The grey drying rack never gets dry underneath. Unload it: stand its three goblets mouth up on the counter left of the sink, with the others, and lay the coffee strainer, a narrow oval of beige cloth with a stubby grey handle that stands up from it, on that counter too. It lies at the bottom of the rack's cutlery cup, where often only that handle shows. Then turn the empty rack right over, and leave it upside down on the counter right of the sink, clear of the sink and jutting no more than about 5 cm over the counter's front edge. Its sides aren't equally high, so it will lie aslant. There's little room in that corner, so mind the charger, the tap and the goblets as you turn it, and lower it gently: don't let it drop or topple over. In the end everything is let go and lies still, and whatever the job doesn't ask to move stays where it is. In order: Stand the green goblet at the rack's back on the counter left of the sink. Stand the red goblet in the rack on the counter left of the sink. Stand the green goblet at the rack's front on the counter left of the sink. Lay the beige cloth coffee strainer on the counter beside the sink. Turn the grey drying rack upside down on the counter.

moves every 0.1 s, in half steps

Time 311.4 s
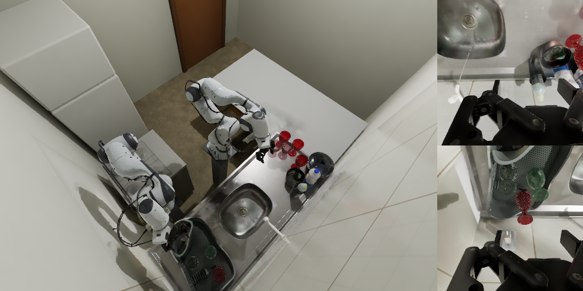C562 R456805265534586462571502570088e363766385 L582813389529590467573502569088e474765491

R516524497504500504500
R529546493511500509500
R543558488513502512500
R542550487512502511500
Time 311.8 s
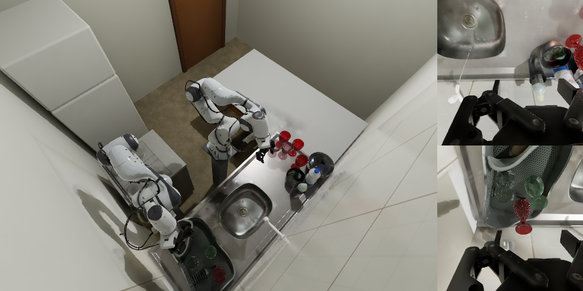C562 R462815263528591468572502570088e368757378 L582813389529590467573502569088e474765491

R537548491511500509500
R536552492512500508500
R537552491512500508500
R540552491512500511500
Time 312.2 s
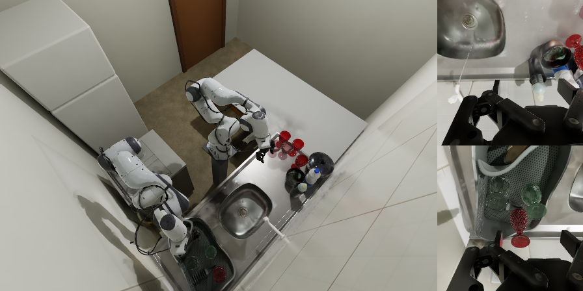C562 R469827262521595476571501570088e378748367 L582813389529590467573502569088e474765491

R540550491512502511500
R540552491512502511500
R539552490512500511500
R537552491512500511500
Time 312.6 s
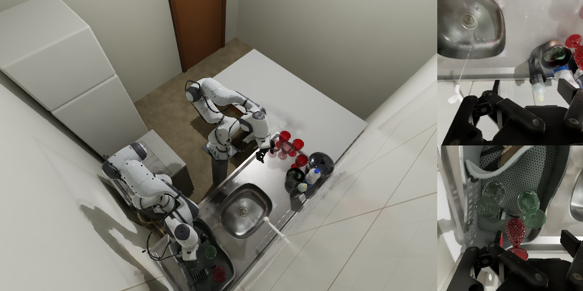C562 R477838260513598485571501570088e389741354 L582813389529590467573502569088e474765491

R539550490511502509500
R540550491511502509500
R524530494507500505500
R522524494507500505500
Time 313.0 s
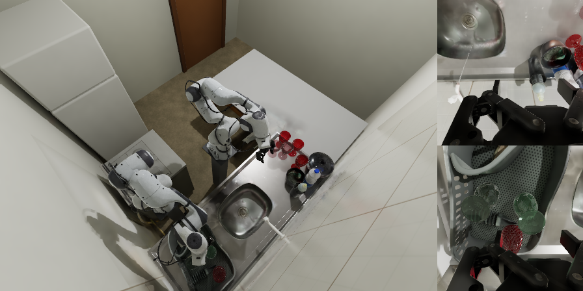C562 R483847259507599492572501570088e400738343 L582813389529590467573502569088e474765491

R519524497507500505500
R524534497509500508500
R519522494504502504500
R510510496503502503500
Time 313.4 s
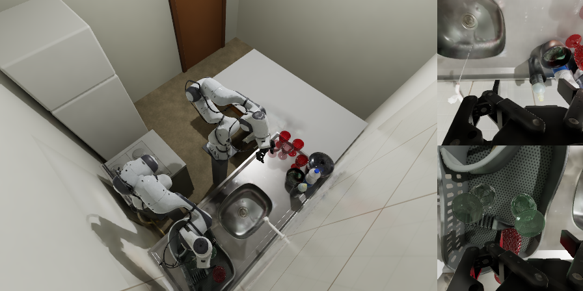C562 R487852258504600496572500569088e406738337 L582813389529590467573502569088e474765491

R507510499503500503500
R511518498
R513516497503500503500
R510512499503500503500
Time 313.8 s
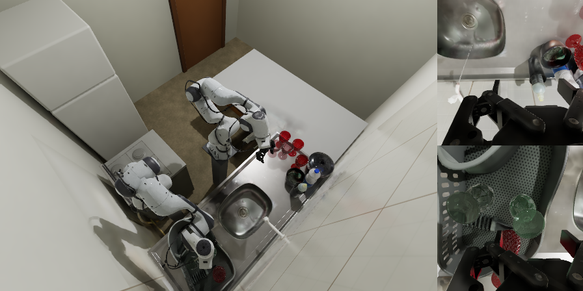C562 R488855258502600498572500569088e409738334 L582813389529590467573502569088e474765491

R509510498
R509512498503500503500
R509512498
R506504498
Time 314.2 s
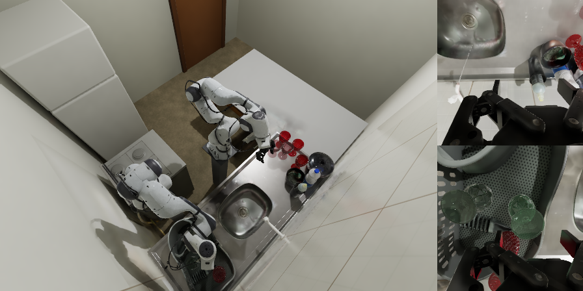C562 R490857257500600499572500570088e412739331 L582813389529590467573502569088e474765491

hold
hold
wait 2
R500526500
R500552500
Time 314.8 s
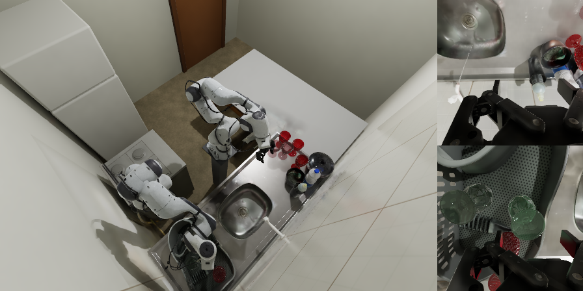C562 R490858258500600500572500569088e412739331 L582813389529590467573502569088e474765491

R504566499
R506556498
R504536499
R501530499
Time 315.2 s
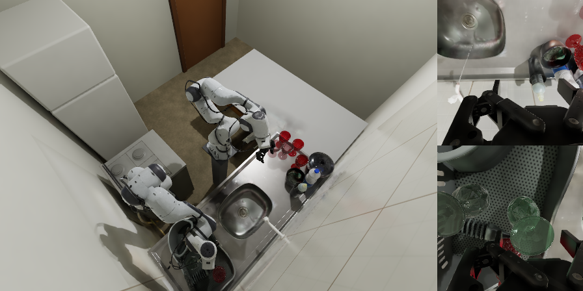C562 R490871258500600500572500569088e417740326 L582813389529590467573502569088e474765491

R501518499500500500460
R501506499500500500460
R501498499500500500460
R501500499500500500460
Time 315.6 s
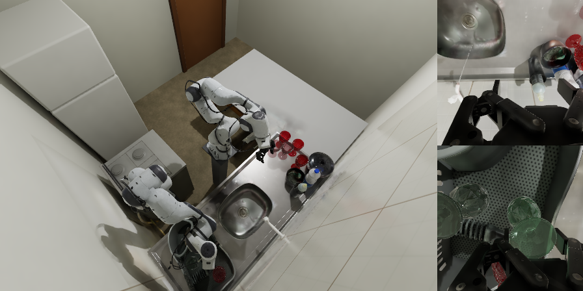C562 R490872257500600500572500570066e418741325 L582813389529590467573502569088e474765491

R500500500500500500460
R500500500500500500460
R500500500500500500460
R500500500500500500460
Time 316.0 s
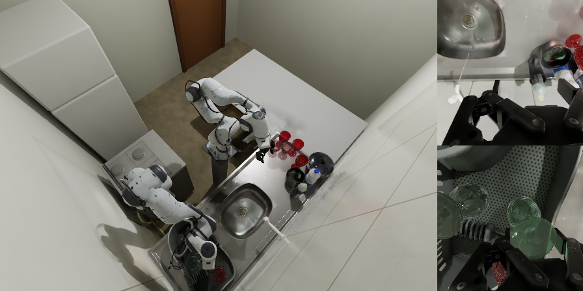C562 R490872257500600500572500570065e417740325 L582813389529590467573502569088e474765491

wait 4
R501470501501500499490
R503440503
R503422503503500497490
R504426510506500495490 L490504485494502511500
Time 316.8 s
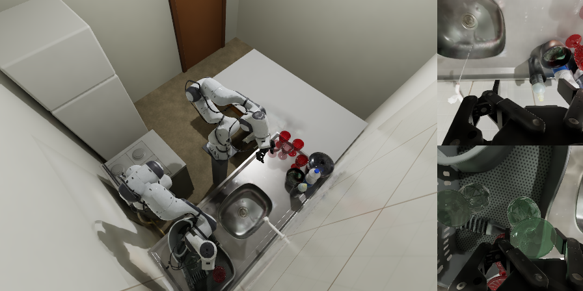C562 R491861258501600501572499569065e413739330 L581813389528590466572503569088e475765492

R508436515509500492490 L480506472489506521500
R508450512507500493490 L483506472489506518500
R510450520512500489490 L483504469487506519492
R515450529515500484490 L475508466484506525492
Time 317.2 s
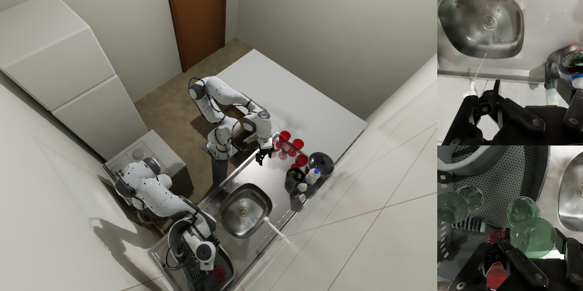C562 R493850261508599508572489568065e409738334 L577814383513589457573520565083e482763493

R522446540521500476490 L473510460484510530489
R524452545524498473490 L476508457484510530495
R527468548526498472490 L476504457482510532491
R527470546526500472490 L476506460481508530495
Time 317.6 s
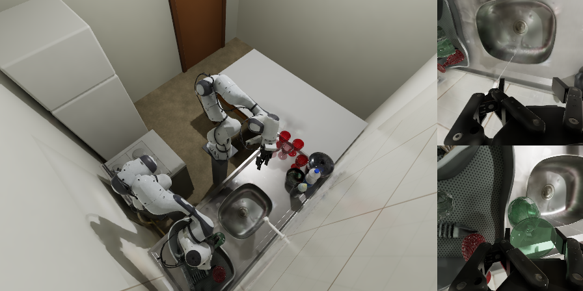C562 R497842269523595523568467565065e405738337 L572816375493585447570542558075e492759495

R527466548527500470490 L474508462481508530492
R525466550527500470490 L474508462480510531495
R527472548527500470490 L476508457480510531492
R528476550526500472490 L479506458481508533500
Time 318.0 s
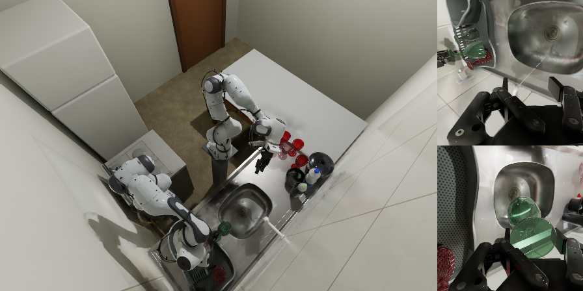C562 R503836281543579542558439554065e401738337 L565818366469570436559567544063e506757496

R528478547526500472490 L476506457482508532492
R527480546526500469490 L476506460481510530500
R525484547526500469490 L476506460480510531492
R527488546527500470490 L478506460480508531500
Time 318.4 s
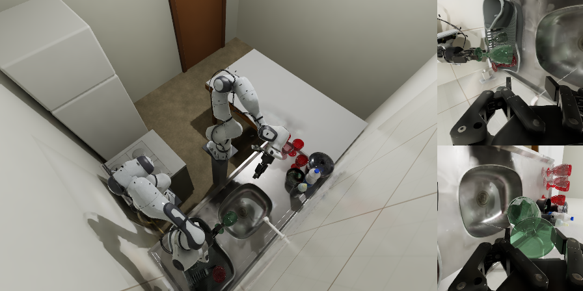C562 R508832291558559556543420541065e401738336 L560820358450551430544585531055e520756494

R530492546526500472490 L478508460481508530493
R530494543527500470490 L477506459481508530500
R527496546527502470490 L477506459481508530492
R526496544526502469490 L477508459481508530495
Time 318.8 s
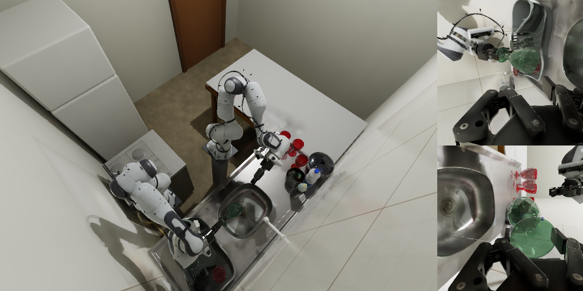C562 R513832301567534565525406523065e405738331 L554821350437528428524596516046e535756490

R516498524514502482490 L489504475490506516500
R516496521514500485490 L493504480491504514500
R520490522515500481490 L490500480490504516500
R520496528518500478490 L483508475487506519500
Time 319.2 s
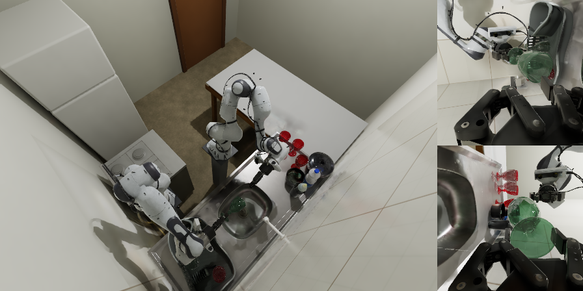C562 R516832307570518569514402512065e409739328 L551822345431514429512599508044e544757486

R511504512509502489490 L494506481494504508500
R508492509508502491490 L499500487495502507492
R509488510508502491490 L496500493495500507492
R509496516509500489490 L491504487494502508493
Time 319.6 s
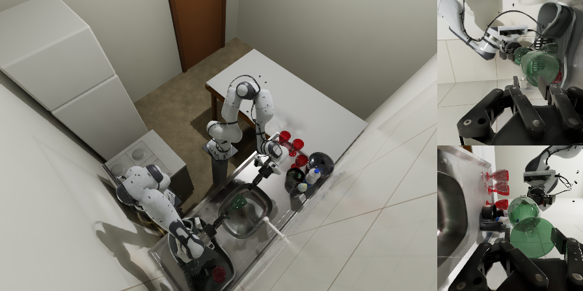C562 R518832310572510569507400506065e413740325 L550822343430508429506600504036e550758483

R509500510508500491490 L492504485494502508500
R509496508508502491490 L495502488494502508500
R509494510508502491490 L494500490494502508500
R508496512506500492490 L495500491495502507500
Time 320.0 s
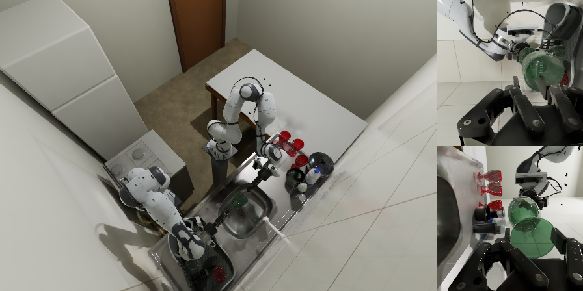C562 R519832312572503569503400501065e416740323 L548823341429502430501600501036e555760481

R507496505503500495490 L499500493
R504496496
R503494497
R501494499
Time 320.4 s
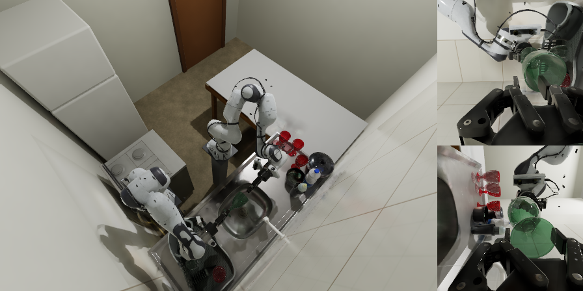C562 R520832313572501570501400500065e417741323 L548823340428500430500600500036e557761480

R501494499
R500496500
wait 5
L480500480
L461500462
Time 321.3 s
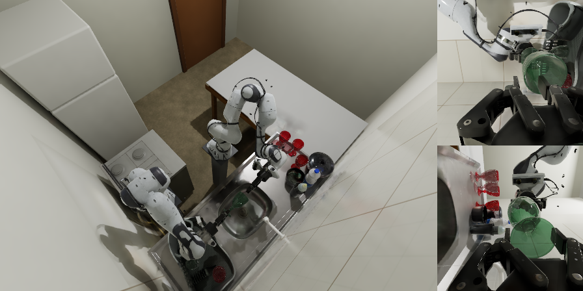C562 R520832313572500569500400500065e417741323 L546822338428499431499600500036e557761480

L452502452
L462502457
L482500476500498500465
L489502488500498500465
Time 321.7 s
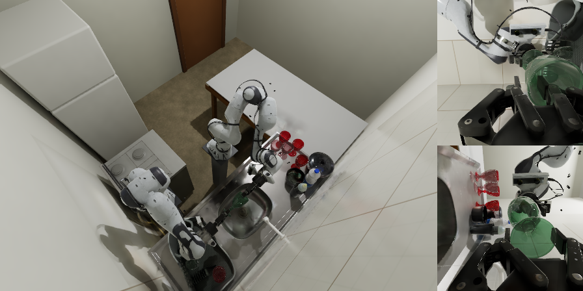C562 R520832313572500569500400500065e417741323 L539823331428500430500600500028e561761475

L496502496500500500468
L499502499500500500478
L500502497501500499488
L501500499500500500493
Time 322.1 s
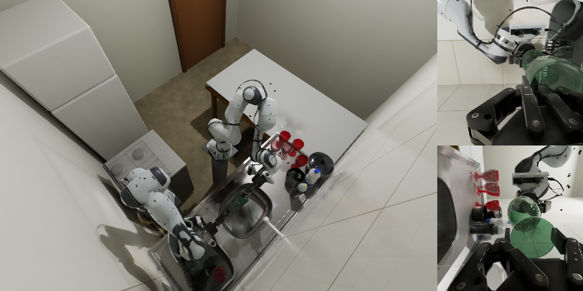C562 R520832313572500569500400500065e417741323 L538823330428500430500600500008e561761475

R499500499500500500523 L501500499500500500493
R499500499500500500523 L500500500501500501493
R481500479499500501523 L522502518501500499493
R463506458498500504517 L540502536502500496493
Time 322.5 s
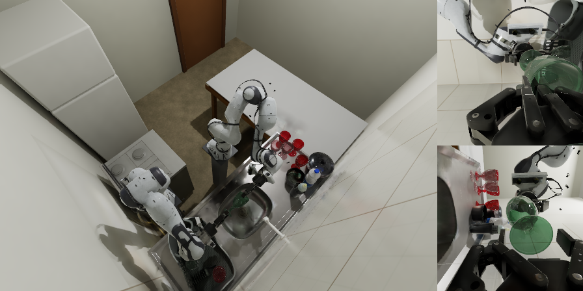C562 R518831310573501569500400500083e416741323 L541823332429501430501600501007e560761476

R464512441493502514508 L554510551509500492493
R480516441487504522500 L548518548515502487494
R495518443481504527500 L540524539518502481494
R494518442480504529500 L543522537518502481494
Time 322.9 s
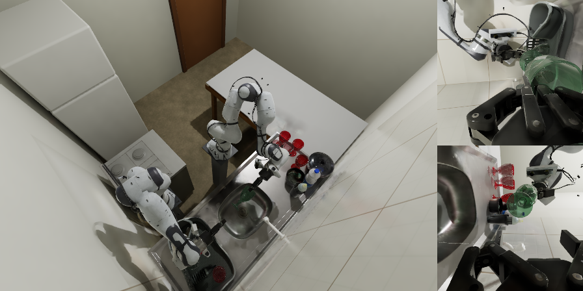C562 R514834297573518565515402510088e412740324 L552828342430516431512599511007e552757479

R491524436481504530500 L546524542518502481494
R493522437481506530500 L545522545518502481494
R493520437480506531500 L544522541519500483494
R491520439478506533500 L544524541519500483494
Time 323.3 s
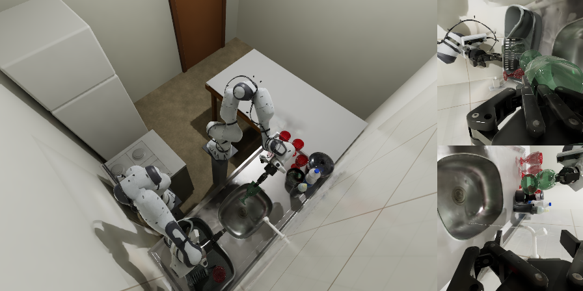C562 R512838284570543558537410522088e410739325 L562834350433535434525594525007e544752478

R493520437480504531500 L544524541520502480494
R494522436480506531500 L546522542520502480494
R493524434481506533500 L544522541520500480494
R493522434478506533500 L546526542520500480494
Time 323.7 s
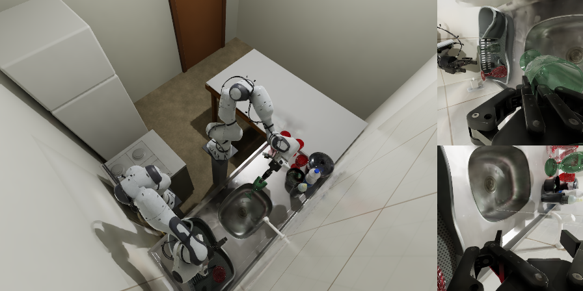C562 R510841272561563548555423532088e411739326 L571839358439552440537586536007e539749476

R493522434478506533500 L547524541520500480494
R493522434478506533500 L549524540521500479494
R493522434479506534500 L546524540521500479494
R494520433478506533500 L546526540521500479494
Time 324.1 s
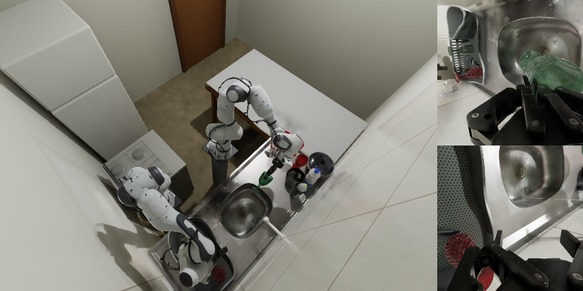C562 R508845258546582534572443539088e414740324 L581844367448569449550572548007e534746472

R494520433480506531500 L547526541520500480494
R493520434480506531500 L547524541521500479494
R493520432480506531500 L547524541521500479494
R496518432480506531500 L549524540521500479494
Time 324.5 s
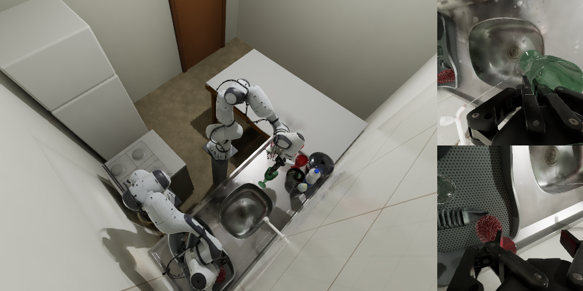C562 R506849245527594519584467542088e420742320 L591850376460583461560556558007e531744468

R494518433481506530500 L550526541520500480494
R494518433480506529500 L550526541520500480494
R493518434480506529500 L547526541520500480494
R494516433480506529500 L547524541521500479494
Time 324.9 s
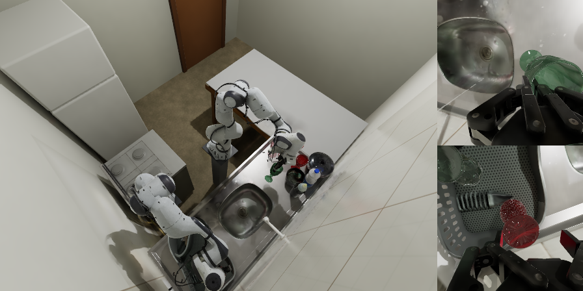C562 R504853230505600503591495541088e428746315 L602856386475594475567535565007e530742461

R498510459489502518500 L549524540521500479494
R501504486497500505500 L550526541520500480494
L548528543520500480494
L547526541520500480494
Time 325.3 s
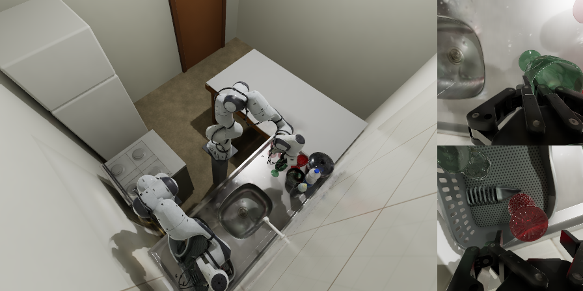C562 R504853226500600500592500540088e431747313 L613862395489599490571515569007e529740455

R504502499 L527514521511500488494
R504502499 L526512520508500491494
R503502497 L530514524509500489494
L534518529512500487494
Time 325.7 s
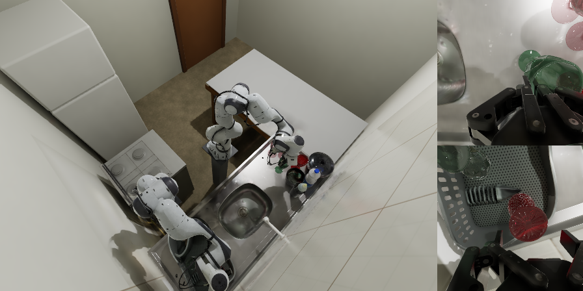C562 R504854226500600500591500540088e431747313 L619865400497600497572505570007e529740451

L516512512507500493494
L514506509505500493494
L516506512505500493494
L518508514506500492494
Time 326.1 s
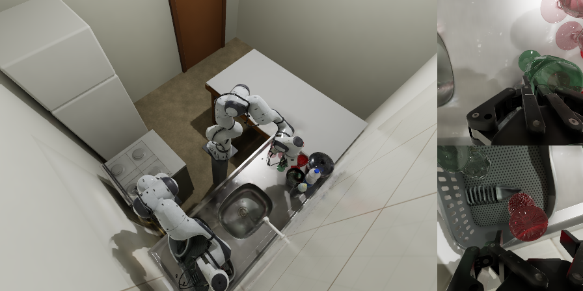C562 R504854226500600500591500540088e431747313 L621866402501600500572499570007e530740449

L514508509506500495494
L512506508506500495494
L514504509504502496494
L514504509504502496494
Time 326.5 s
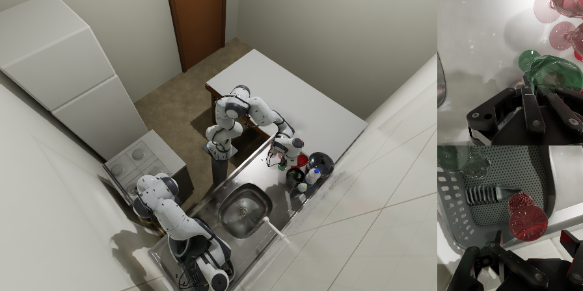C562 R504854226500600500591500540088e431747313 L623868404504600504572495570007e530740446

L514504509504500496494
L510502505
L506500500
hold
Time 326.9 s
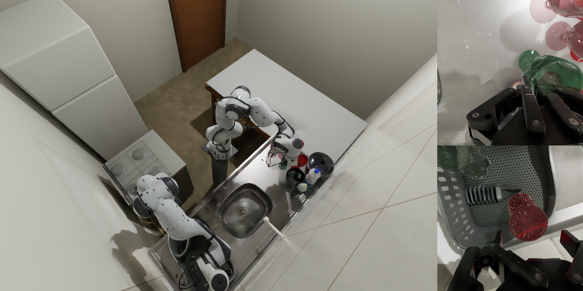C562 R504854226500600500591500540088e431748312 L625868405505600505571492570007e531740444

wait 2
R501526501 L501512499
R503552500 L501526501499500501494
R504564499 L500532500
R504552499 L501526499
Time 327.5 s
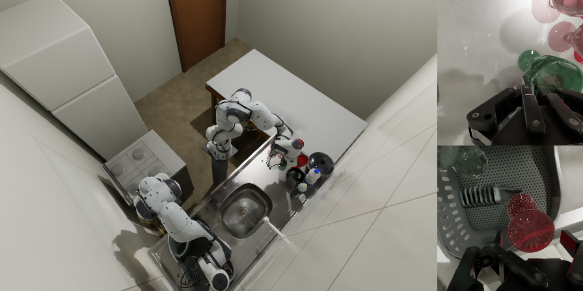C562 R504864226499600500591501540088e434750310 L625873406505600505571493570007e532740439

R501532501 L500512497
R500526500 L500508500499502501494
R500516500500500500460 L500504500499502501529
R500504500500500500460 L501502501500500500529
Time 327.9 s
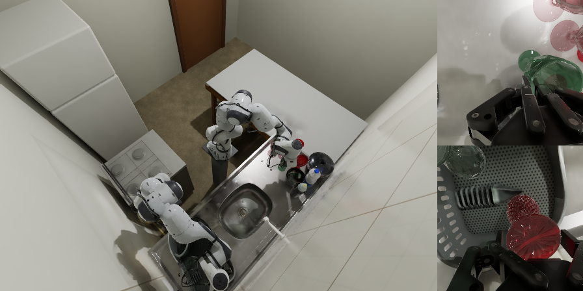C562 R505869226499600500591501540086e436751309 L625874405504600504572494569008e532741437

R500496500500500500460 L501500501500500500528
R499496501500500500460 L499502501501500501518
R499498501500500500460 L499502501500500500509
R499498501500500500460
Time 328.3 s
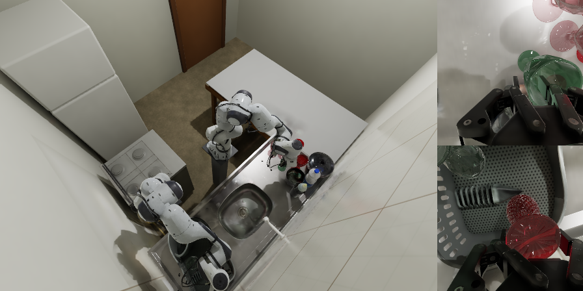C562 R505868226499600500591501540075e436751309 L625874405504600505572494569036e532741437

hold
hold
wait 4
R501456501500500497490 L496456496500500503500
R502414506 L493414493
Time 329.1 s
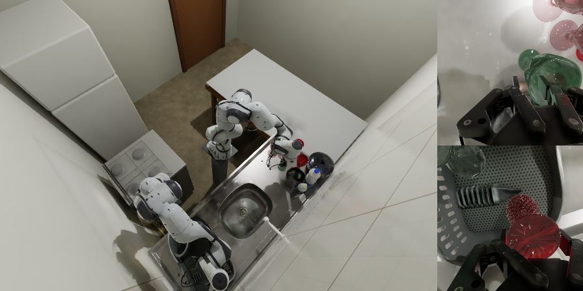C562 R505863226501600500591500541075e434750310 L625869404504600504572494569036e532740441

R502396517505498493490 L480402486492500509500
R501416526509498492490 L468430482488500513500
R507448532511498485490 L455466465485500519500
R510454539511496482490 L450472453482500522500
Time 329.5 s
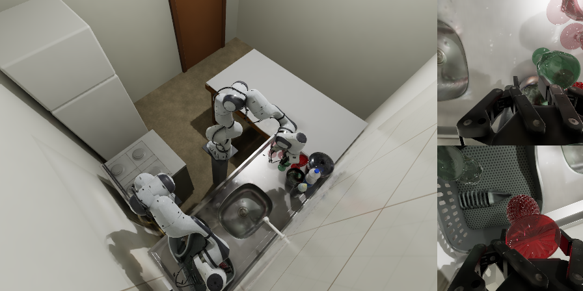C562 R505847231506600504591492541075e427745315 L619857400495600496572506570036e528740457

R507472529508496488490 L469480471486500515500
R506480534511496485490 L469482474486500515500
R513484545515496478490 L457478463482500519500
R509484540513498481490 L465480470485500516500
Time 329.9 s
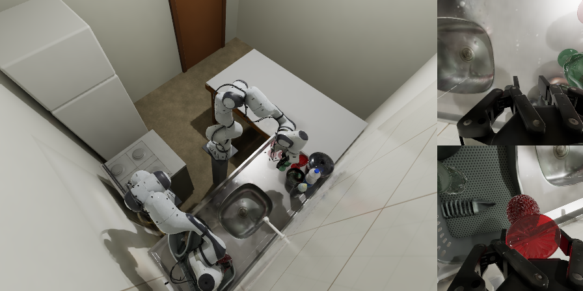C562 R507842239519597514588477542075e422743319 L610853393482597484569524568036e528741461

R506480543513496481490 L469480474485500516500
R515486553516494475490 L457480463480502520500
R512488540513496481490 L468482467485502516500
R506484540513498481490 L469482471485500516500
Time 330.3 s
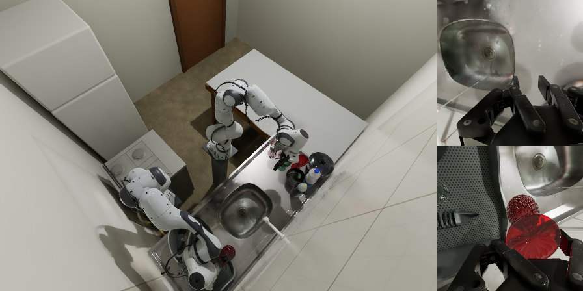C562 R509838249532592524582461542075e416740323 L602849386470591472565541564036e529742465

R514482552516496475490 L458476462480500520500
R509488543514496480490 L467480468484500515500
R506488540510496481490 L468482473484500515500
R514486549516496475490 L456476462479500521500
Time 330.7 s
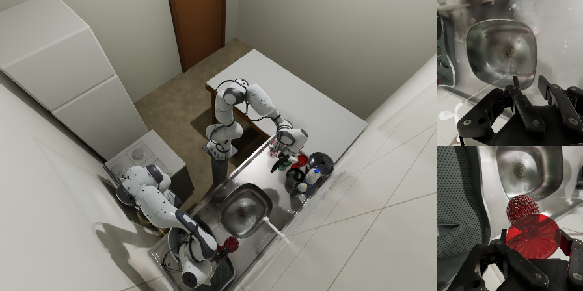C562 R510835258542585532575448541075e413740326 L596845380461584463560554559036e529743468

R510490542514498480490 L466482471485500516500
R508490539513498481490 L470482473485500516500
R515486551516496475490 L457476461479500521500
R512492543513496481490 L467482468482500516500
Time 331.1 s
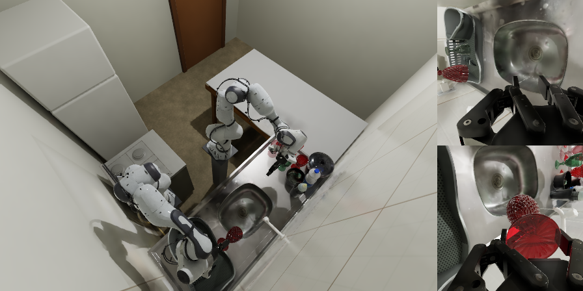C562 R513833270554572544563431535075e409739328 L586841372448570451550571549036e532745471

R506494537510498481490 L470484473484500515500
R514488549516496475490 L460474464479500521500
R509494543514498480490 L466482471485500516500
R506496537513498481490 L471484470485500513500
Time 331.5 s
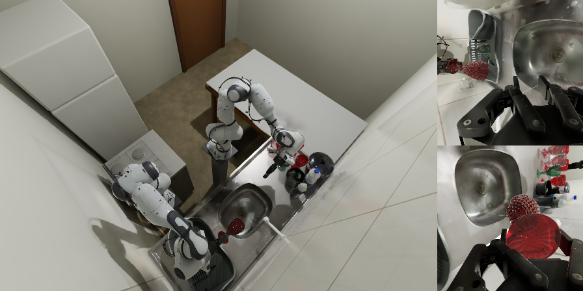C562 R514832278561561550553421531075e407739330 L579838367441559444541581542036e535747473

R514492549516496475490 L460472461479500519500
R510496542514498480490 L465482470482500516500
R509502535510500481490 L470484473484500515500
R513492548514496474490 L463472464480500520500
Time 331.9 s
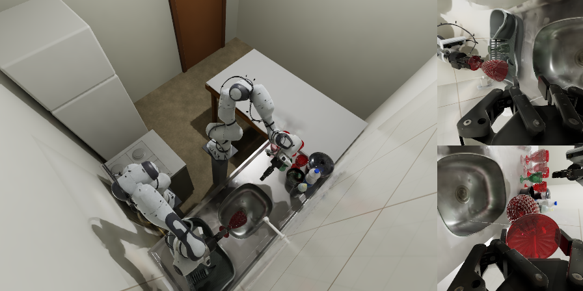C562 R516831288568545558538411524075e407739329 L571832360434541437529591529036e539749477

R509498543514496480490 L467480468485500516500
R509504535513498481490 L471486470485498513500
R514496543516498475490 L464472465479498519500
R510500542515498481490 L468482470484500515500
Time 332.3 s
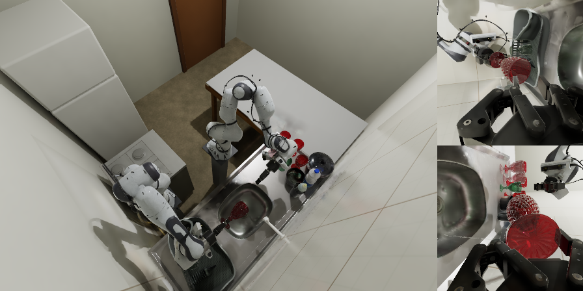C562 R517832299572528564524404515075e409739328 L562828353430525433517597518036e544753479

R508504530512500484490 L475488472488498511500
R512490532513498481490 L475476472485498513500
R510498542514498480490 L466478471484500515500
R506508519506500489490 L484492482491500508500
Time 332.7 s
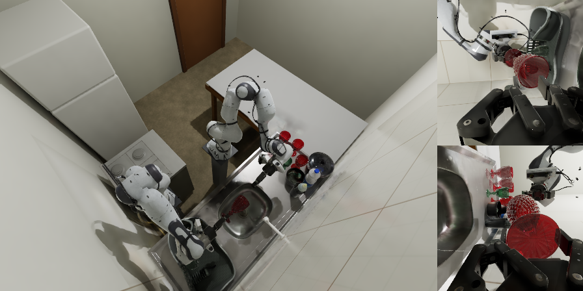C562 R518832306573514567512401508075e412739326 L556825348428512431508599509036e549756481

R506498510506500489490 L492490485494498505500
R506492513506500489490 L490488485493498507500
R507498517508500491490 L485490484493500507500
R506504513505500493490 L490492485493500504500
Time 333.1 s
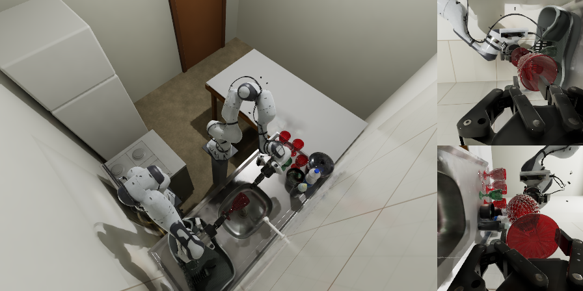C562 R519832310572507569506400504075e414740324 L553824345428506431504600505036e551757481

R506498510505500493490 L495490488494498502500
R505498509506500492490 L494490490496498504500
R505500509505500493490 L492492491494498505500
R506500510505500493490 L492492488494500505500
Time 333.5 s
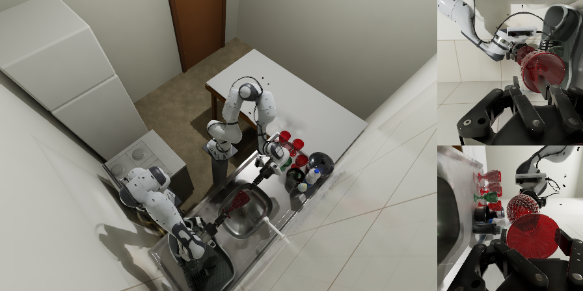C562 R519832312572503569502400501075e416740323 L551822344428502431501600502036e553759481

R505498506503502495490 L498496491
R504498502 L500496494
R503500497 L504496496
R503498495 L504496499
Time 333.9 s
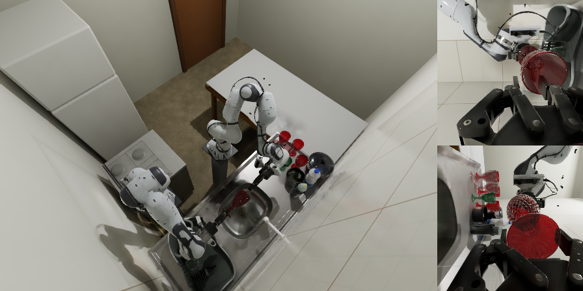C562 R520832313572501569501400500075e417741323 L551822343428500431499600501036e554759481

R503498495 L504496499
R503498495 L504496499
hold
hold
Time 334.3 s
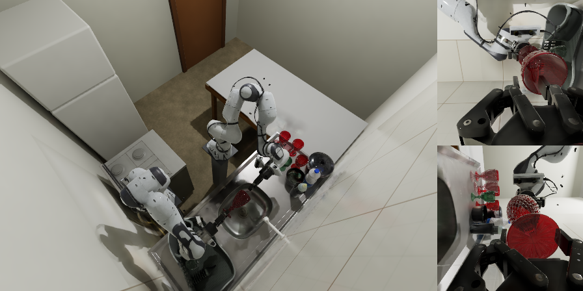C562 R520831313572500569500400500075e417741323 L551822343428500431500600501036e555759480

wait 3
L480500480
L463498461
L453502450
L462500457
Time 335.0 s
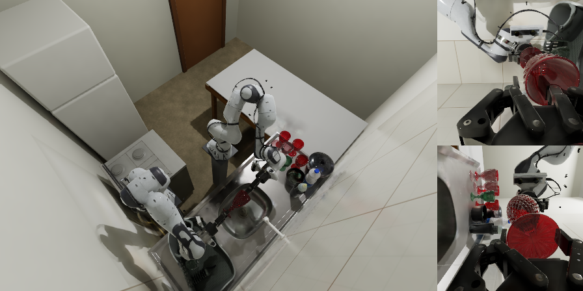C562 R520831313572500569500400500075e417741323 L544822335428500431500600501036e556759477

L480500478500498500465
L489500488500498500465
L496500496499498501467
L497500497499500501478
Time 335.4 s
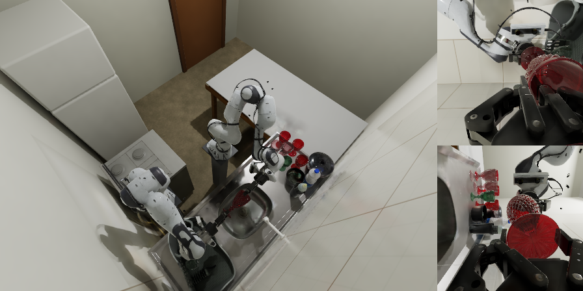C562 R520831313573500569500400500075e417741323 L542821333428500430500600500012e558759476

L499502499500500500487
L500500500500500500491
R499500501500500500514 L500498500500500500491
R499500501500500500513 L500498500500500500491
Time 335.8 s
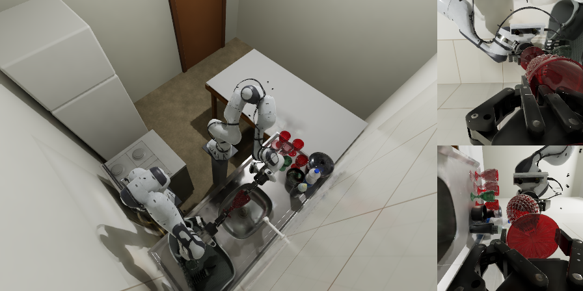C562 R520831313572500569500400500078e417741323 L542822333428500430500600501010e557759476

R478500482499500501513 L519502521501500499491
R459506459497500505508 L539502541503500497491
R447512446489500512500 L549510558509500489491
R451518450483498517500 L542520559517502483491
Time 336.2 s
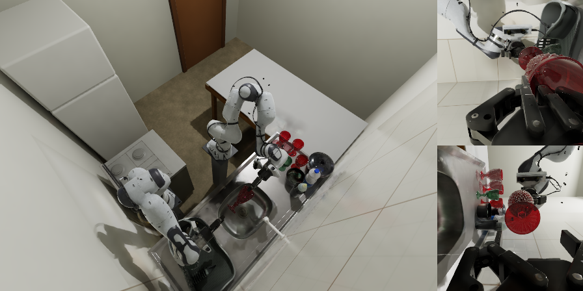C562 R512832304573507569505400505088e414740323 L550825341429508430506600506009e552758480

R459522454479498524500 L532528552523502477491
R458524452477500526500 L532526552523502477491
R456524451476500527500 L536524553523500477491
R455524452476500527500 L536524556523500477491
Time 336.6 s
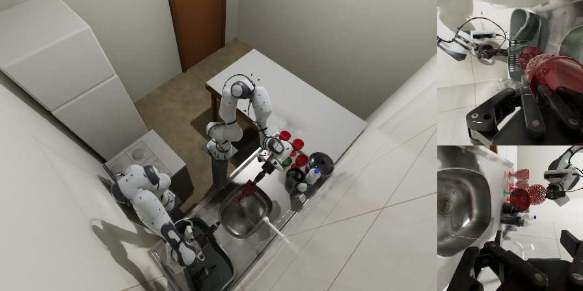C562 R505836295570527566520404519088e408739326 L556830351432529433521596520009e542753482

R458524449474500528500 L535526555523500477491
R455526449474500528500 L534528553525502477491
R456524451474500528500 L534528553525502477492
R456524451474500528500 L536526553524500476492
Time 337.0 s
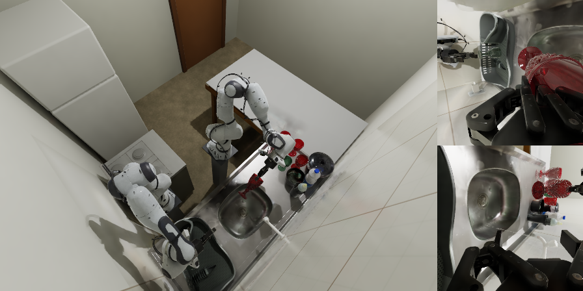C562 R495841283560555558540417538088e403738330 L565838363440555442539583538009e531749481

R455524449474500528500 L538526555524500476492
R455524449474500528500 L536528556526500475492
R455524446474500528500 L535530552526500475492
R456524448474500528500 L537530550526500475492
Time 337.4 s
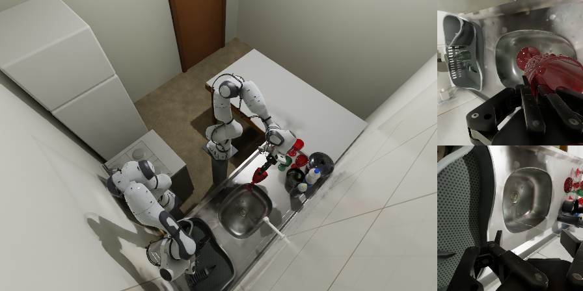C562 R486846272547576545554434552088e401738333 L573844375452575454554566552008e523747480

R456524448474500528500 L536530553526500475492
R455522449474502528500 L538530555526500475492
R454520448474502528500 L536530553523500474493
R454520448473500527500 L538532555523500474493
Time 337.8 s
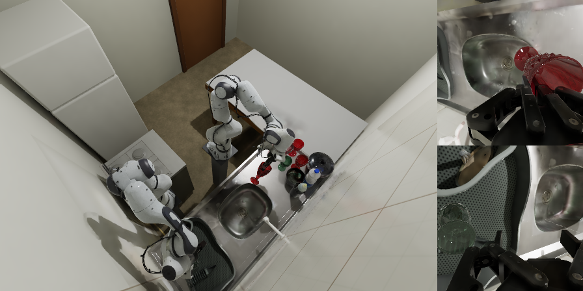C562 R477850261531590530565457562088e401738334 L581850386468589469564545562008e517746478

R455522446473500527500 L538530555526498475493
R455522446474500528500 L539530553526498475493
R455522446476500527500 L539530553524500476493
R457522445474500525500 L539530553524500476493
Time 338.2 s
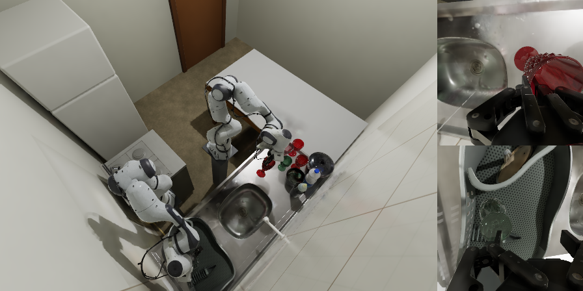C562 R468854250513598513571482568088e402738334 L589857398485598485570521568008e513744475

R474514467485500513500 L522516531514500485493
R478512472488500513500 L520514525512500487493
R475512466486500515500 L522516531512500487493
R471514461485500516500 L527520537515500484493
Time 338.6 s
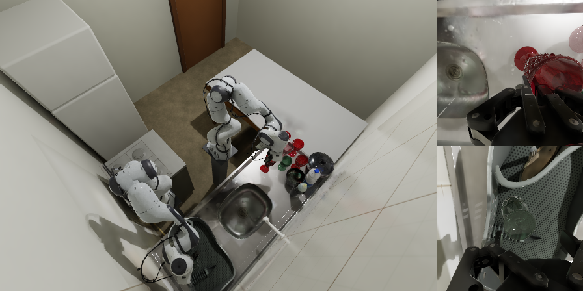C562 R462857244502600503572496569088e404738333 L594860404495600495571507570008e510743472

R486510481491500508500 L514510519508500491493
R495502491 L512506513507500493493
L515508516507500493493
L516510518507500493493
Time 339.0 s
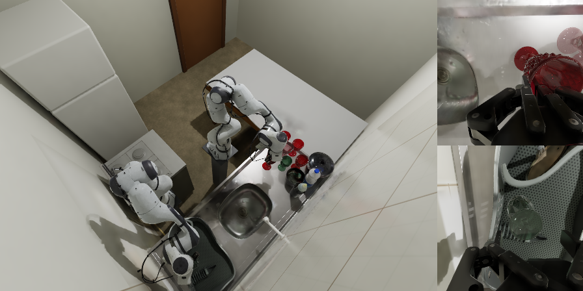C562 R461857243500600501572500569088e405738333 L596862408500600500572500570008e510742471

L512508513505500493493
L511506512505500493493
L509506513506500495493
L509506513506500495493
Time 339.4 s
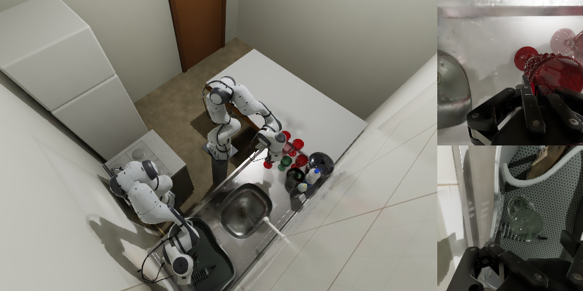C562 R461857242500600500572500569088e405738333 L597863410503600503571496570008e510742469

L511506512506500495493
L509504508
L503502503
hold
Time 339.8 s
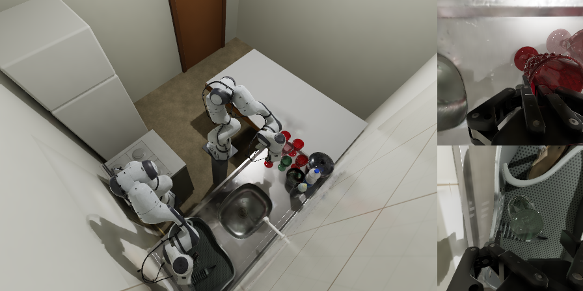C562 R461857242500600500572500569088e405738333 L599864412505600505571493570008e510742468

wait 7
R500526500 L501514501
R501552499 L501528501
R502564496 L501532499
R505554493 L500526497
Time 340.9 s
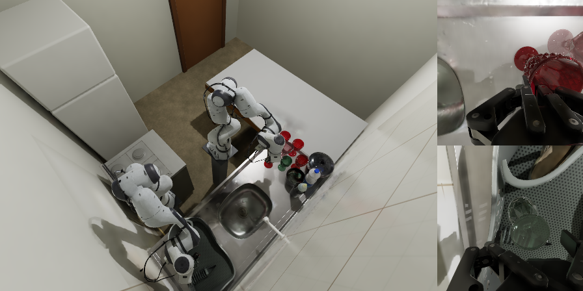C562 R461867242499600500572501569088e408739328 L599869412506600506571492570008e512741465

R503536497 L500514497500502497493
R501530499 L500510500
R501516499500500500460 L497510500500500500528
R503504497501500499460 L497508500499500501528
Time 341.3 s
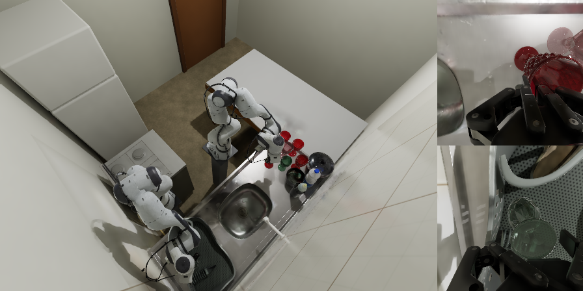C562 R461872242500600500572501569081e410739325 L599869412507600506572491569014e513740464

R501498499501500499460 L497508500499500501527
R500500500501500499460 L497506500499500501517
R500500500500500500460 L496506501499500501508
R500502500500500500460 L499504499
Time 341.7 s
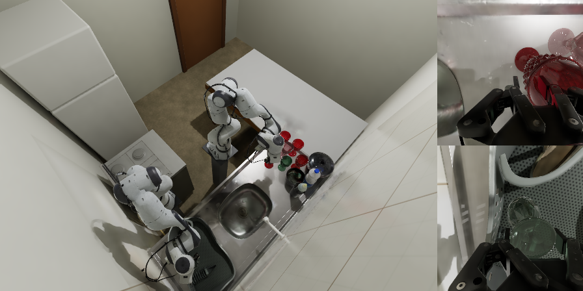C562 R461872242500600500572500569065e410739325 L599870412507600506572491569036e513740464

R500502500500500500460
R500502500500500500460
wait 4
R503456503 L497460497
R504412504503500497490 L496420496500500503500
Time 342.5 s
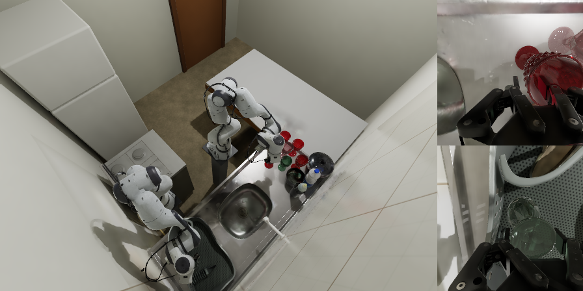C562 R462868242500600500572500569065e409739327 L599866411507600505572492569036e512741466

R510386515506500495490 L485408486494500508500
R514402522510500491490 L477430477489500512500
R527436530513500488490 L467464460485500519500
R532442533515500484490 L463470452482500522500
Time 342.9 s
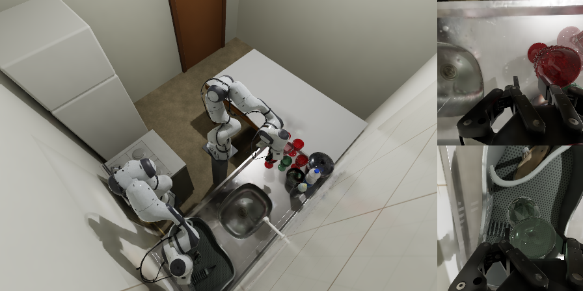C562 R465852246506600506572491569065e403738335 L595854406498600498572503570036e507744474

R520458522509500489490 L478482472486500515500
R522466531512500487490 L478486472486500515500
R534472542518500481490 L467482460480500520500
R530472534515498484490 L476482467486500515500
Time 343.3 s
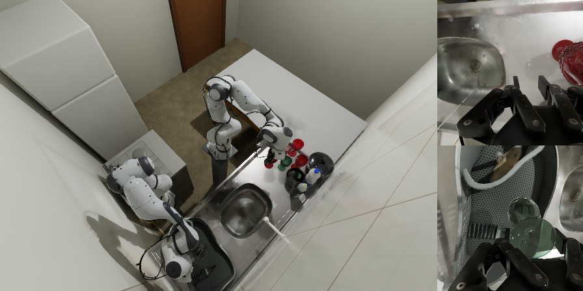C562 R472845254518597518570474567065e400738337 L589849397484597484570523568036e510745477

R527470530514500485490 L478482472486500515500
R536472543520500480490 L467482460480500520500
R532474536515500481490 L474484467485500516500
R528472534514500482490 L476484470485500516500
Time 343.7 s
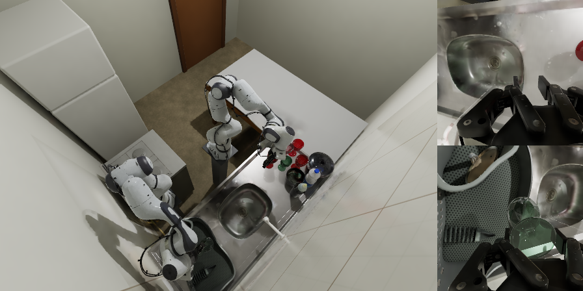C562 R477841260528592527567461563065e398738338 L584847391474593474567536565036e512745478

R535470546520500480490 L469478458480500523500
R532474539515498484490 L476484467485502516500
R529476533514500482490 L478484469486502515500
R537472545520500477490 L467480457479500521500
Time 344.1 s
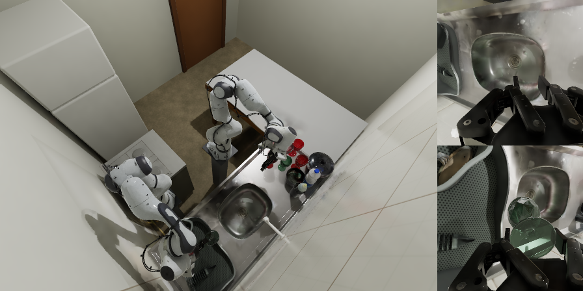C562 R483838267539584537561446558065e397738338 L579843383463586464561552560036e516746479

R529478539515498484490 L476486470483500517500
R529480533514500485490 L479486470485500516500
R541476546518500478490 L469476458480500523500
R529482536514500482490 L476486467485502516500
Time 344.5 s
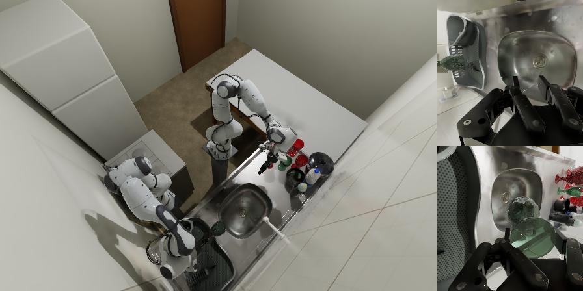C562 R491834278551571549552430549065e397738337 L572839374450571451551570550036e522747480

R528486531514500485490 L481488469486502515500
R540480545521500479490 L470478457479500521500
R550484560526498472490 L459474445474500528500e544512507
R548492554524500473490 L461478447476500527500
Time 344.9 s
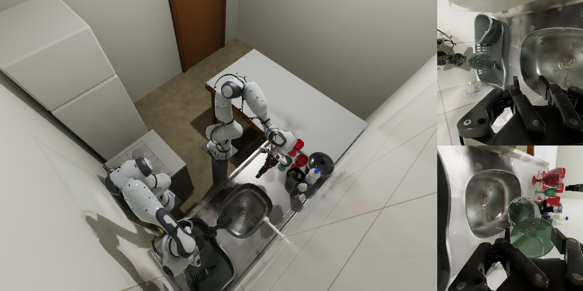C562 R499833287560555558540417538065e398738335 L566835365440554441538584538036e528748480

R548488554524500473490 L461474447474500525500
R548488554524500473490 L462476448473500527500
R548492554524500473490 L462476448474500525500
R548492554524500470490 L462476448474500525500
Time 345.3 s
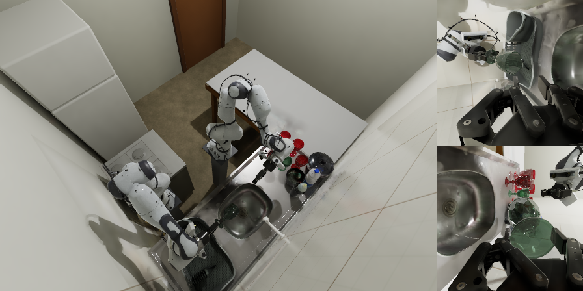C562 R508832299568532566524405521065e403738330 L558829353432530433521595521036e538750479

R544492549521500473490 L463476452477500523500
R537490539518500478490 L471482461482500519500
R529488530515500484490 L478484469486500515500
R517486517509500489490 L488490484491500508500
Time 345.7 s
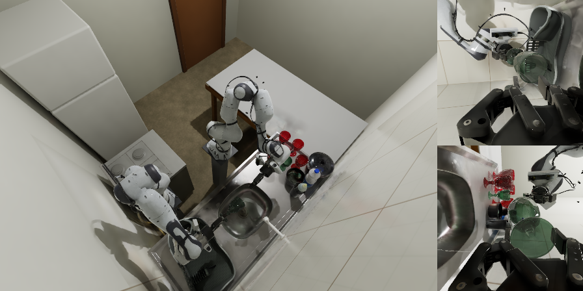C562 R514833306572516568512401510065e410739326 L552826346429514431509599510036e546753478

R515490516508500491490 L491492487493500507500
R516486518509498489490 L491488487494500508500
R517490519508498488490 L485490484494502508500
R516492512505500490490 L488492487494502505500
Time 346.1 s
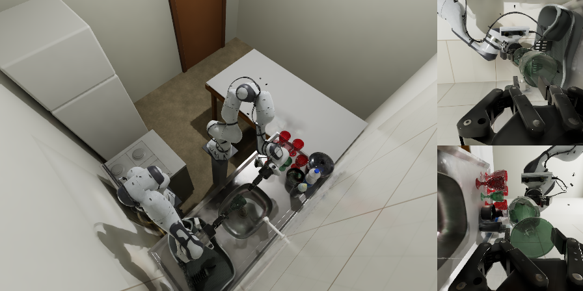C562 R517833310572508569506400505065e414740324 L550824343428507431504600505036e550754477

R512486511506500492490 L492492488494500505500
R512486513506498492490 L492492491494500505500
R512490513506498492490 L491494490494500505500
R512490511506500492490 L489494488494500505500
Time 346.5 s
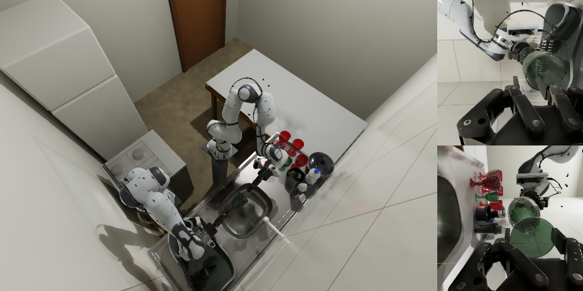C562 R519833312572503569503400502065e417741323 L549823341428502430501600502036e552756476

R508486506503500495490 L492496494
R504488502 L497498500
R503488500
R501486501 L497498503
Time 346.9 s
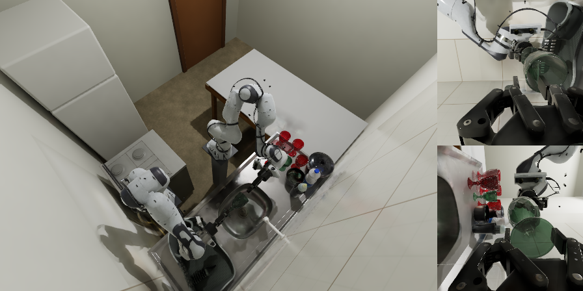C562 R520833312573502569502400501065e417741323 L548823340429500430500600500036e553756476

R503486503 L497498503
R503486503 L497498503
R501492501
hold
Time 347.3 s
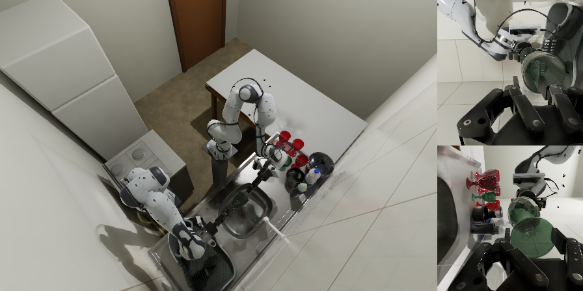C562 R520832313572501569501400501065e417741323 L548823340428500430500600500036e553757476

hold
hold
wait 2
L480500480
L463500461
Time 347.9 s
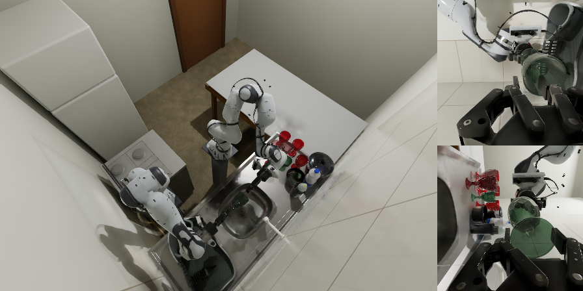C562 R520831313572501569501400500065e417741323 L546822338428500431499600500036e554757476

L455502449
L463502455
L482500473500498500465
L490502485500498500465
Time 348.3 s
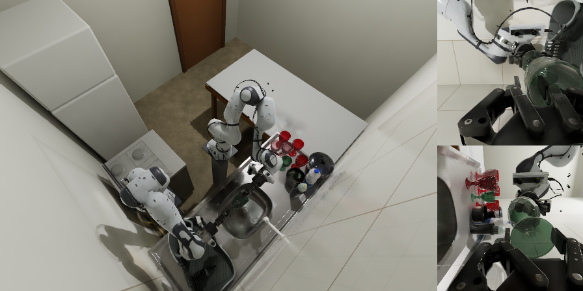C562 R520832313572501569501400500065e417741323 L539822331428500430500600500028e557756472

L498502494500500500467
L499502496500500500478
L502502496500500500488
L500500497500500500492
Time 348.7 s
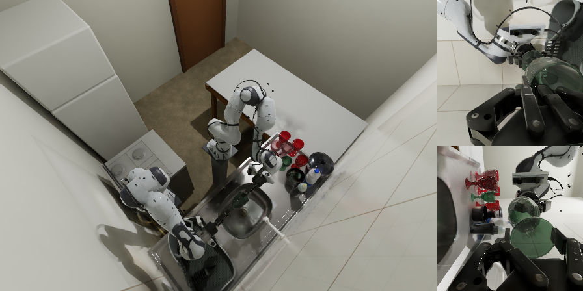C562 R520832313572500569501400500065e417741323 L538823330428500430500600500008e557756471

R500500500500500500523 L501500499500500500493
R499500499500500500523 L501500499500500500493
R477500480499500501523 L523502517503500497493
R456504462497498503517 L543504537504500496494
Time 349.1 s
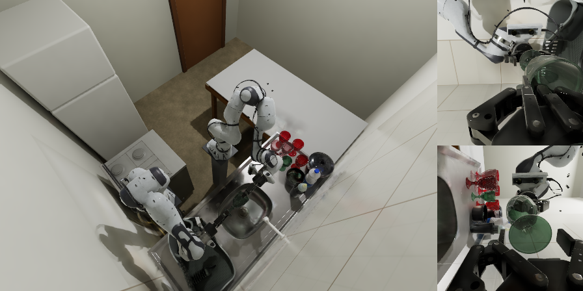C562 R517831310572501569500400501084e416740323 L541824332428502430501600502006e555755471

R440508460487494509500 L555514550511500488495
R444512472476490516500 L548526548518500481495
R449514481469488519491 L543532537524502476495
R446514481469488519491 L546530537524502473495
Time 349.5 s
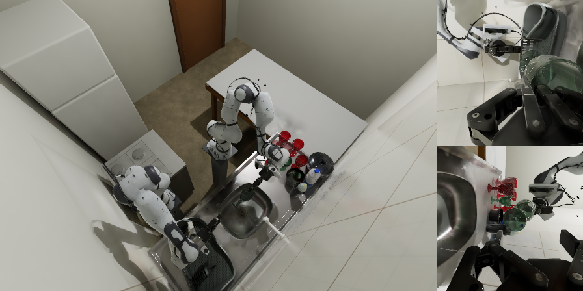C562 R506834304566520572509402519083e408739326 L552830341430522432516598516006e547751473

R442518477470488521488 L549530540524500473495
R446518478469488522500 L547530544524500476495
R446516478468488521491 L546532540526500475495
R446518478469488519495 L547532538526500472495
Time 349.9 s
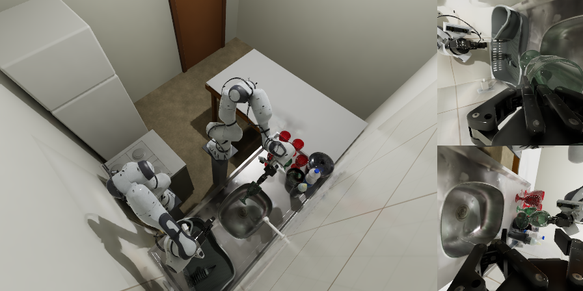C562 R495837299555546570519411542072e400738332 L562837350437547439534588533006e538747471

R443522478472490520491 L550532538526500472495
R445524477470490521500 L548532543526500475495
R445524477471490518492 L550532541526500472495
R445524477472490517500 L549532537527500470495
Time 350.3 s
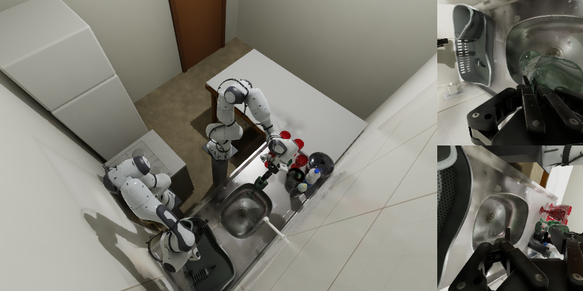C562 R483841294542566562526426562063e395738338 L573845359449570450550571549006e532744468

R443530475474492515493 L549534540526500472495
R446532475474492515500 L551534540526500472495
R448534477476492516495 L551532540526500472495
R448536474476492516500 L550532538527500470495
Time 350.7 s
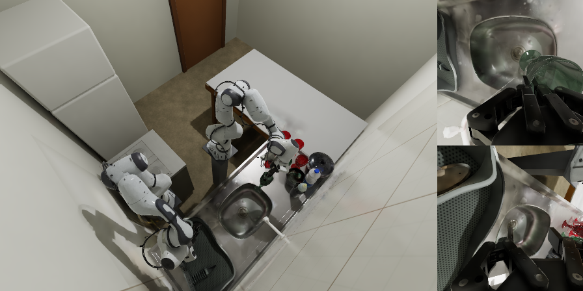C562 R472848289530580551528441576057e391739343 L583852367465587466563549561006e528742463

R448540471476492516495 L550532538526500472495
R446540473477492513500 L551532540526500472495
R445542474477494513493 L551532543524500473495
R446542473477494513500 L551534540526500472495
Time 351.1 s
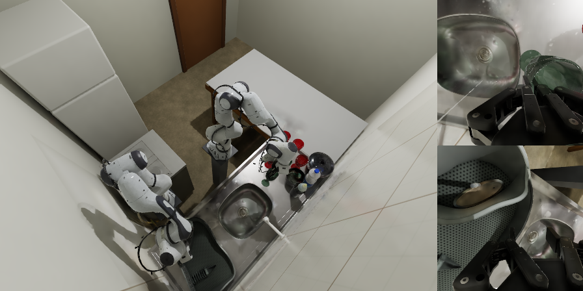C562 R462855284521589541529455585052e390739345 L593859375481596482569527567006e526740458

R448540474477492513494 L550534538524500473495
R449540473478492511500 L550532538524500473495
R468524482487496506500 L531516523512500484495
R474520486488496508500 L529514520512500487495
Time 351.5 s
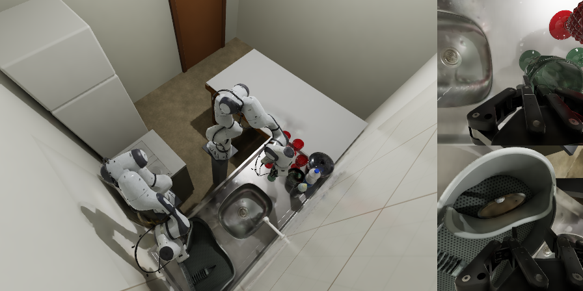C562 R453863279512595529527469591046e390740348 L601865382497600497571504570006e526739451

R471520483485494508500 L531516523514502485495
R466526482485496508500 L535520525514502482495
R479516492493498504500 L519510510506500489495
R486510491493498504493 L507500505
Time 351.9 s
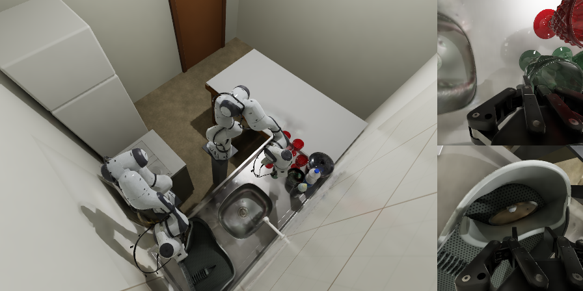C562 R447867276506597522525477594046e390740349 L607868386506600506571492570006e526739447

R487510488493498504493
R482514489491498505495
R485512492493498504500
R489510494494498502500
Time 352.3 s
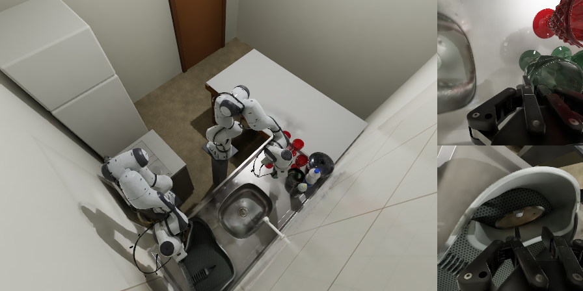C562 R445869275503598518524482595039e390740350 L607868387506600506571492570006e526739447

R489508494494500502500
R489508491494498502500
R489508494494498502500
R493506495
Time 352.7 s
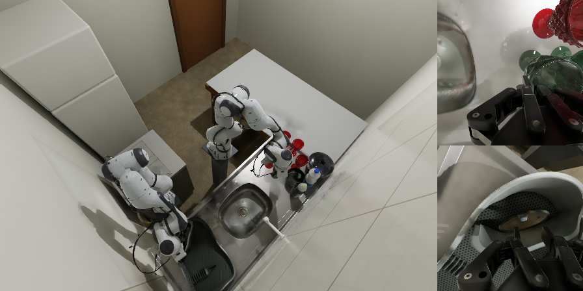C562 R442870274501599515523485596039e391740350 L607868387506600506571492570006e526739447

R497502497
hold
hold
R500526503 L500514500500500503495
R500554506 L499528499498500504495
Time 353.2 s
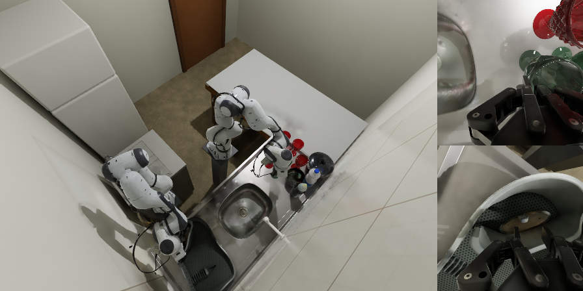C562 R442873274501599514523486596039e392739348 L607869387505600505571493570006e527739446

R502574509 L501534499
R505570506 L502528496497500503495
R504554504 L500514497
R502548506 L501508499
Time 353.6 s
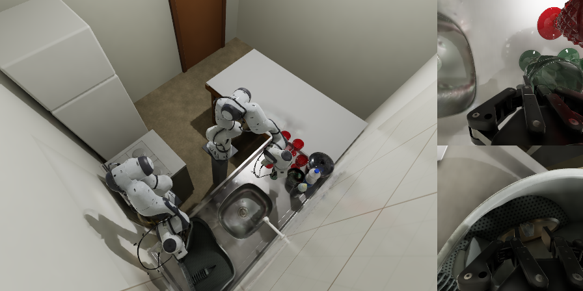C562 R442887276501599514523486596039e399738338 L607874387504600504571495570006e528739442

R503534503 L501504499500500500530
R503526503 L501504499500500500530
R501512499499500499461 L501472501501500501528
R501504499499500499461 L501442504501500501518
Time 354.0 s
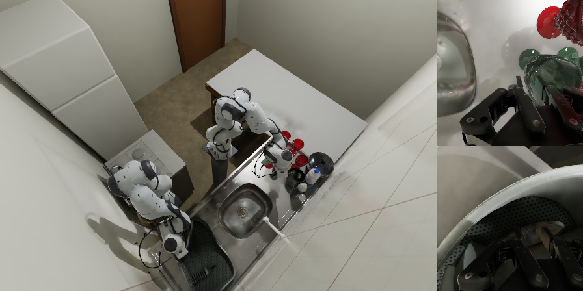C562 R442891276501599514523486596038e403738333 L607873386504600504572494570027e528739442

R501500499500500500462 L501424507501500501509
R493476498500500500472 L503428519
R486452496500500500481 L504436526
R475432493499502499482 L510438539500500503500
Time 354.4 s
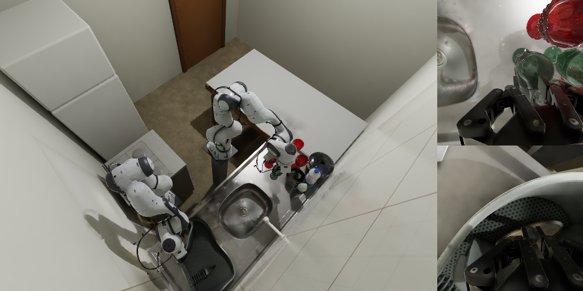C562 R441885275501599514523486596018e398738340 L608855390504600504572495570036e523740457

R468432494500500500482 L513446550
R468436494500500500483 L515464556
R472436493 L515472553499502501500
R482454495 L511484536
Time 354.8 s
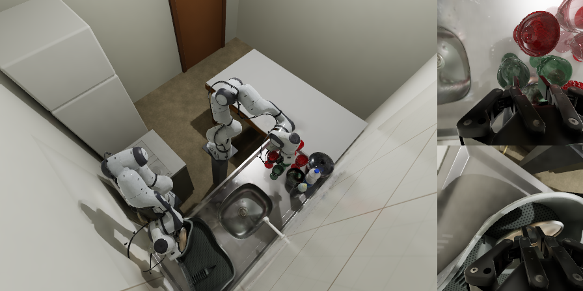C562 R435871274502599513524486596018e388741354 L612847401503600502572496570036e519741466

R490454498 L510484539
R495444497 L510484542
R495438497 L513482542500500503500
R494438502 L510482542
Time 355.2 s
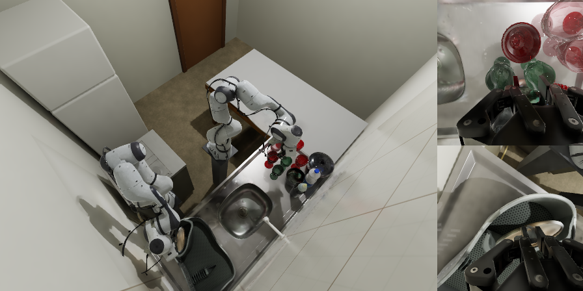C562 R433860273502599514523486596018e384744362 L615843410502600502572497570036e516743471

R499440501 L512482540
R500438500 L512482540499500501500
R500466500 L513480545
L512482543498502504500e490502506
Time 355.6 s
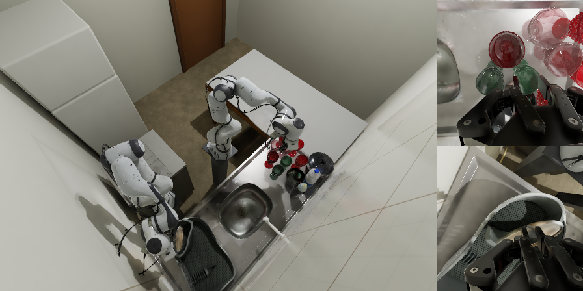C562 R433850273502599514523486596017e381746367 L617839418502600501571498570036e514744474

R503508500 L510484539e493500501
L506492519
L503496513
L505494514
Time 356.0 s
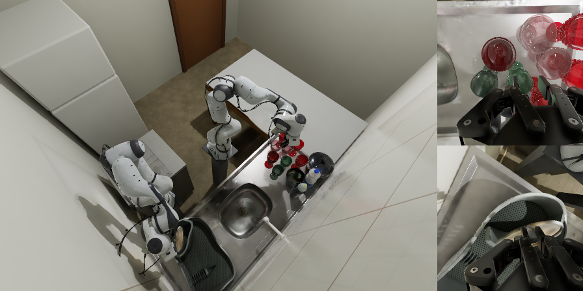C562 R433851273502599514523486596017e381746366 L619836424501600501572499570036e513744475

L506492522
L505494517
L502496511
L502496511
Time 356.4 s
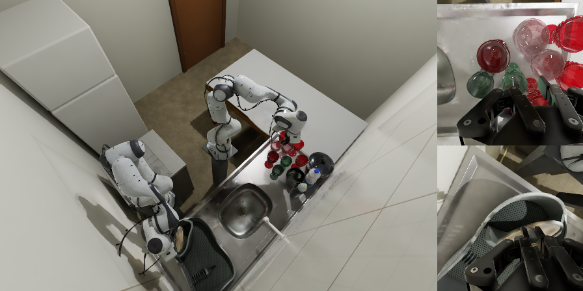C562 R433851273502599514523486596017e381746366 L620835427501600501572499570036e512744475

L502496511499500501500
L502496511
L502498509
hold
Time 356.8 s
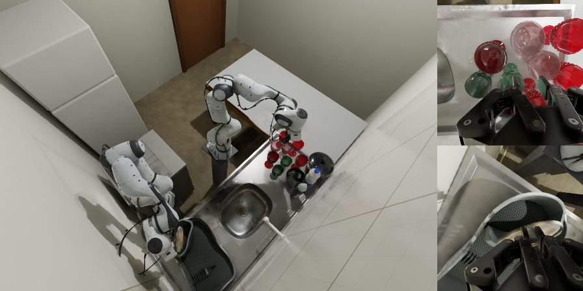C562 R434851273502599514523486596017e381746366 L621834430501600500571499570036e512745476

hold
L499504499
L499504499
hold
hold
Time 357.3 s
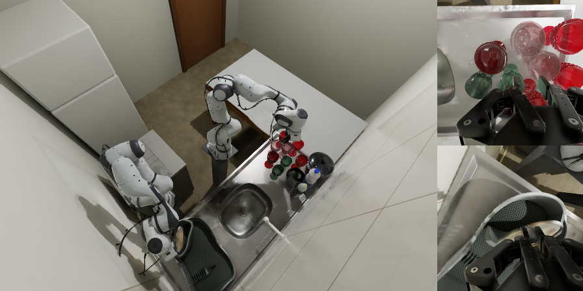C562 R434851273502599514523486596017e381746366 L621834430501600500572499570036e512745476

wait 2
R525500516500496500490
R549500531500492500490
R563500541500492503490
R557502538499492501490
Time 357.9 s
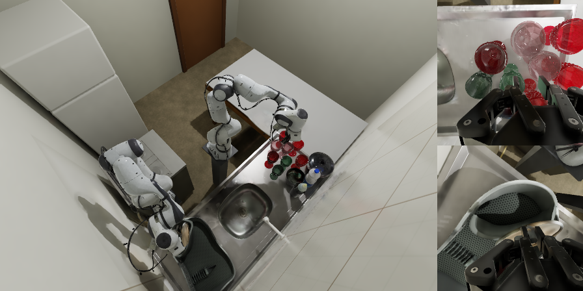C562 R442851279501599514519487597017e380746366 L621834429501600500572500570036e512745476

R556502536500492500490
R559502536500492500490
R559500536500492500490
R560502535501492501490
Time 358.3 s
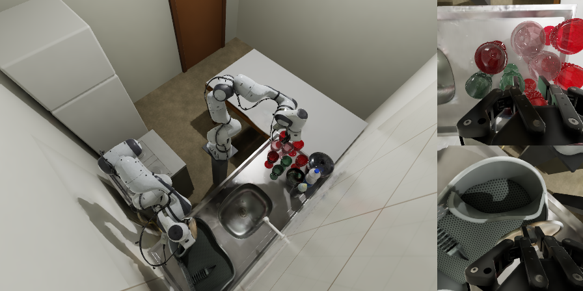C562 R455851288500599513512487598017e379746363 L621834429501600500572500570036e512745476

R559502536501492501490
R560502535500492500490
R560500535500492500490
R559502536500492500490
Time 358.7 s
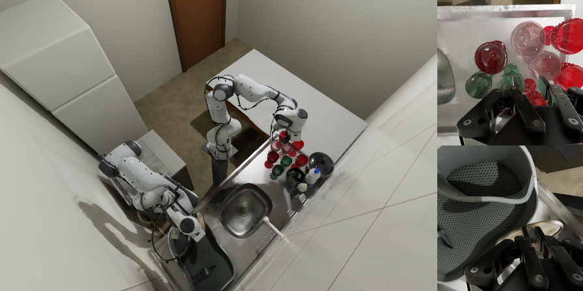C562 R468851296499599513505487599017e381744359 L621834429501600500572500570036e512745476

R562502536501492501490
R560502535501492501490
R560502535500492500490
R560502535500492500490
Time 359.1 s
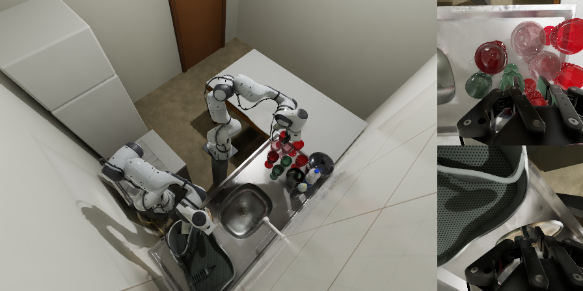C562 R480852303498599513499487599017e387741354 L621834429501600500572500570036e512744476

R559504539500492500490
R559504539501492501490
R559506539501492501490
R557508540500492500490
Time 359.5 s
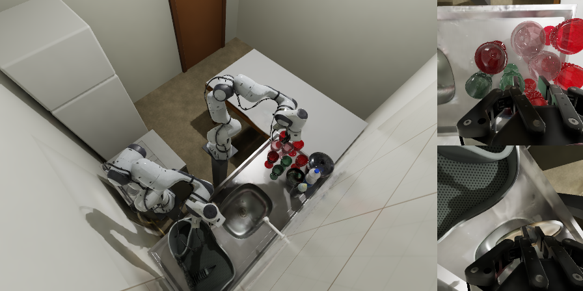C562 R492853312497599513493487599017e394739349 L621834429501600500572500570036e512744476

R556510542500494500490
R553510541500494500490
R554510543501492501490
R554512543501492501490
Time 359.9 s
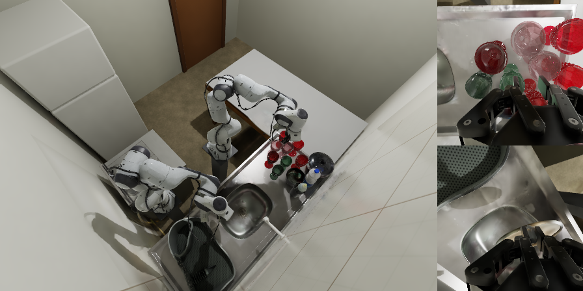C562 R503854321497599513488487598017e402738346 L621834429501600500572500570036e512744476

R554514546501492501490
R553516544500492500490
R550516544500494500490
R548518545499494501490
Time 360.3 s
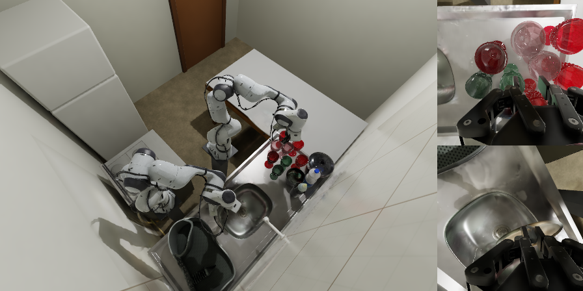C562 R512857330496599513483486598017e410738343 L621834429501600500572500570036e512744476

R550518547499492501490
R551518548500492500490
R550518544500494500490
R548518543500494500490
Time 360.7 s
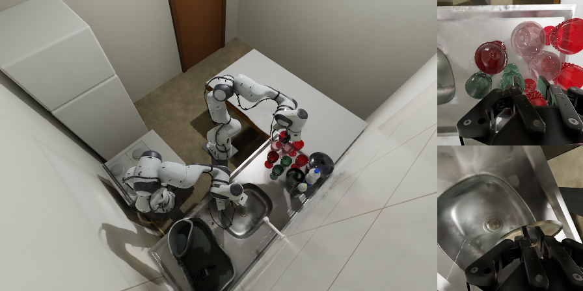C562 R523861341496599513477487596017e421740339 L621834429501600500572500570036e512744476

R550518547499492501490
R551518548500492503490
R551518546501492501490
R551516546500492500490
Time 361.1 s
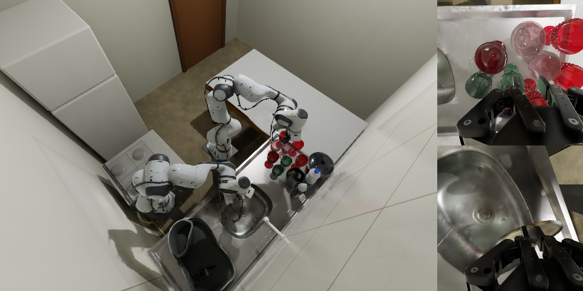C562 R534865351494599513471486595017e432743336 L621834429501600500572500570036e512744476

R548516545500494500490
R549516550500494500490
R551518546500492500490
R551520543499492501490
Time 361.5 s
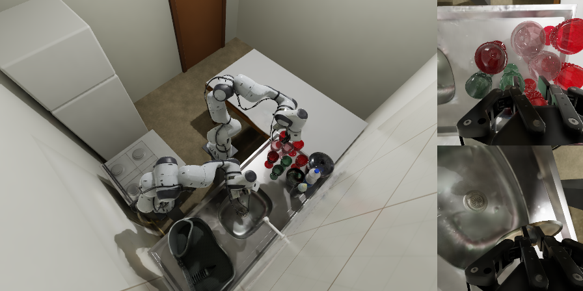C562 R544868362494599512466487593017e442748335 L621834429501600500572500570036e512744476

R550518547500494503490
R550516547500494503490
R551516546500492500490
R550518547499492501490
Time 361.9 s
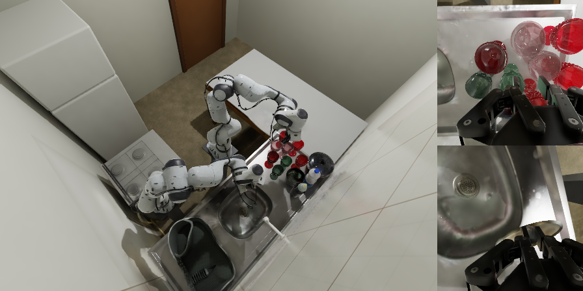C562 R552871371494599512462486592017e452754335 L621834429501600500572500570036e512744476

R548518545499494501490
R550518544499494501490
R551518543500492500490
R551518546501492501490
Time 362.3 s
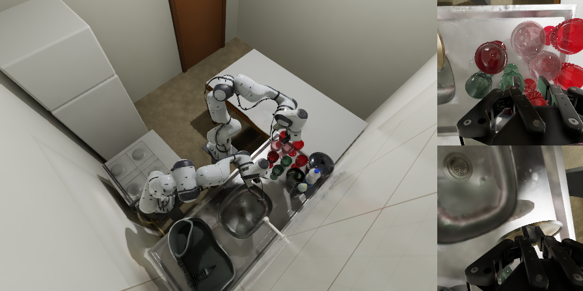C562 R564875382493599512457487589017e463764338 L621834429501600500572500570036e512744476

R548522543500494503490
R544526538499494501490
R539538532
R532540527
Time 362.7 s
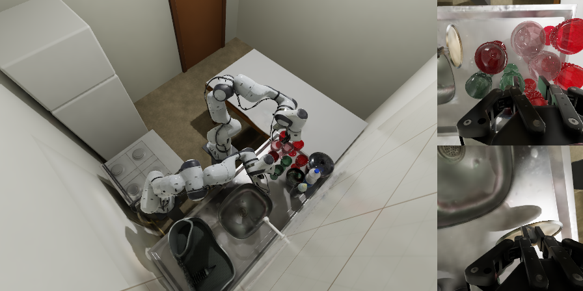C562 R572881391492599511454487588017e471774342 L621834429501600500572500570036e512744476

R520528514
R515522508
R510522505500498500490
R511530506
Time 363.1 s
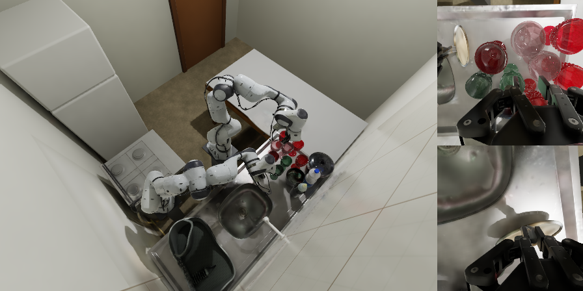C562 R574887393492599511453487587017e474780344 L621834429501600500572500570036e512744476

R511528506
R510518505
R507510502
R504512499
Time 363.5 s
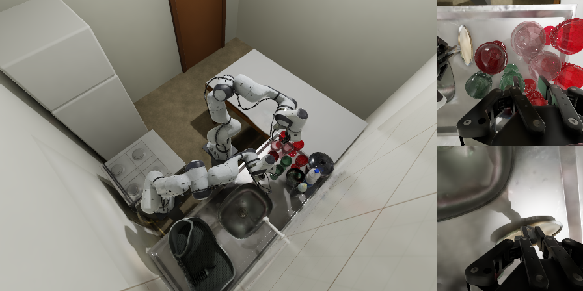C562 R576890394492599511453487587017e476783345 L621834429501600500572500570036e512744476

R503514497
R501518499
R501518499
R501510499500500500532
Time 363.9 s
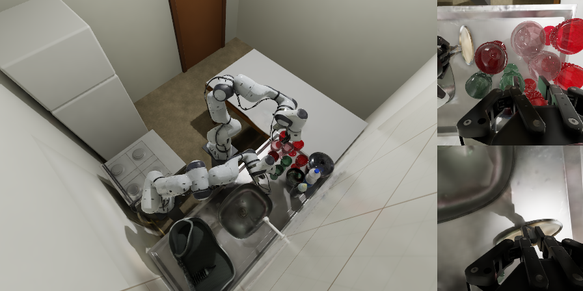C562 R576893394492599511453487587017e476784345 L621834429501600500572500570036e512744476

R501504499500500500532
R501502499500500500532
R501502499499500501524
R500502497499500501515
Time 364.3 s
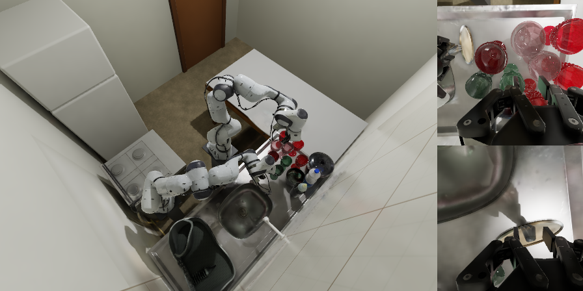C562 R576893394492599511453487587045e477785345 L621834429501600500572500570036e512744476

R501502499501500501506
hold
hold
hold
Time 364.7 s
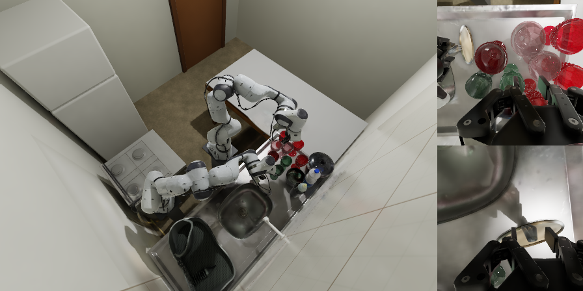C562 R576893393492599511453486587048e477785345 L621834429501600500572500570036e512744476

hold
hold
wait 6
R498462491
R497426481499502499500
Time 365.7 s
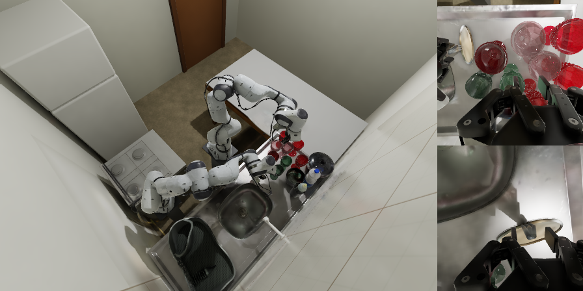C562 R576889393492599511453486587048e476783344 L621834429501600500572500570036e512744476

R482422468499506501500
R467450460499508501500
R460488452500512500500
R456492448499514499500
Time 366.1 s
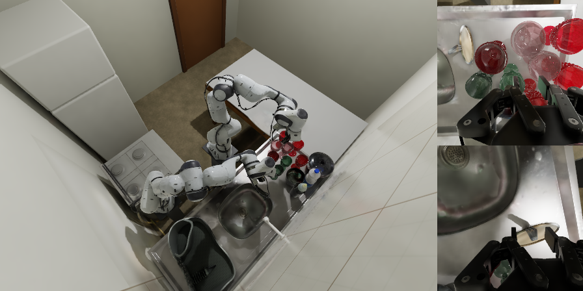C562 R572880385492599511459487590048e470773341 L621834429501600500572500570036e512744476

R449490449499512499500
R452490452499512499500
R452492449499514499500
R454492448499514499500
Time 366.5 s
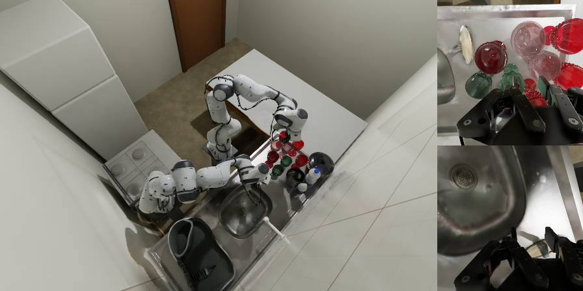C562 R561877373493599511469488594048e461762336 L621834429501600500572500570036e512744476

R452490449499514499500
R452492449497514500500
R452492446497512500500
R454492448499512499500
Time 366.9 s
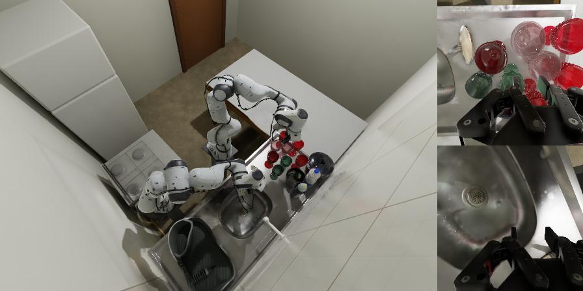C562 R552875361494599510478489597048e452754334 L621834429501600500572500570036e512744476

R454490448499514499500
R454490448499514499500
R454490448499514499500
R454492448499512499500
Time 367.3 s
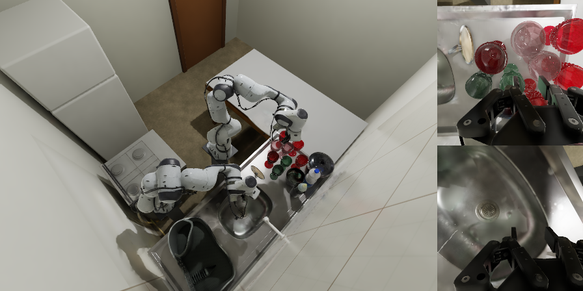C562 R542873350495599509488490599048e443748333 L621834429501600500572500570036e512744476

R451492447499512499500
R452492449500514500500
R454492448499514499500
R455490446497512500500
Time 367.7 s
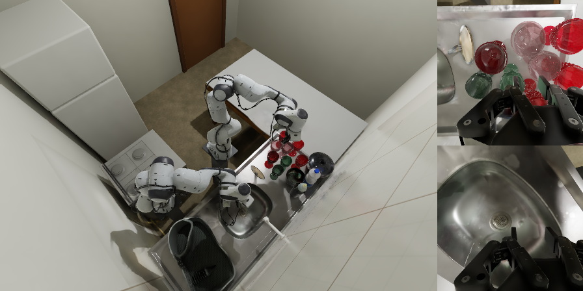C562 R533871339496600509498491600048e434744334 L621834429501600500572500570036e512744476

R454490448497512500500
R452490449499512499500
R454492448499514499500
R454492448499514499500
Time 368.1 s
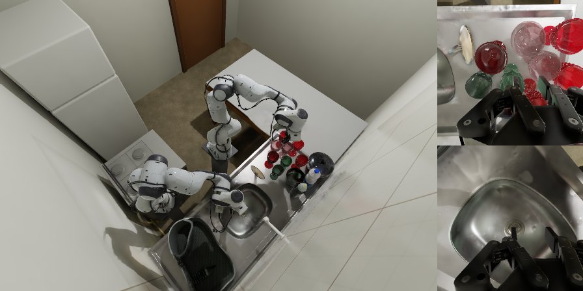C562 R525870329497600508507492599048e426741335 L621834429501600500572500570036e512744476

R454492448499512501500
R454490448499512499500
R452490449499514499500
R452490449499514499500
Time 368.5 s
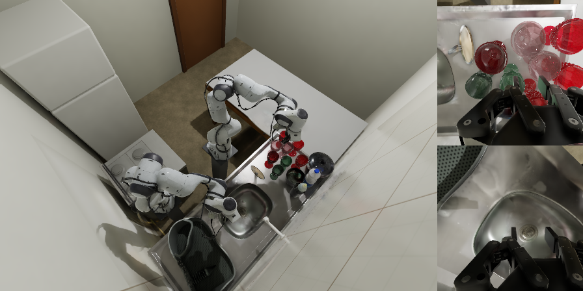C562 R514867317498600508518493598048e418739337 L621834429501600500572500570036e512744476

R452492449497512500500
R454492448499512501500
R452492449499512501500
R452492446497512500500
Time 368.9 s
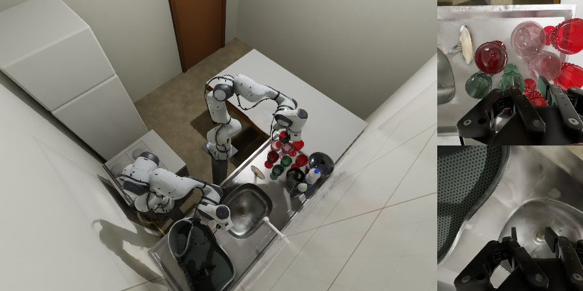C562 R505866305498600507527494596048e411738338 L621834429501600500572500570036e512744476

R451492447497512500500
R451494450497514500500
R452494449497514500500
R451496447497512500500
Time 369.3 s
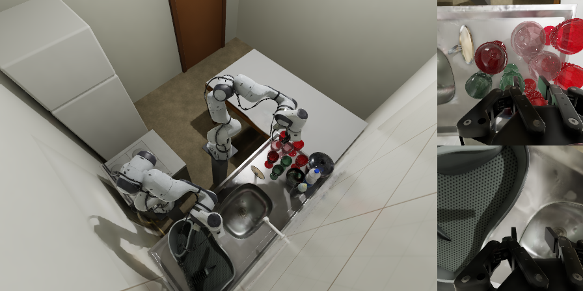C562 R495864294499600506537495593048e406738340 L621834429501600500572500570036e512744476

R449496449497512500500
R449496452499514501500
R449496452499514501500
R451496450497514500500
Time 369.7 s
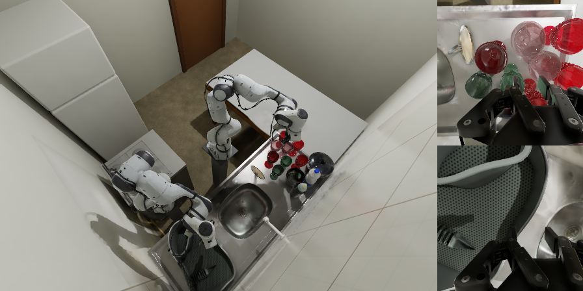C562 R485863284499600505547496588048e402738341 L621834429501600500572500570036e512744476

R448498450497514500500
R449500452497514500500
R451500450497514500500
R451498450497514500500
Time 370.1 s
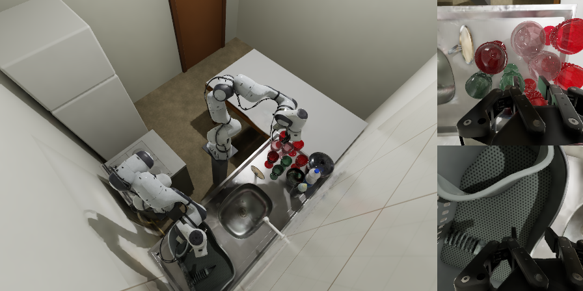C562 R475863273500600504556497583048e400738342 L621834429501600500572500570036e512744476

R449498452497514500500
R449498452497514500500
R450498453497514500500
R452498452497514500500
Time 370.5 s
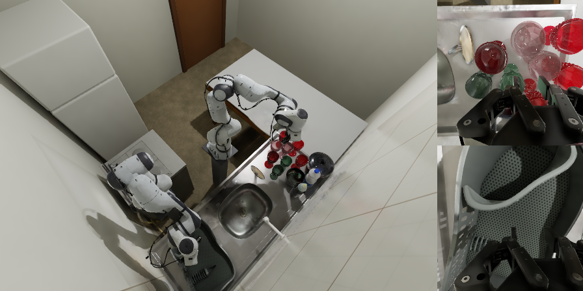C562 R465863263500600503565498576048e399738341 L621834429501600500572500570036e512744476

R451498450499512501500
R451500450499512501500
R451504450499514501500
R452504452497514500500
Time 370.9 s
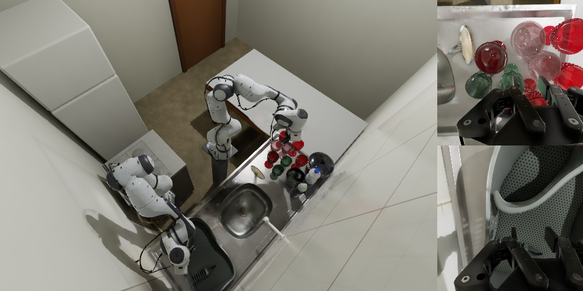C562 R456862254500600502572498570048e399738340 L621834429501600500572500570036e512744476

R457506455497512500500
R464508462499508501500
R472510471499506501500
R484506485
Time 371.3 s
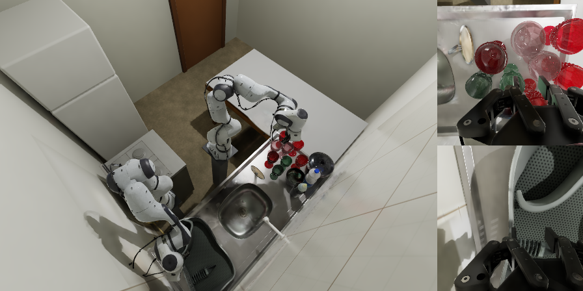C562 R448864245500600501577499564048e401738336 L621834429501600500572500570036e512744476

R487506488
R485506486500504500500
R483508483
R487506488
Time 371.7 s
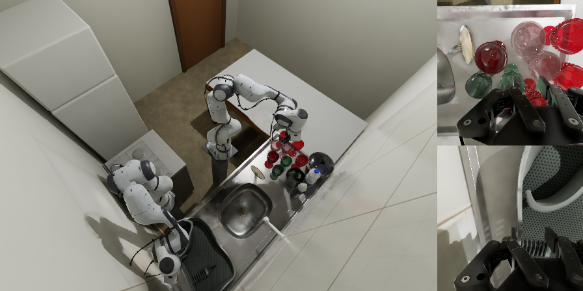C562 R445865242500600501578499563048e401738334 L621834429501600500572500570036e512744476

R492504491497502500500
R489504491
R486506491500504500500
R489506491
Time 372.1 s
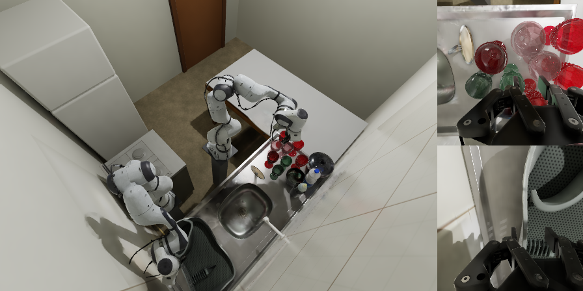C562 R443866241500600501579499561048e401738333 L621834429501600500572500570036e512744476

R493504493
hold
hold
hold
R500528503
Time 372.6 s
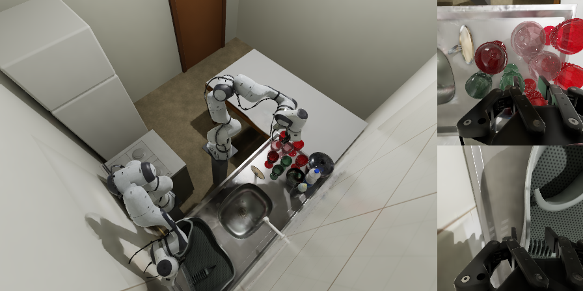C562 R442866240500600501579499561048e402738333 L621834429501600500572500570036e512744476

R500554503
R500566500
R503556497
R501536499499502499500
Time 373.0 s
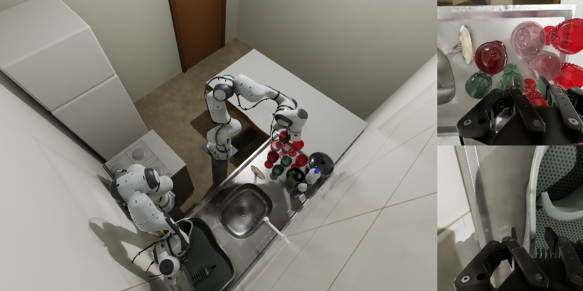C562 R442877240500600501579499561048e406739325 L621834429501600500572500570036e512744476

R500530500
R500516500500502500460
R501504501500500500460
R503498500500500500460
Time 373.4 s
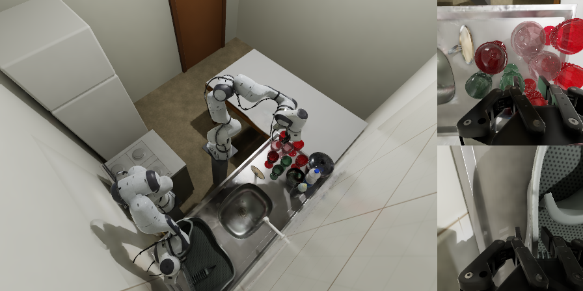C562 R442881240501600500580499560032e408740323 L621834429501600500572500570036e512744476

R500498503500500500464
R499500501500500500473
R500500500500500500482
R500500500500500500490
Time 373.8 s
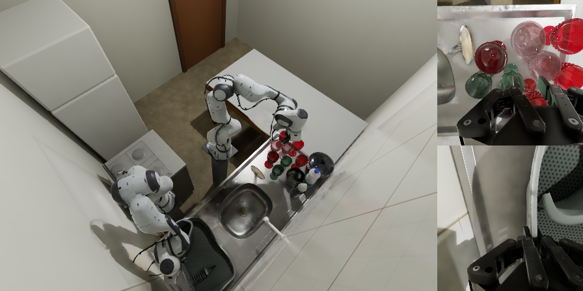C562 R442881240501600500580499560010e408740323 L621834429501600500572500570036e512744476

R500500500500500500490
R500500500500500500490
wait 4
R502468506
R503438513
R504440526
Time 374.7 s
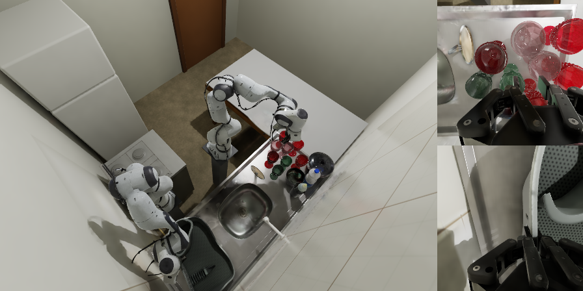C562 R443873242501600500580499560010e405739328 L621834429501600500572500570036e512744476

R504470529
R507496526
R506492513499498501491
R505486512
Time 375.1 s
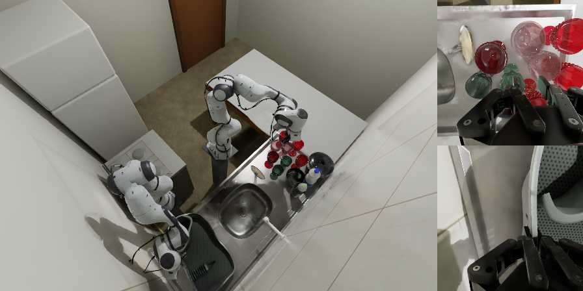C562 R444871247500600500579500561010e401738334 L621834429501600500572500570036e512744476

R503490513
R503494513
R505492512
R505490512
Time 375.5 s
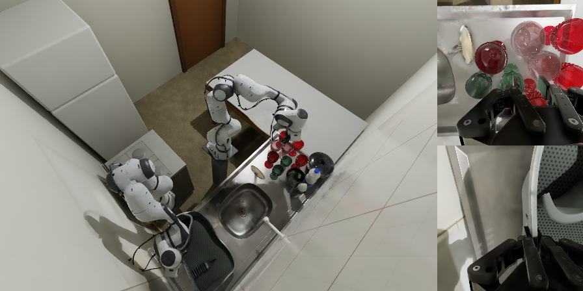C562 R444871249500600500579500561010e400738336 L621834429501600500572500570036e512744476

R504492510
R501496504
hold
R501496499
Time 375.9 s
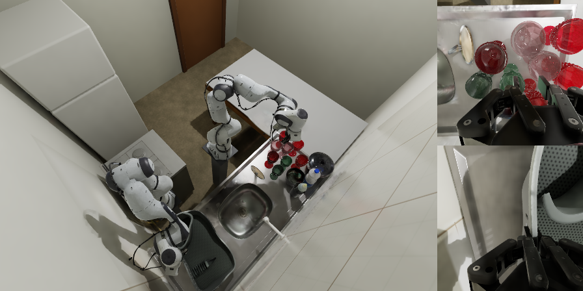C562 R445870251500600501579500561010e399738338 L621834429501600500572500570036e512744476

R501496499
R501496499
R501496499
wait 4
R519476518492496512491
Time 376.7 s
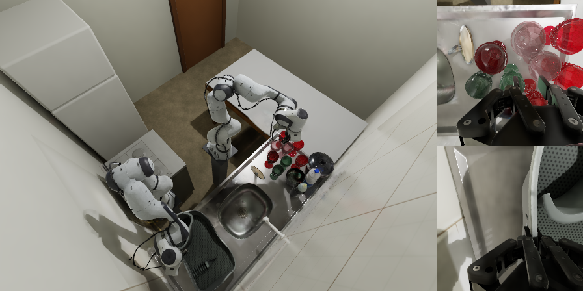C562 R445869251500600500579500561010e399738338 L621834429501600500572500570036e512744476

R536452538483492523491
R547428550477492531491
R537424545478494530491
R535426533480494529491
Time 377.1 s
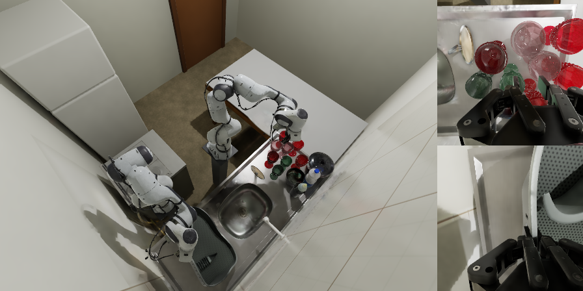C562 R454855260479596483572527564010e396739352 L621834429501600500572500570036e512744476

R539428532479494527491
R535436533477494528491
R531440532477494528491
R531444529479494527491
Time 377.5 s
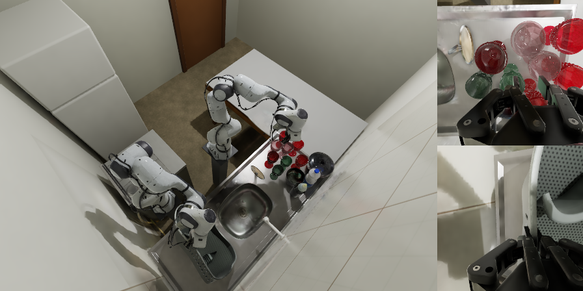C562 R461841267461586466561551561010e397740357 L621834429501600500572500570036e512744476

R530448524477492526491
R530456522476494527491
R529462520476494527491
R527468519479496527491
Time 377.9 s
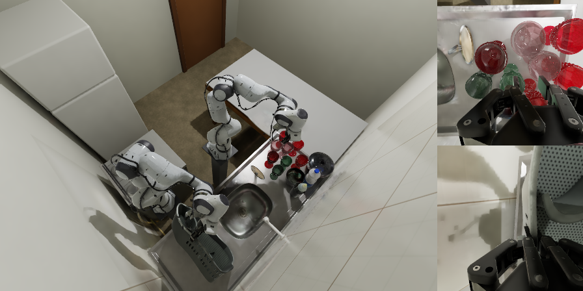C562 R466831272448569450546572552010e402740356 L621834429501600500572500570036e512744476

R526470517477500526491
R523478514476500527491
R525484513476500527491
R522492510476500527491
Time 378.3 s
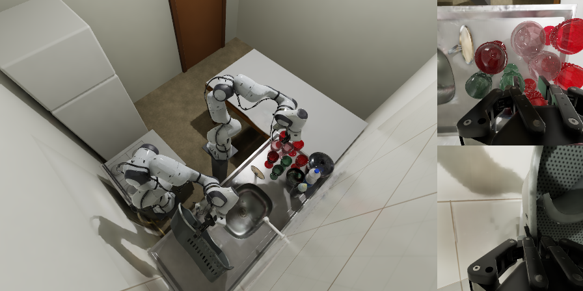C562 R470827276436548439530588538010e413739348 L621834429501600500572500570036e512744476

R521494508476500527491
R521504506474500525491
R518510505474500525491
R518518505476500527491
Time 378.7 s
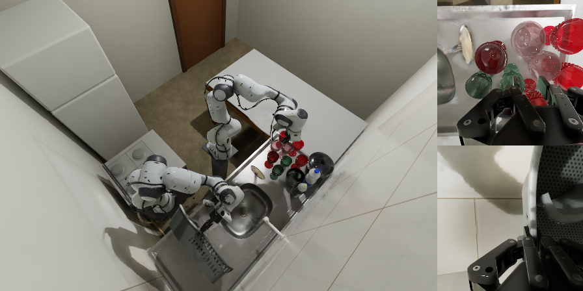C562 R473828277430523433513597520010e428743332 L621834429501600500572500570036e512744476

R518520505476500527491
R517522504476500527491
R514524501476500527491
R511530501476500527491
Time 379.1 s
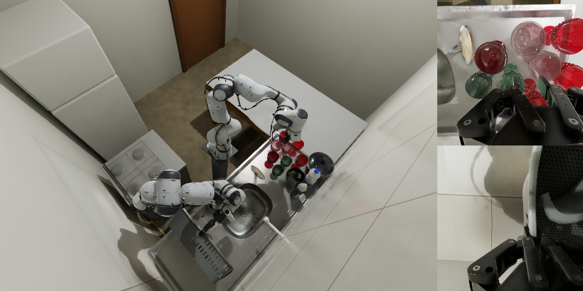C562 R476832278428497431494600502010e446754318 L621834429501600500572500570036e512744476

R511536501474500528491
R511548501474500528491
R511552498477500526491
R507534499485500516491
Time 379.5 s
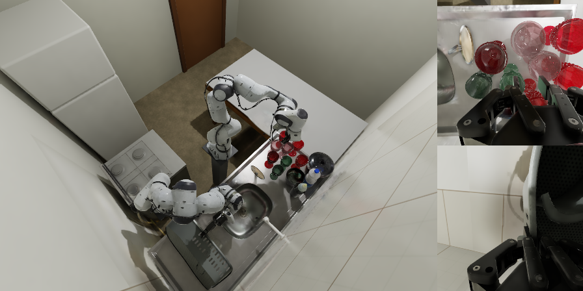C562 R477841278430474433477596487010e461769312 L621834429501600500572500570036e512744476

R506524500488500511491
R504520502489500512491
R504530502489500515491
R504530499489500512491
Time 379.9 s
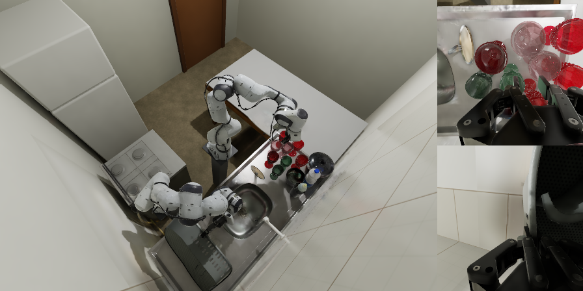C562 R478848277433462436469593478010e468778311 L621834429501600500572500570036e512744476

R504518499493502507491
R503512500495500507491
R500514503497500505491
R500516503497498505491
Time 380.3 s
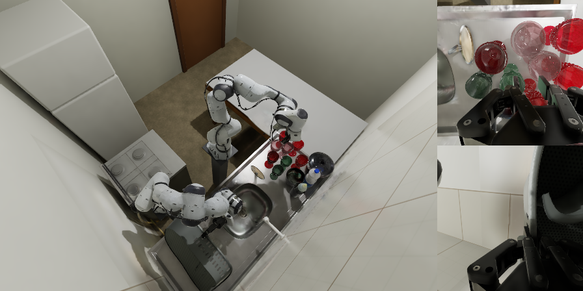C562 R478850277434459437466591476010e470782311 L621834429501600500572500570036e512744476

R501516501
R500520500
R500516500
R499512499
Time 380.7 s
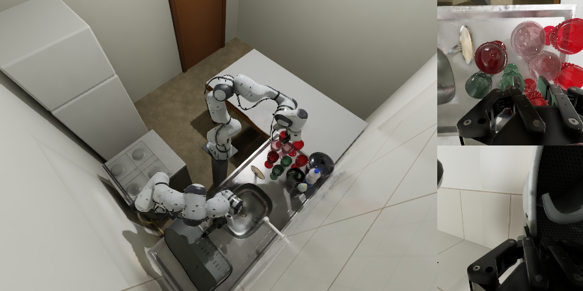C562 R479851277435457438465590474010e472784311 L621834429501600500572500570036e512744476

R497510500
R497510500
R497508500
R499506499
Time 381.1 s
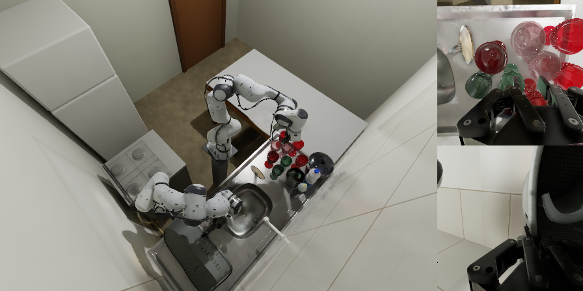C562 R479852277435457438465590474010e472785311 L621834429501600500572500570036e512744476

R499504499
R499504499
hold
hold
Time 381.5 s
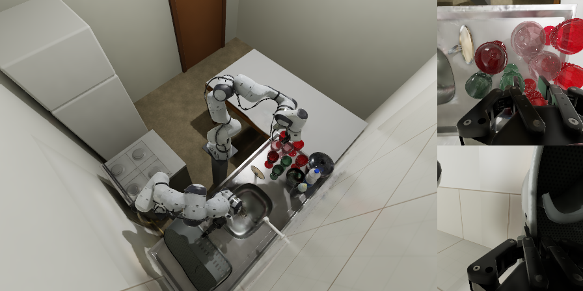C562 R478852277435457437465590475010e472785311 L621834429501600500572500570036e512744476

hold
hold
R504508504508500488514
R508516506518500476500
R511518509525500468511
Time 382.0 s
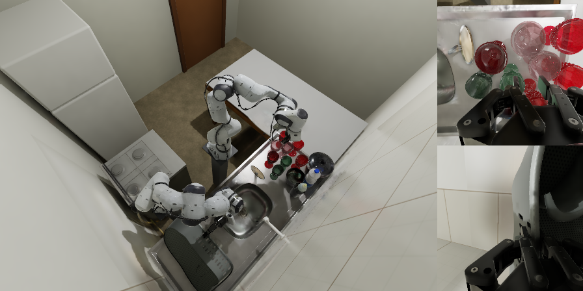C562 R480856278430472434477596484020e470781311 L621834429501600500572500570036e512744476

R509508510522498470500
R510512515519498473510
R514520519519498470511
R520532520514500477524
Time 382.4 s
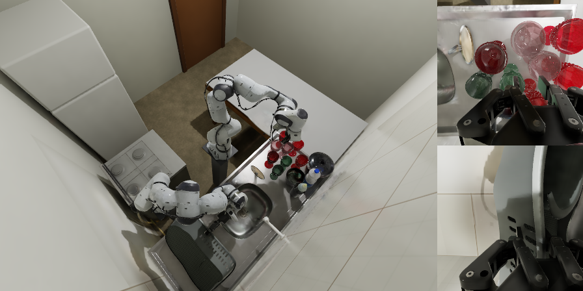C562 R483861281428496431497600498033e465773312 L621834429501600500572500570036e512744476

R512516516505500493516
R517528519499500499530
R521528524497500500522
R520526520497500503529
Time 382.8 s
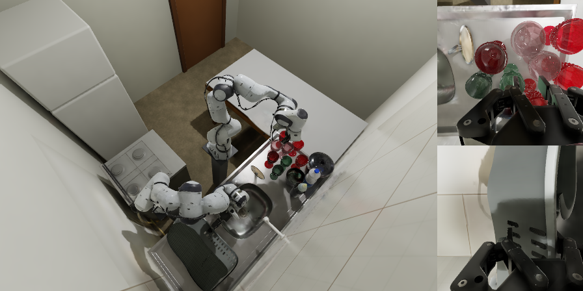C562 R486868284428501430501600501059e467777312 L621834429501600500572500570036e512744476

R517526517497500503520
R512530511499502499522
R511536509502502496513
R509542508505500493509
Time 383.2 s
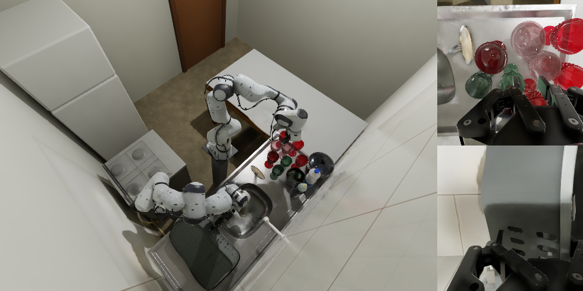C562 R489878287428505431503600504086e472783313 L621834429501600500572500570036e512744476

R508542509505500493500
R505522506
R505514503501500499500
R505520503504500496500
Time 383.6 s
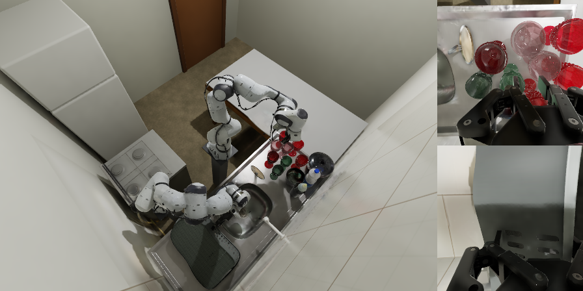C562 R490884288428509431506600507088e473786313 L621834429501600500572500570036e512744476

R504526502
R501512499500500497500
R503508500500500497500
R503506503502500496500
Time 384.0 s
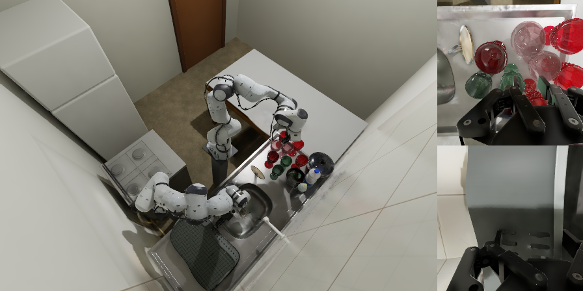C562 R491889289429514431510599510088e473787312 L621834429501600500572500570036e512744476

R501506501503500497500
hold
R503504503
R507504507500500497500
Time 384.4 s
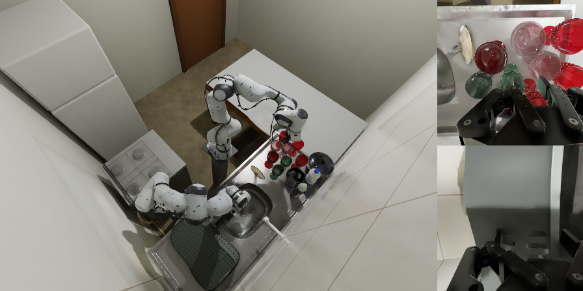C562 R491890289429516432511599511088e473787312 L621834429501600500572500570036e512744476

R509506510
R507506507
R501504504
R500504503
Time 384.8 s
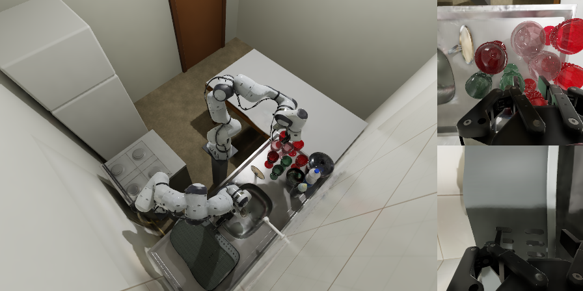C562 R492890290429517432512599512088e474787313 L621834429501600500572500570036e512744476

R500504503
R500504503
R500504503
R500504503
R500504503
R500504503
R500504503
R500504503
R500504503
R500504503
R512504513
R525502526
R539498541503500497500
R543494545506500495500
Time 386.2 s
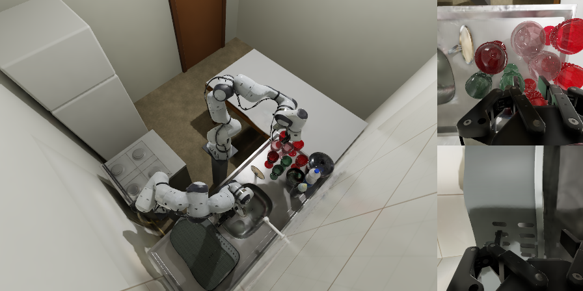C562 R497891295429519432514598513088e475789315 L621834429501600500572500570036e512744476

R540474539509500492500
R539460535512500489500
R535448533512500487500
R529442530514500485500
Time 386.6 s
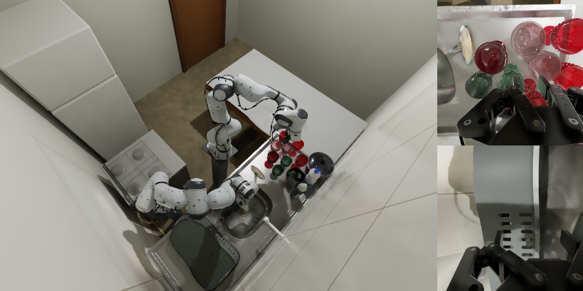C562 R506885303432531434522595521088e474784318 L621834429501600500572500570036e512744476

R520438522514500485500
R515434516512502487500
R502460509506500495500
R497488503
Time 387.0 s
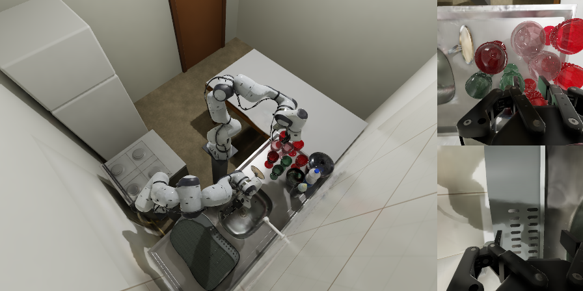C562 R510874307435544438532590530088e467773319 L621834429501600500572500570036e512744476

R493504498
R500498497
R501490499
R499494501
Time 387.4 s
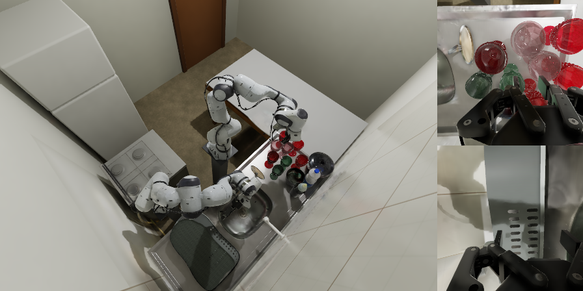C562 R510875307435542437531591529088e468774319 L621834429501600500572500570036e512744476

hold
hold
hold
hold
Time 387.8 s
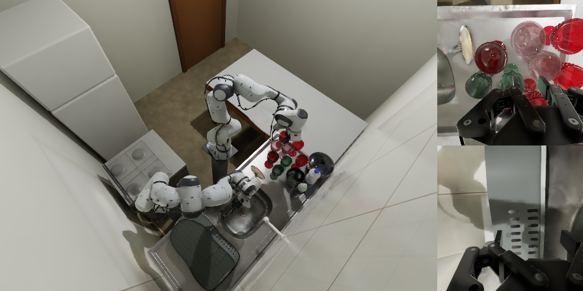C562 R510875307435542437530591529088e468774319 L621834429501600500572500570036e512744476

hold
hold
hold
hold
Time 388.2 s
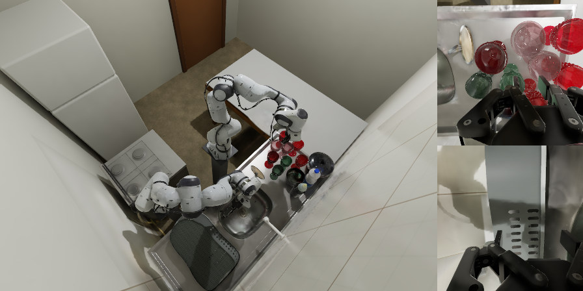C562 R510875307435542437530591529088e468774319 L621834429501600500572500570036e512744476

hold
hold
hold
hold
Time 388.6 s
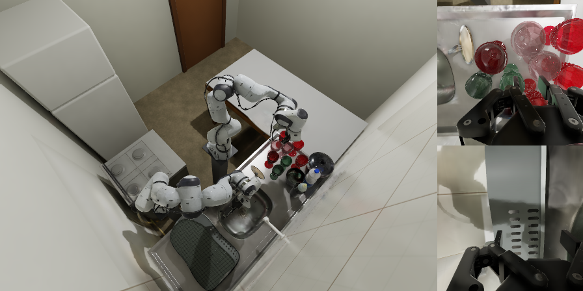C562 R510875307435542437530591529088e468774319 L621834429501600500572500570036e512744476

done
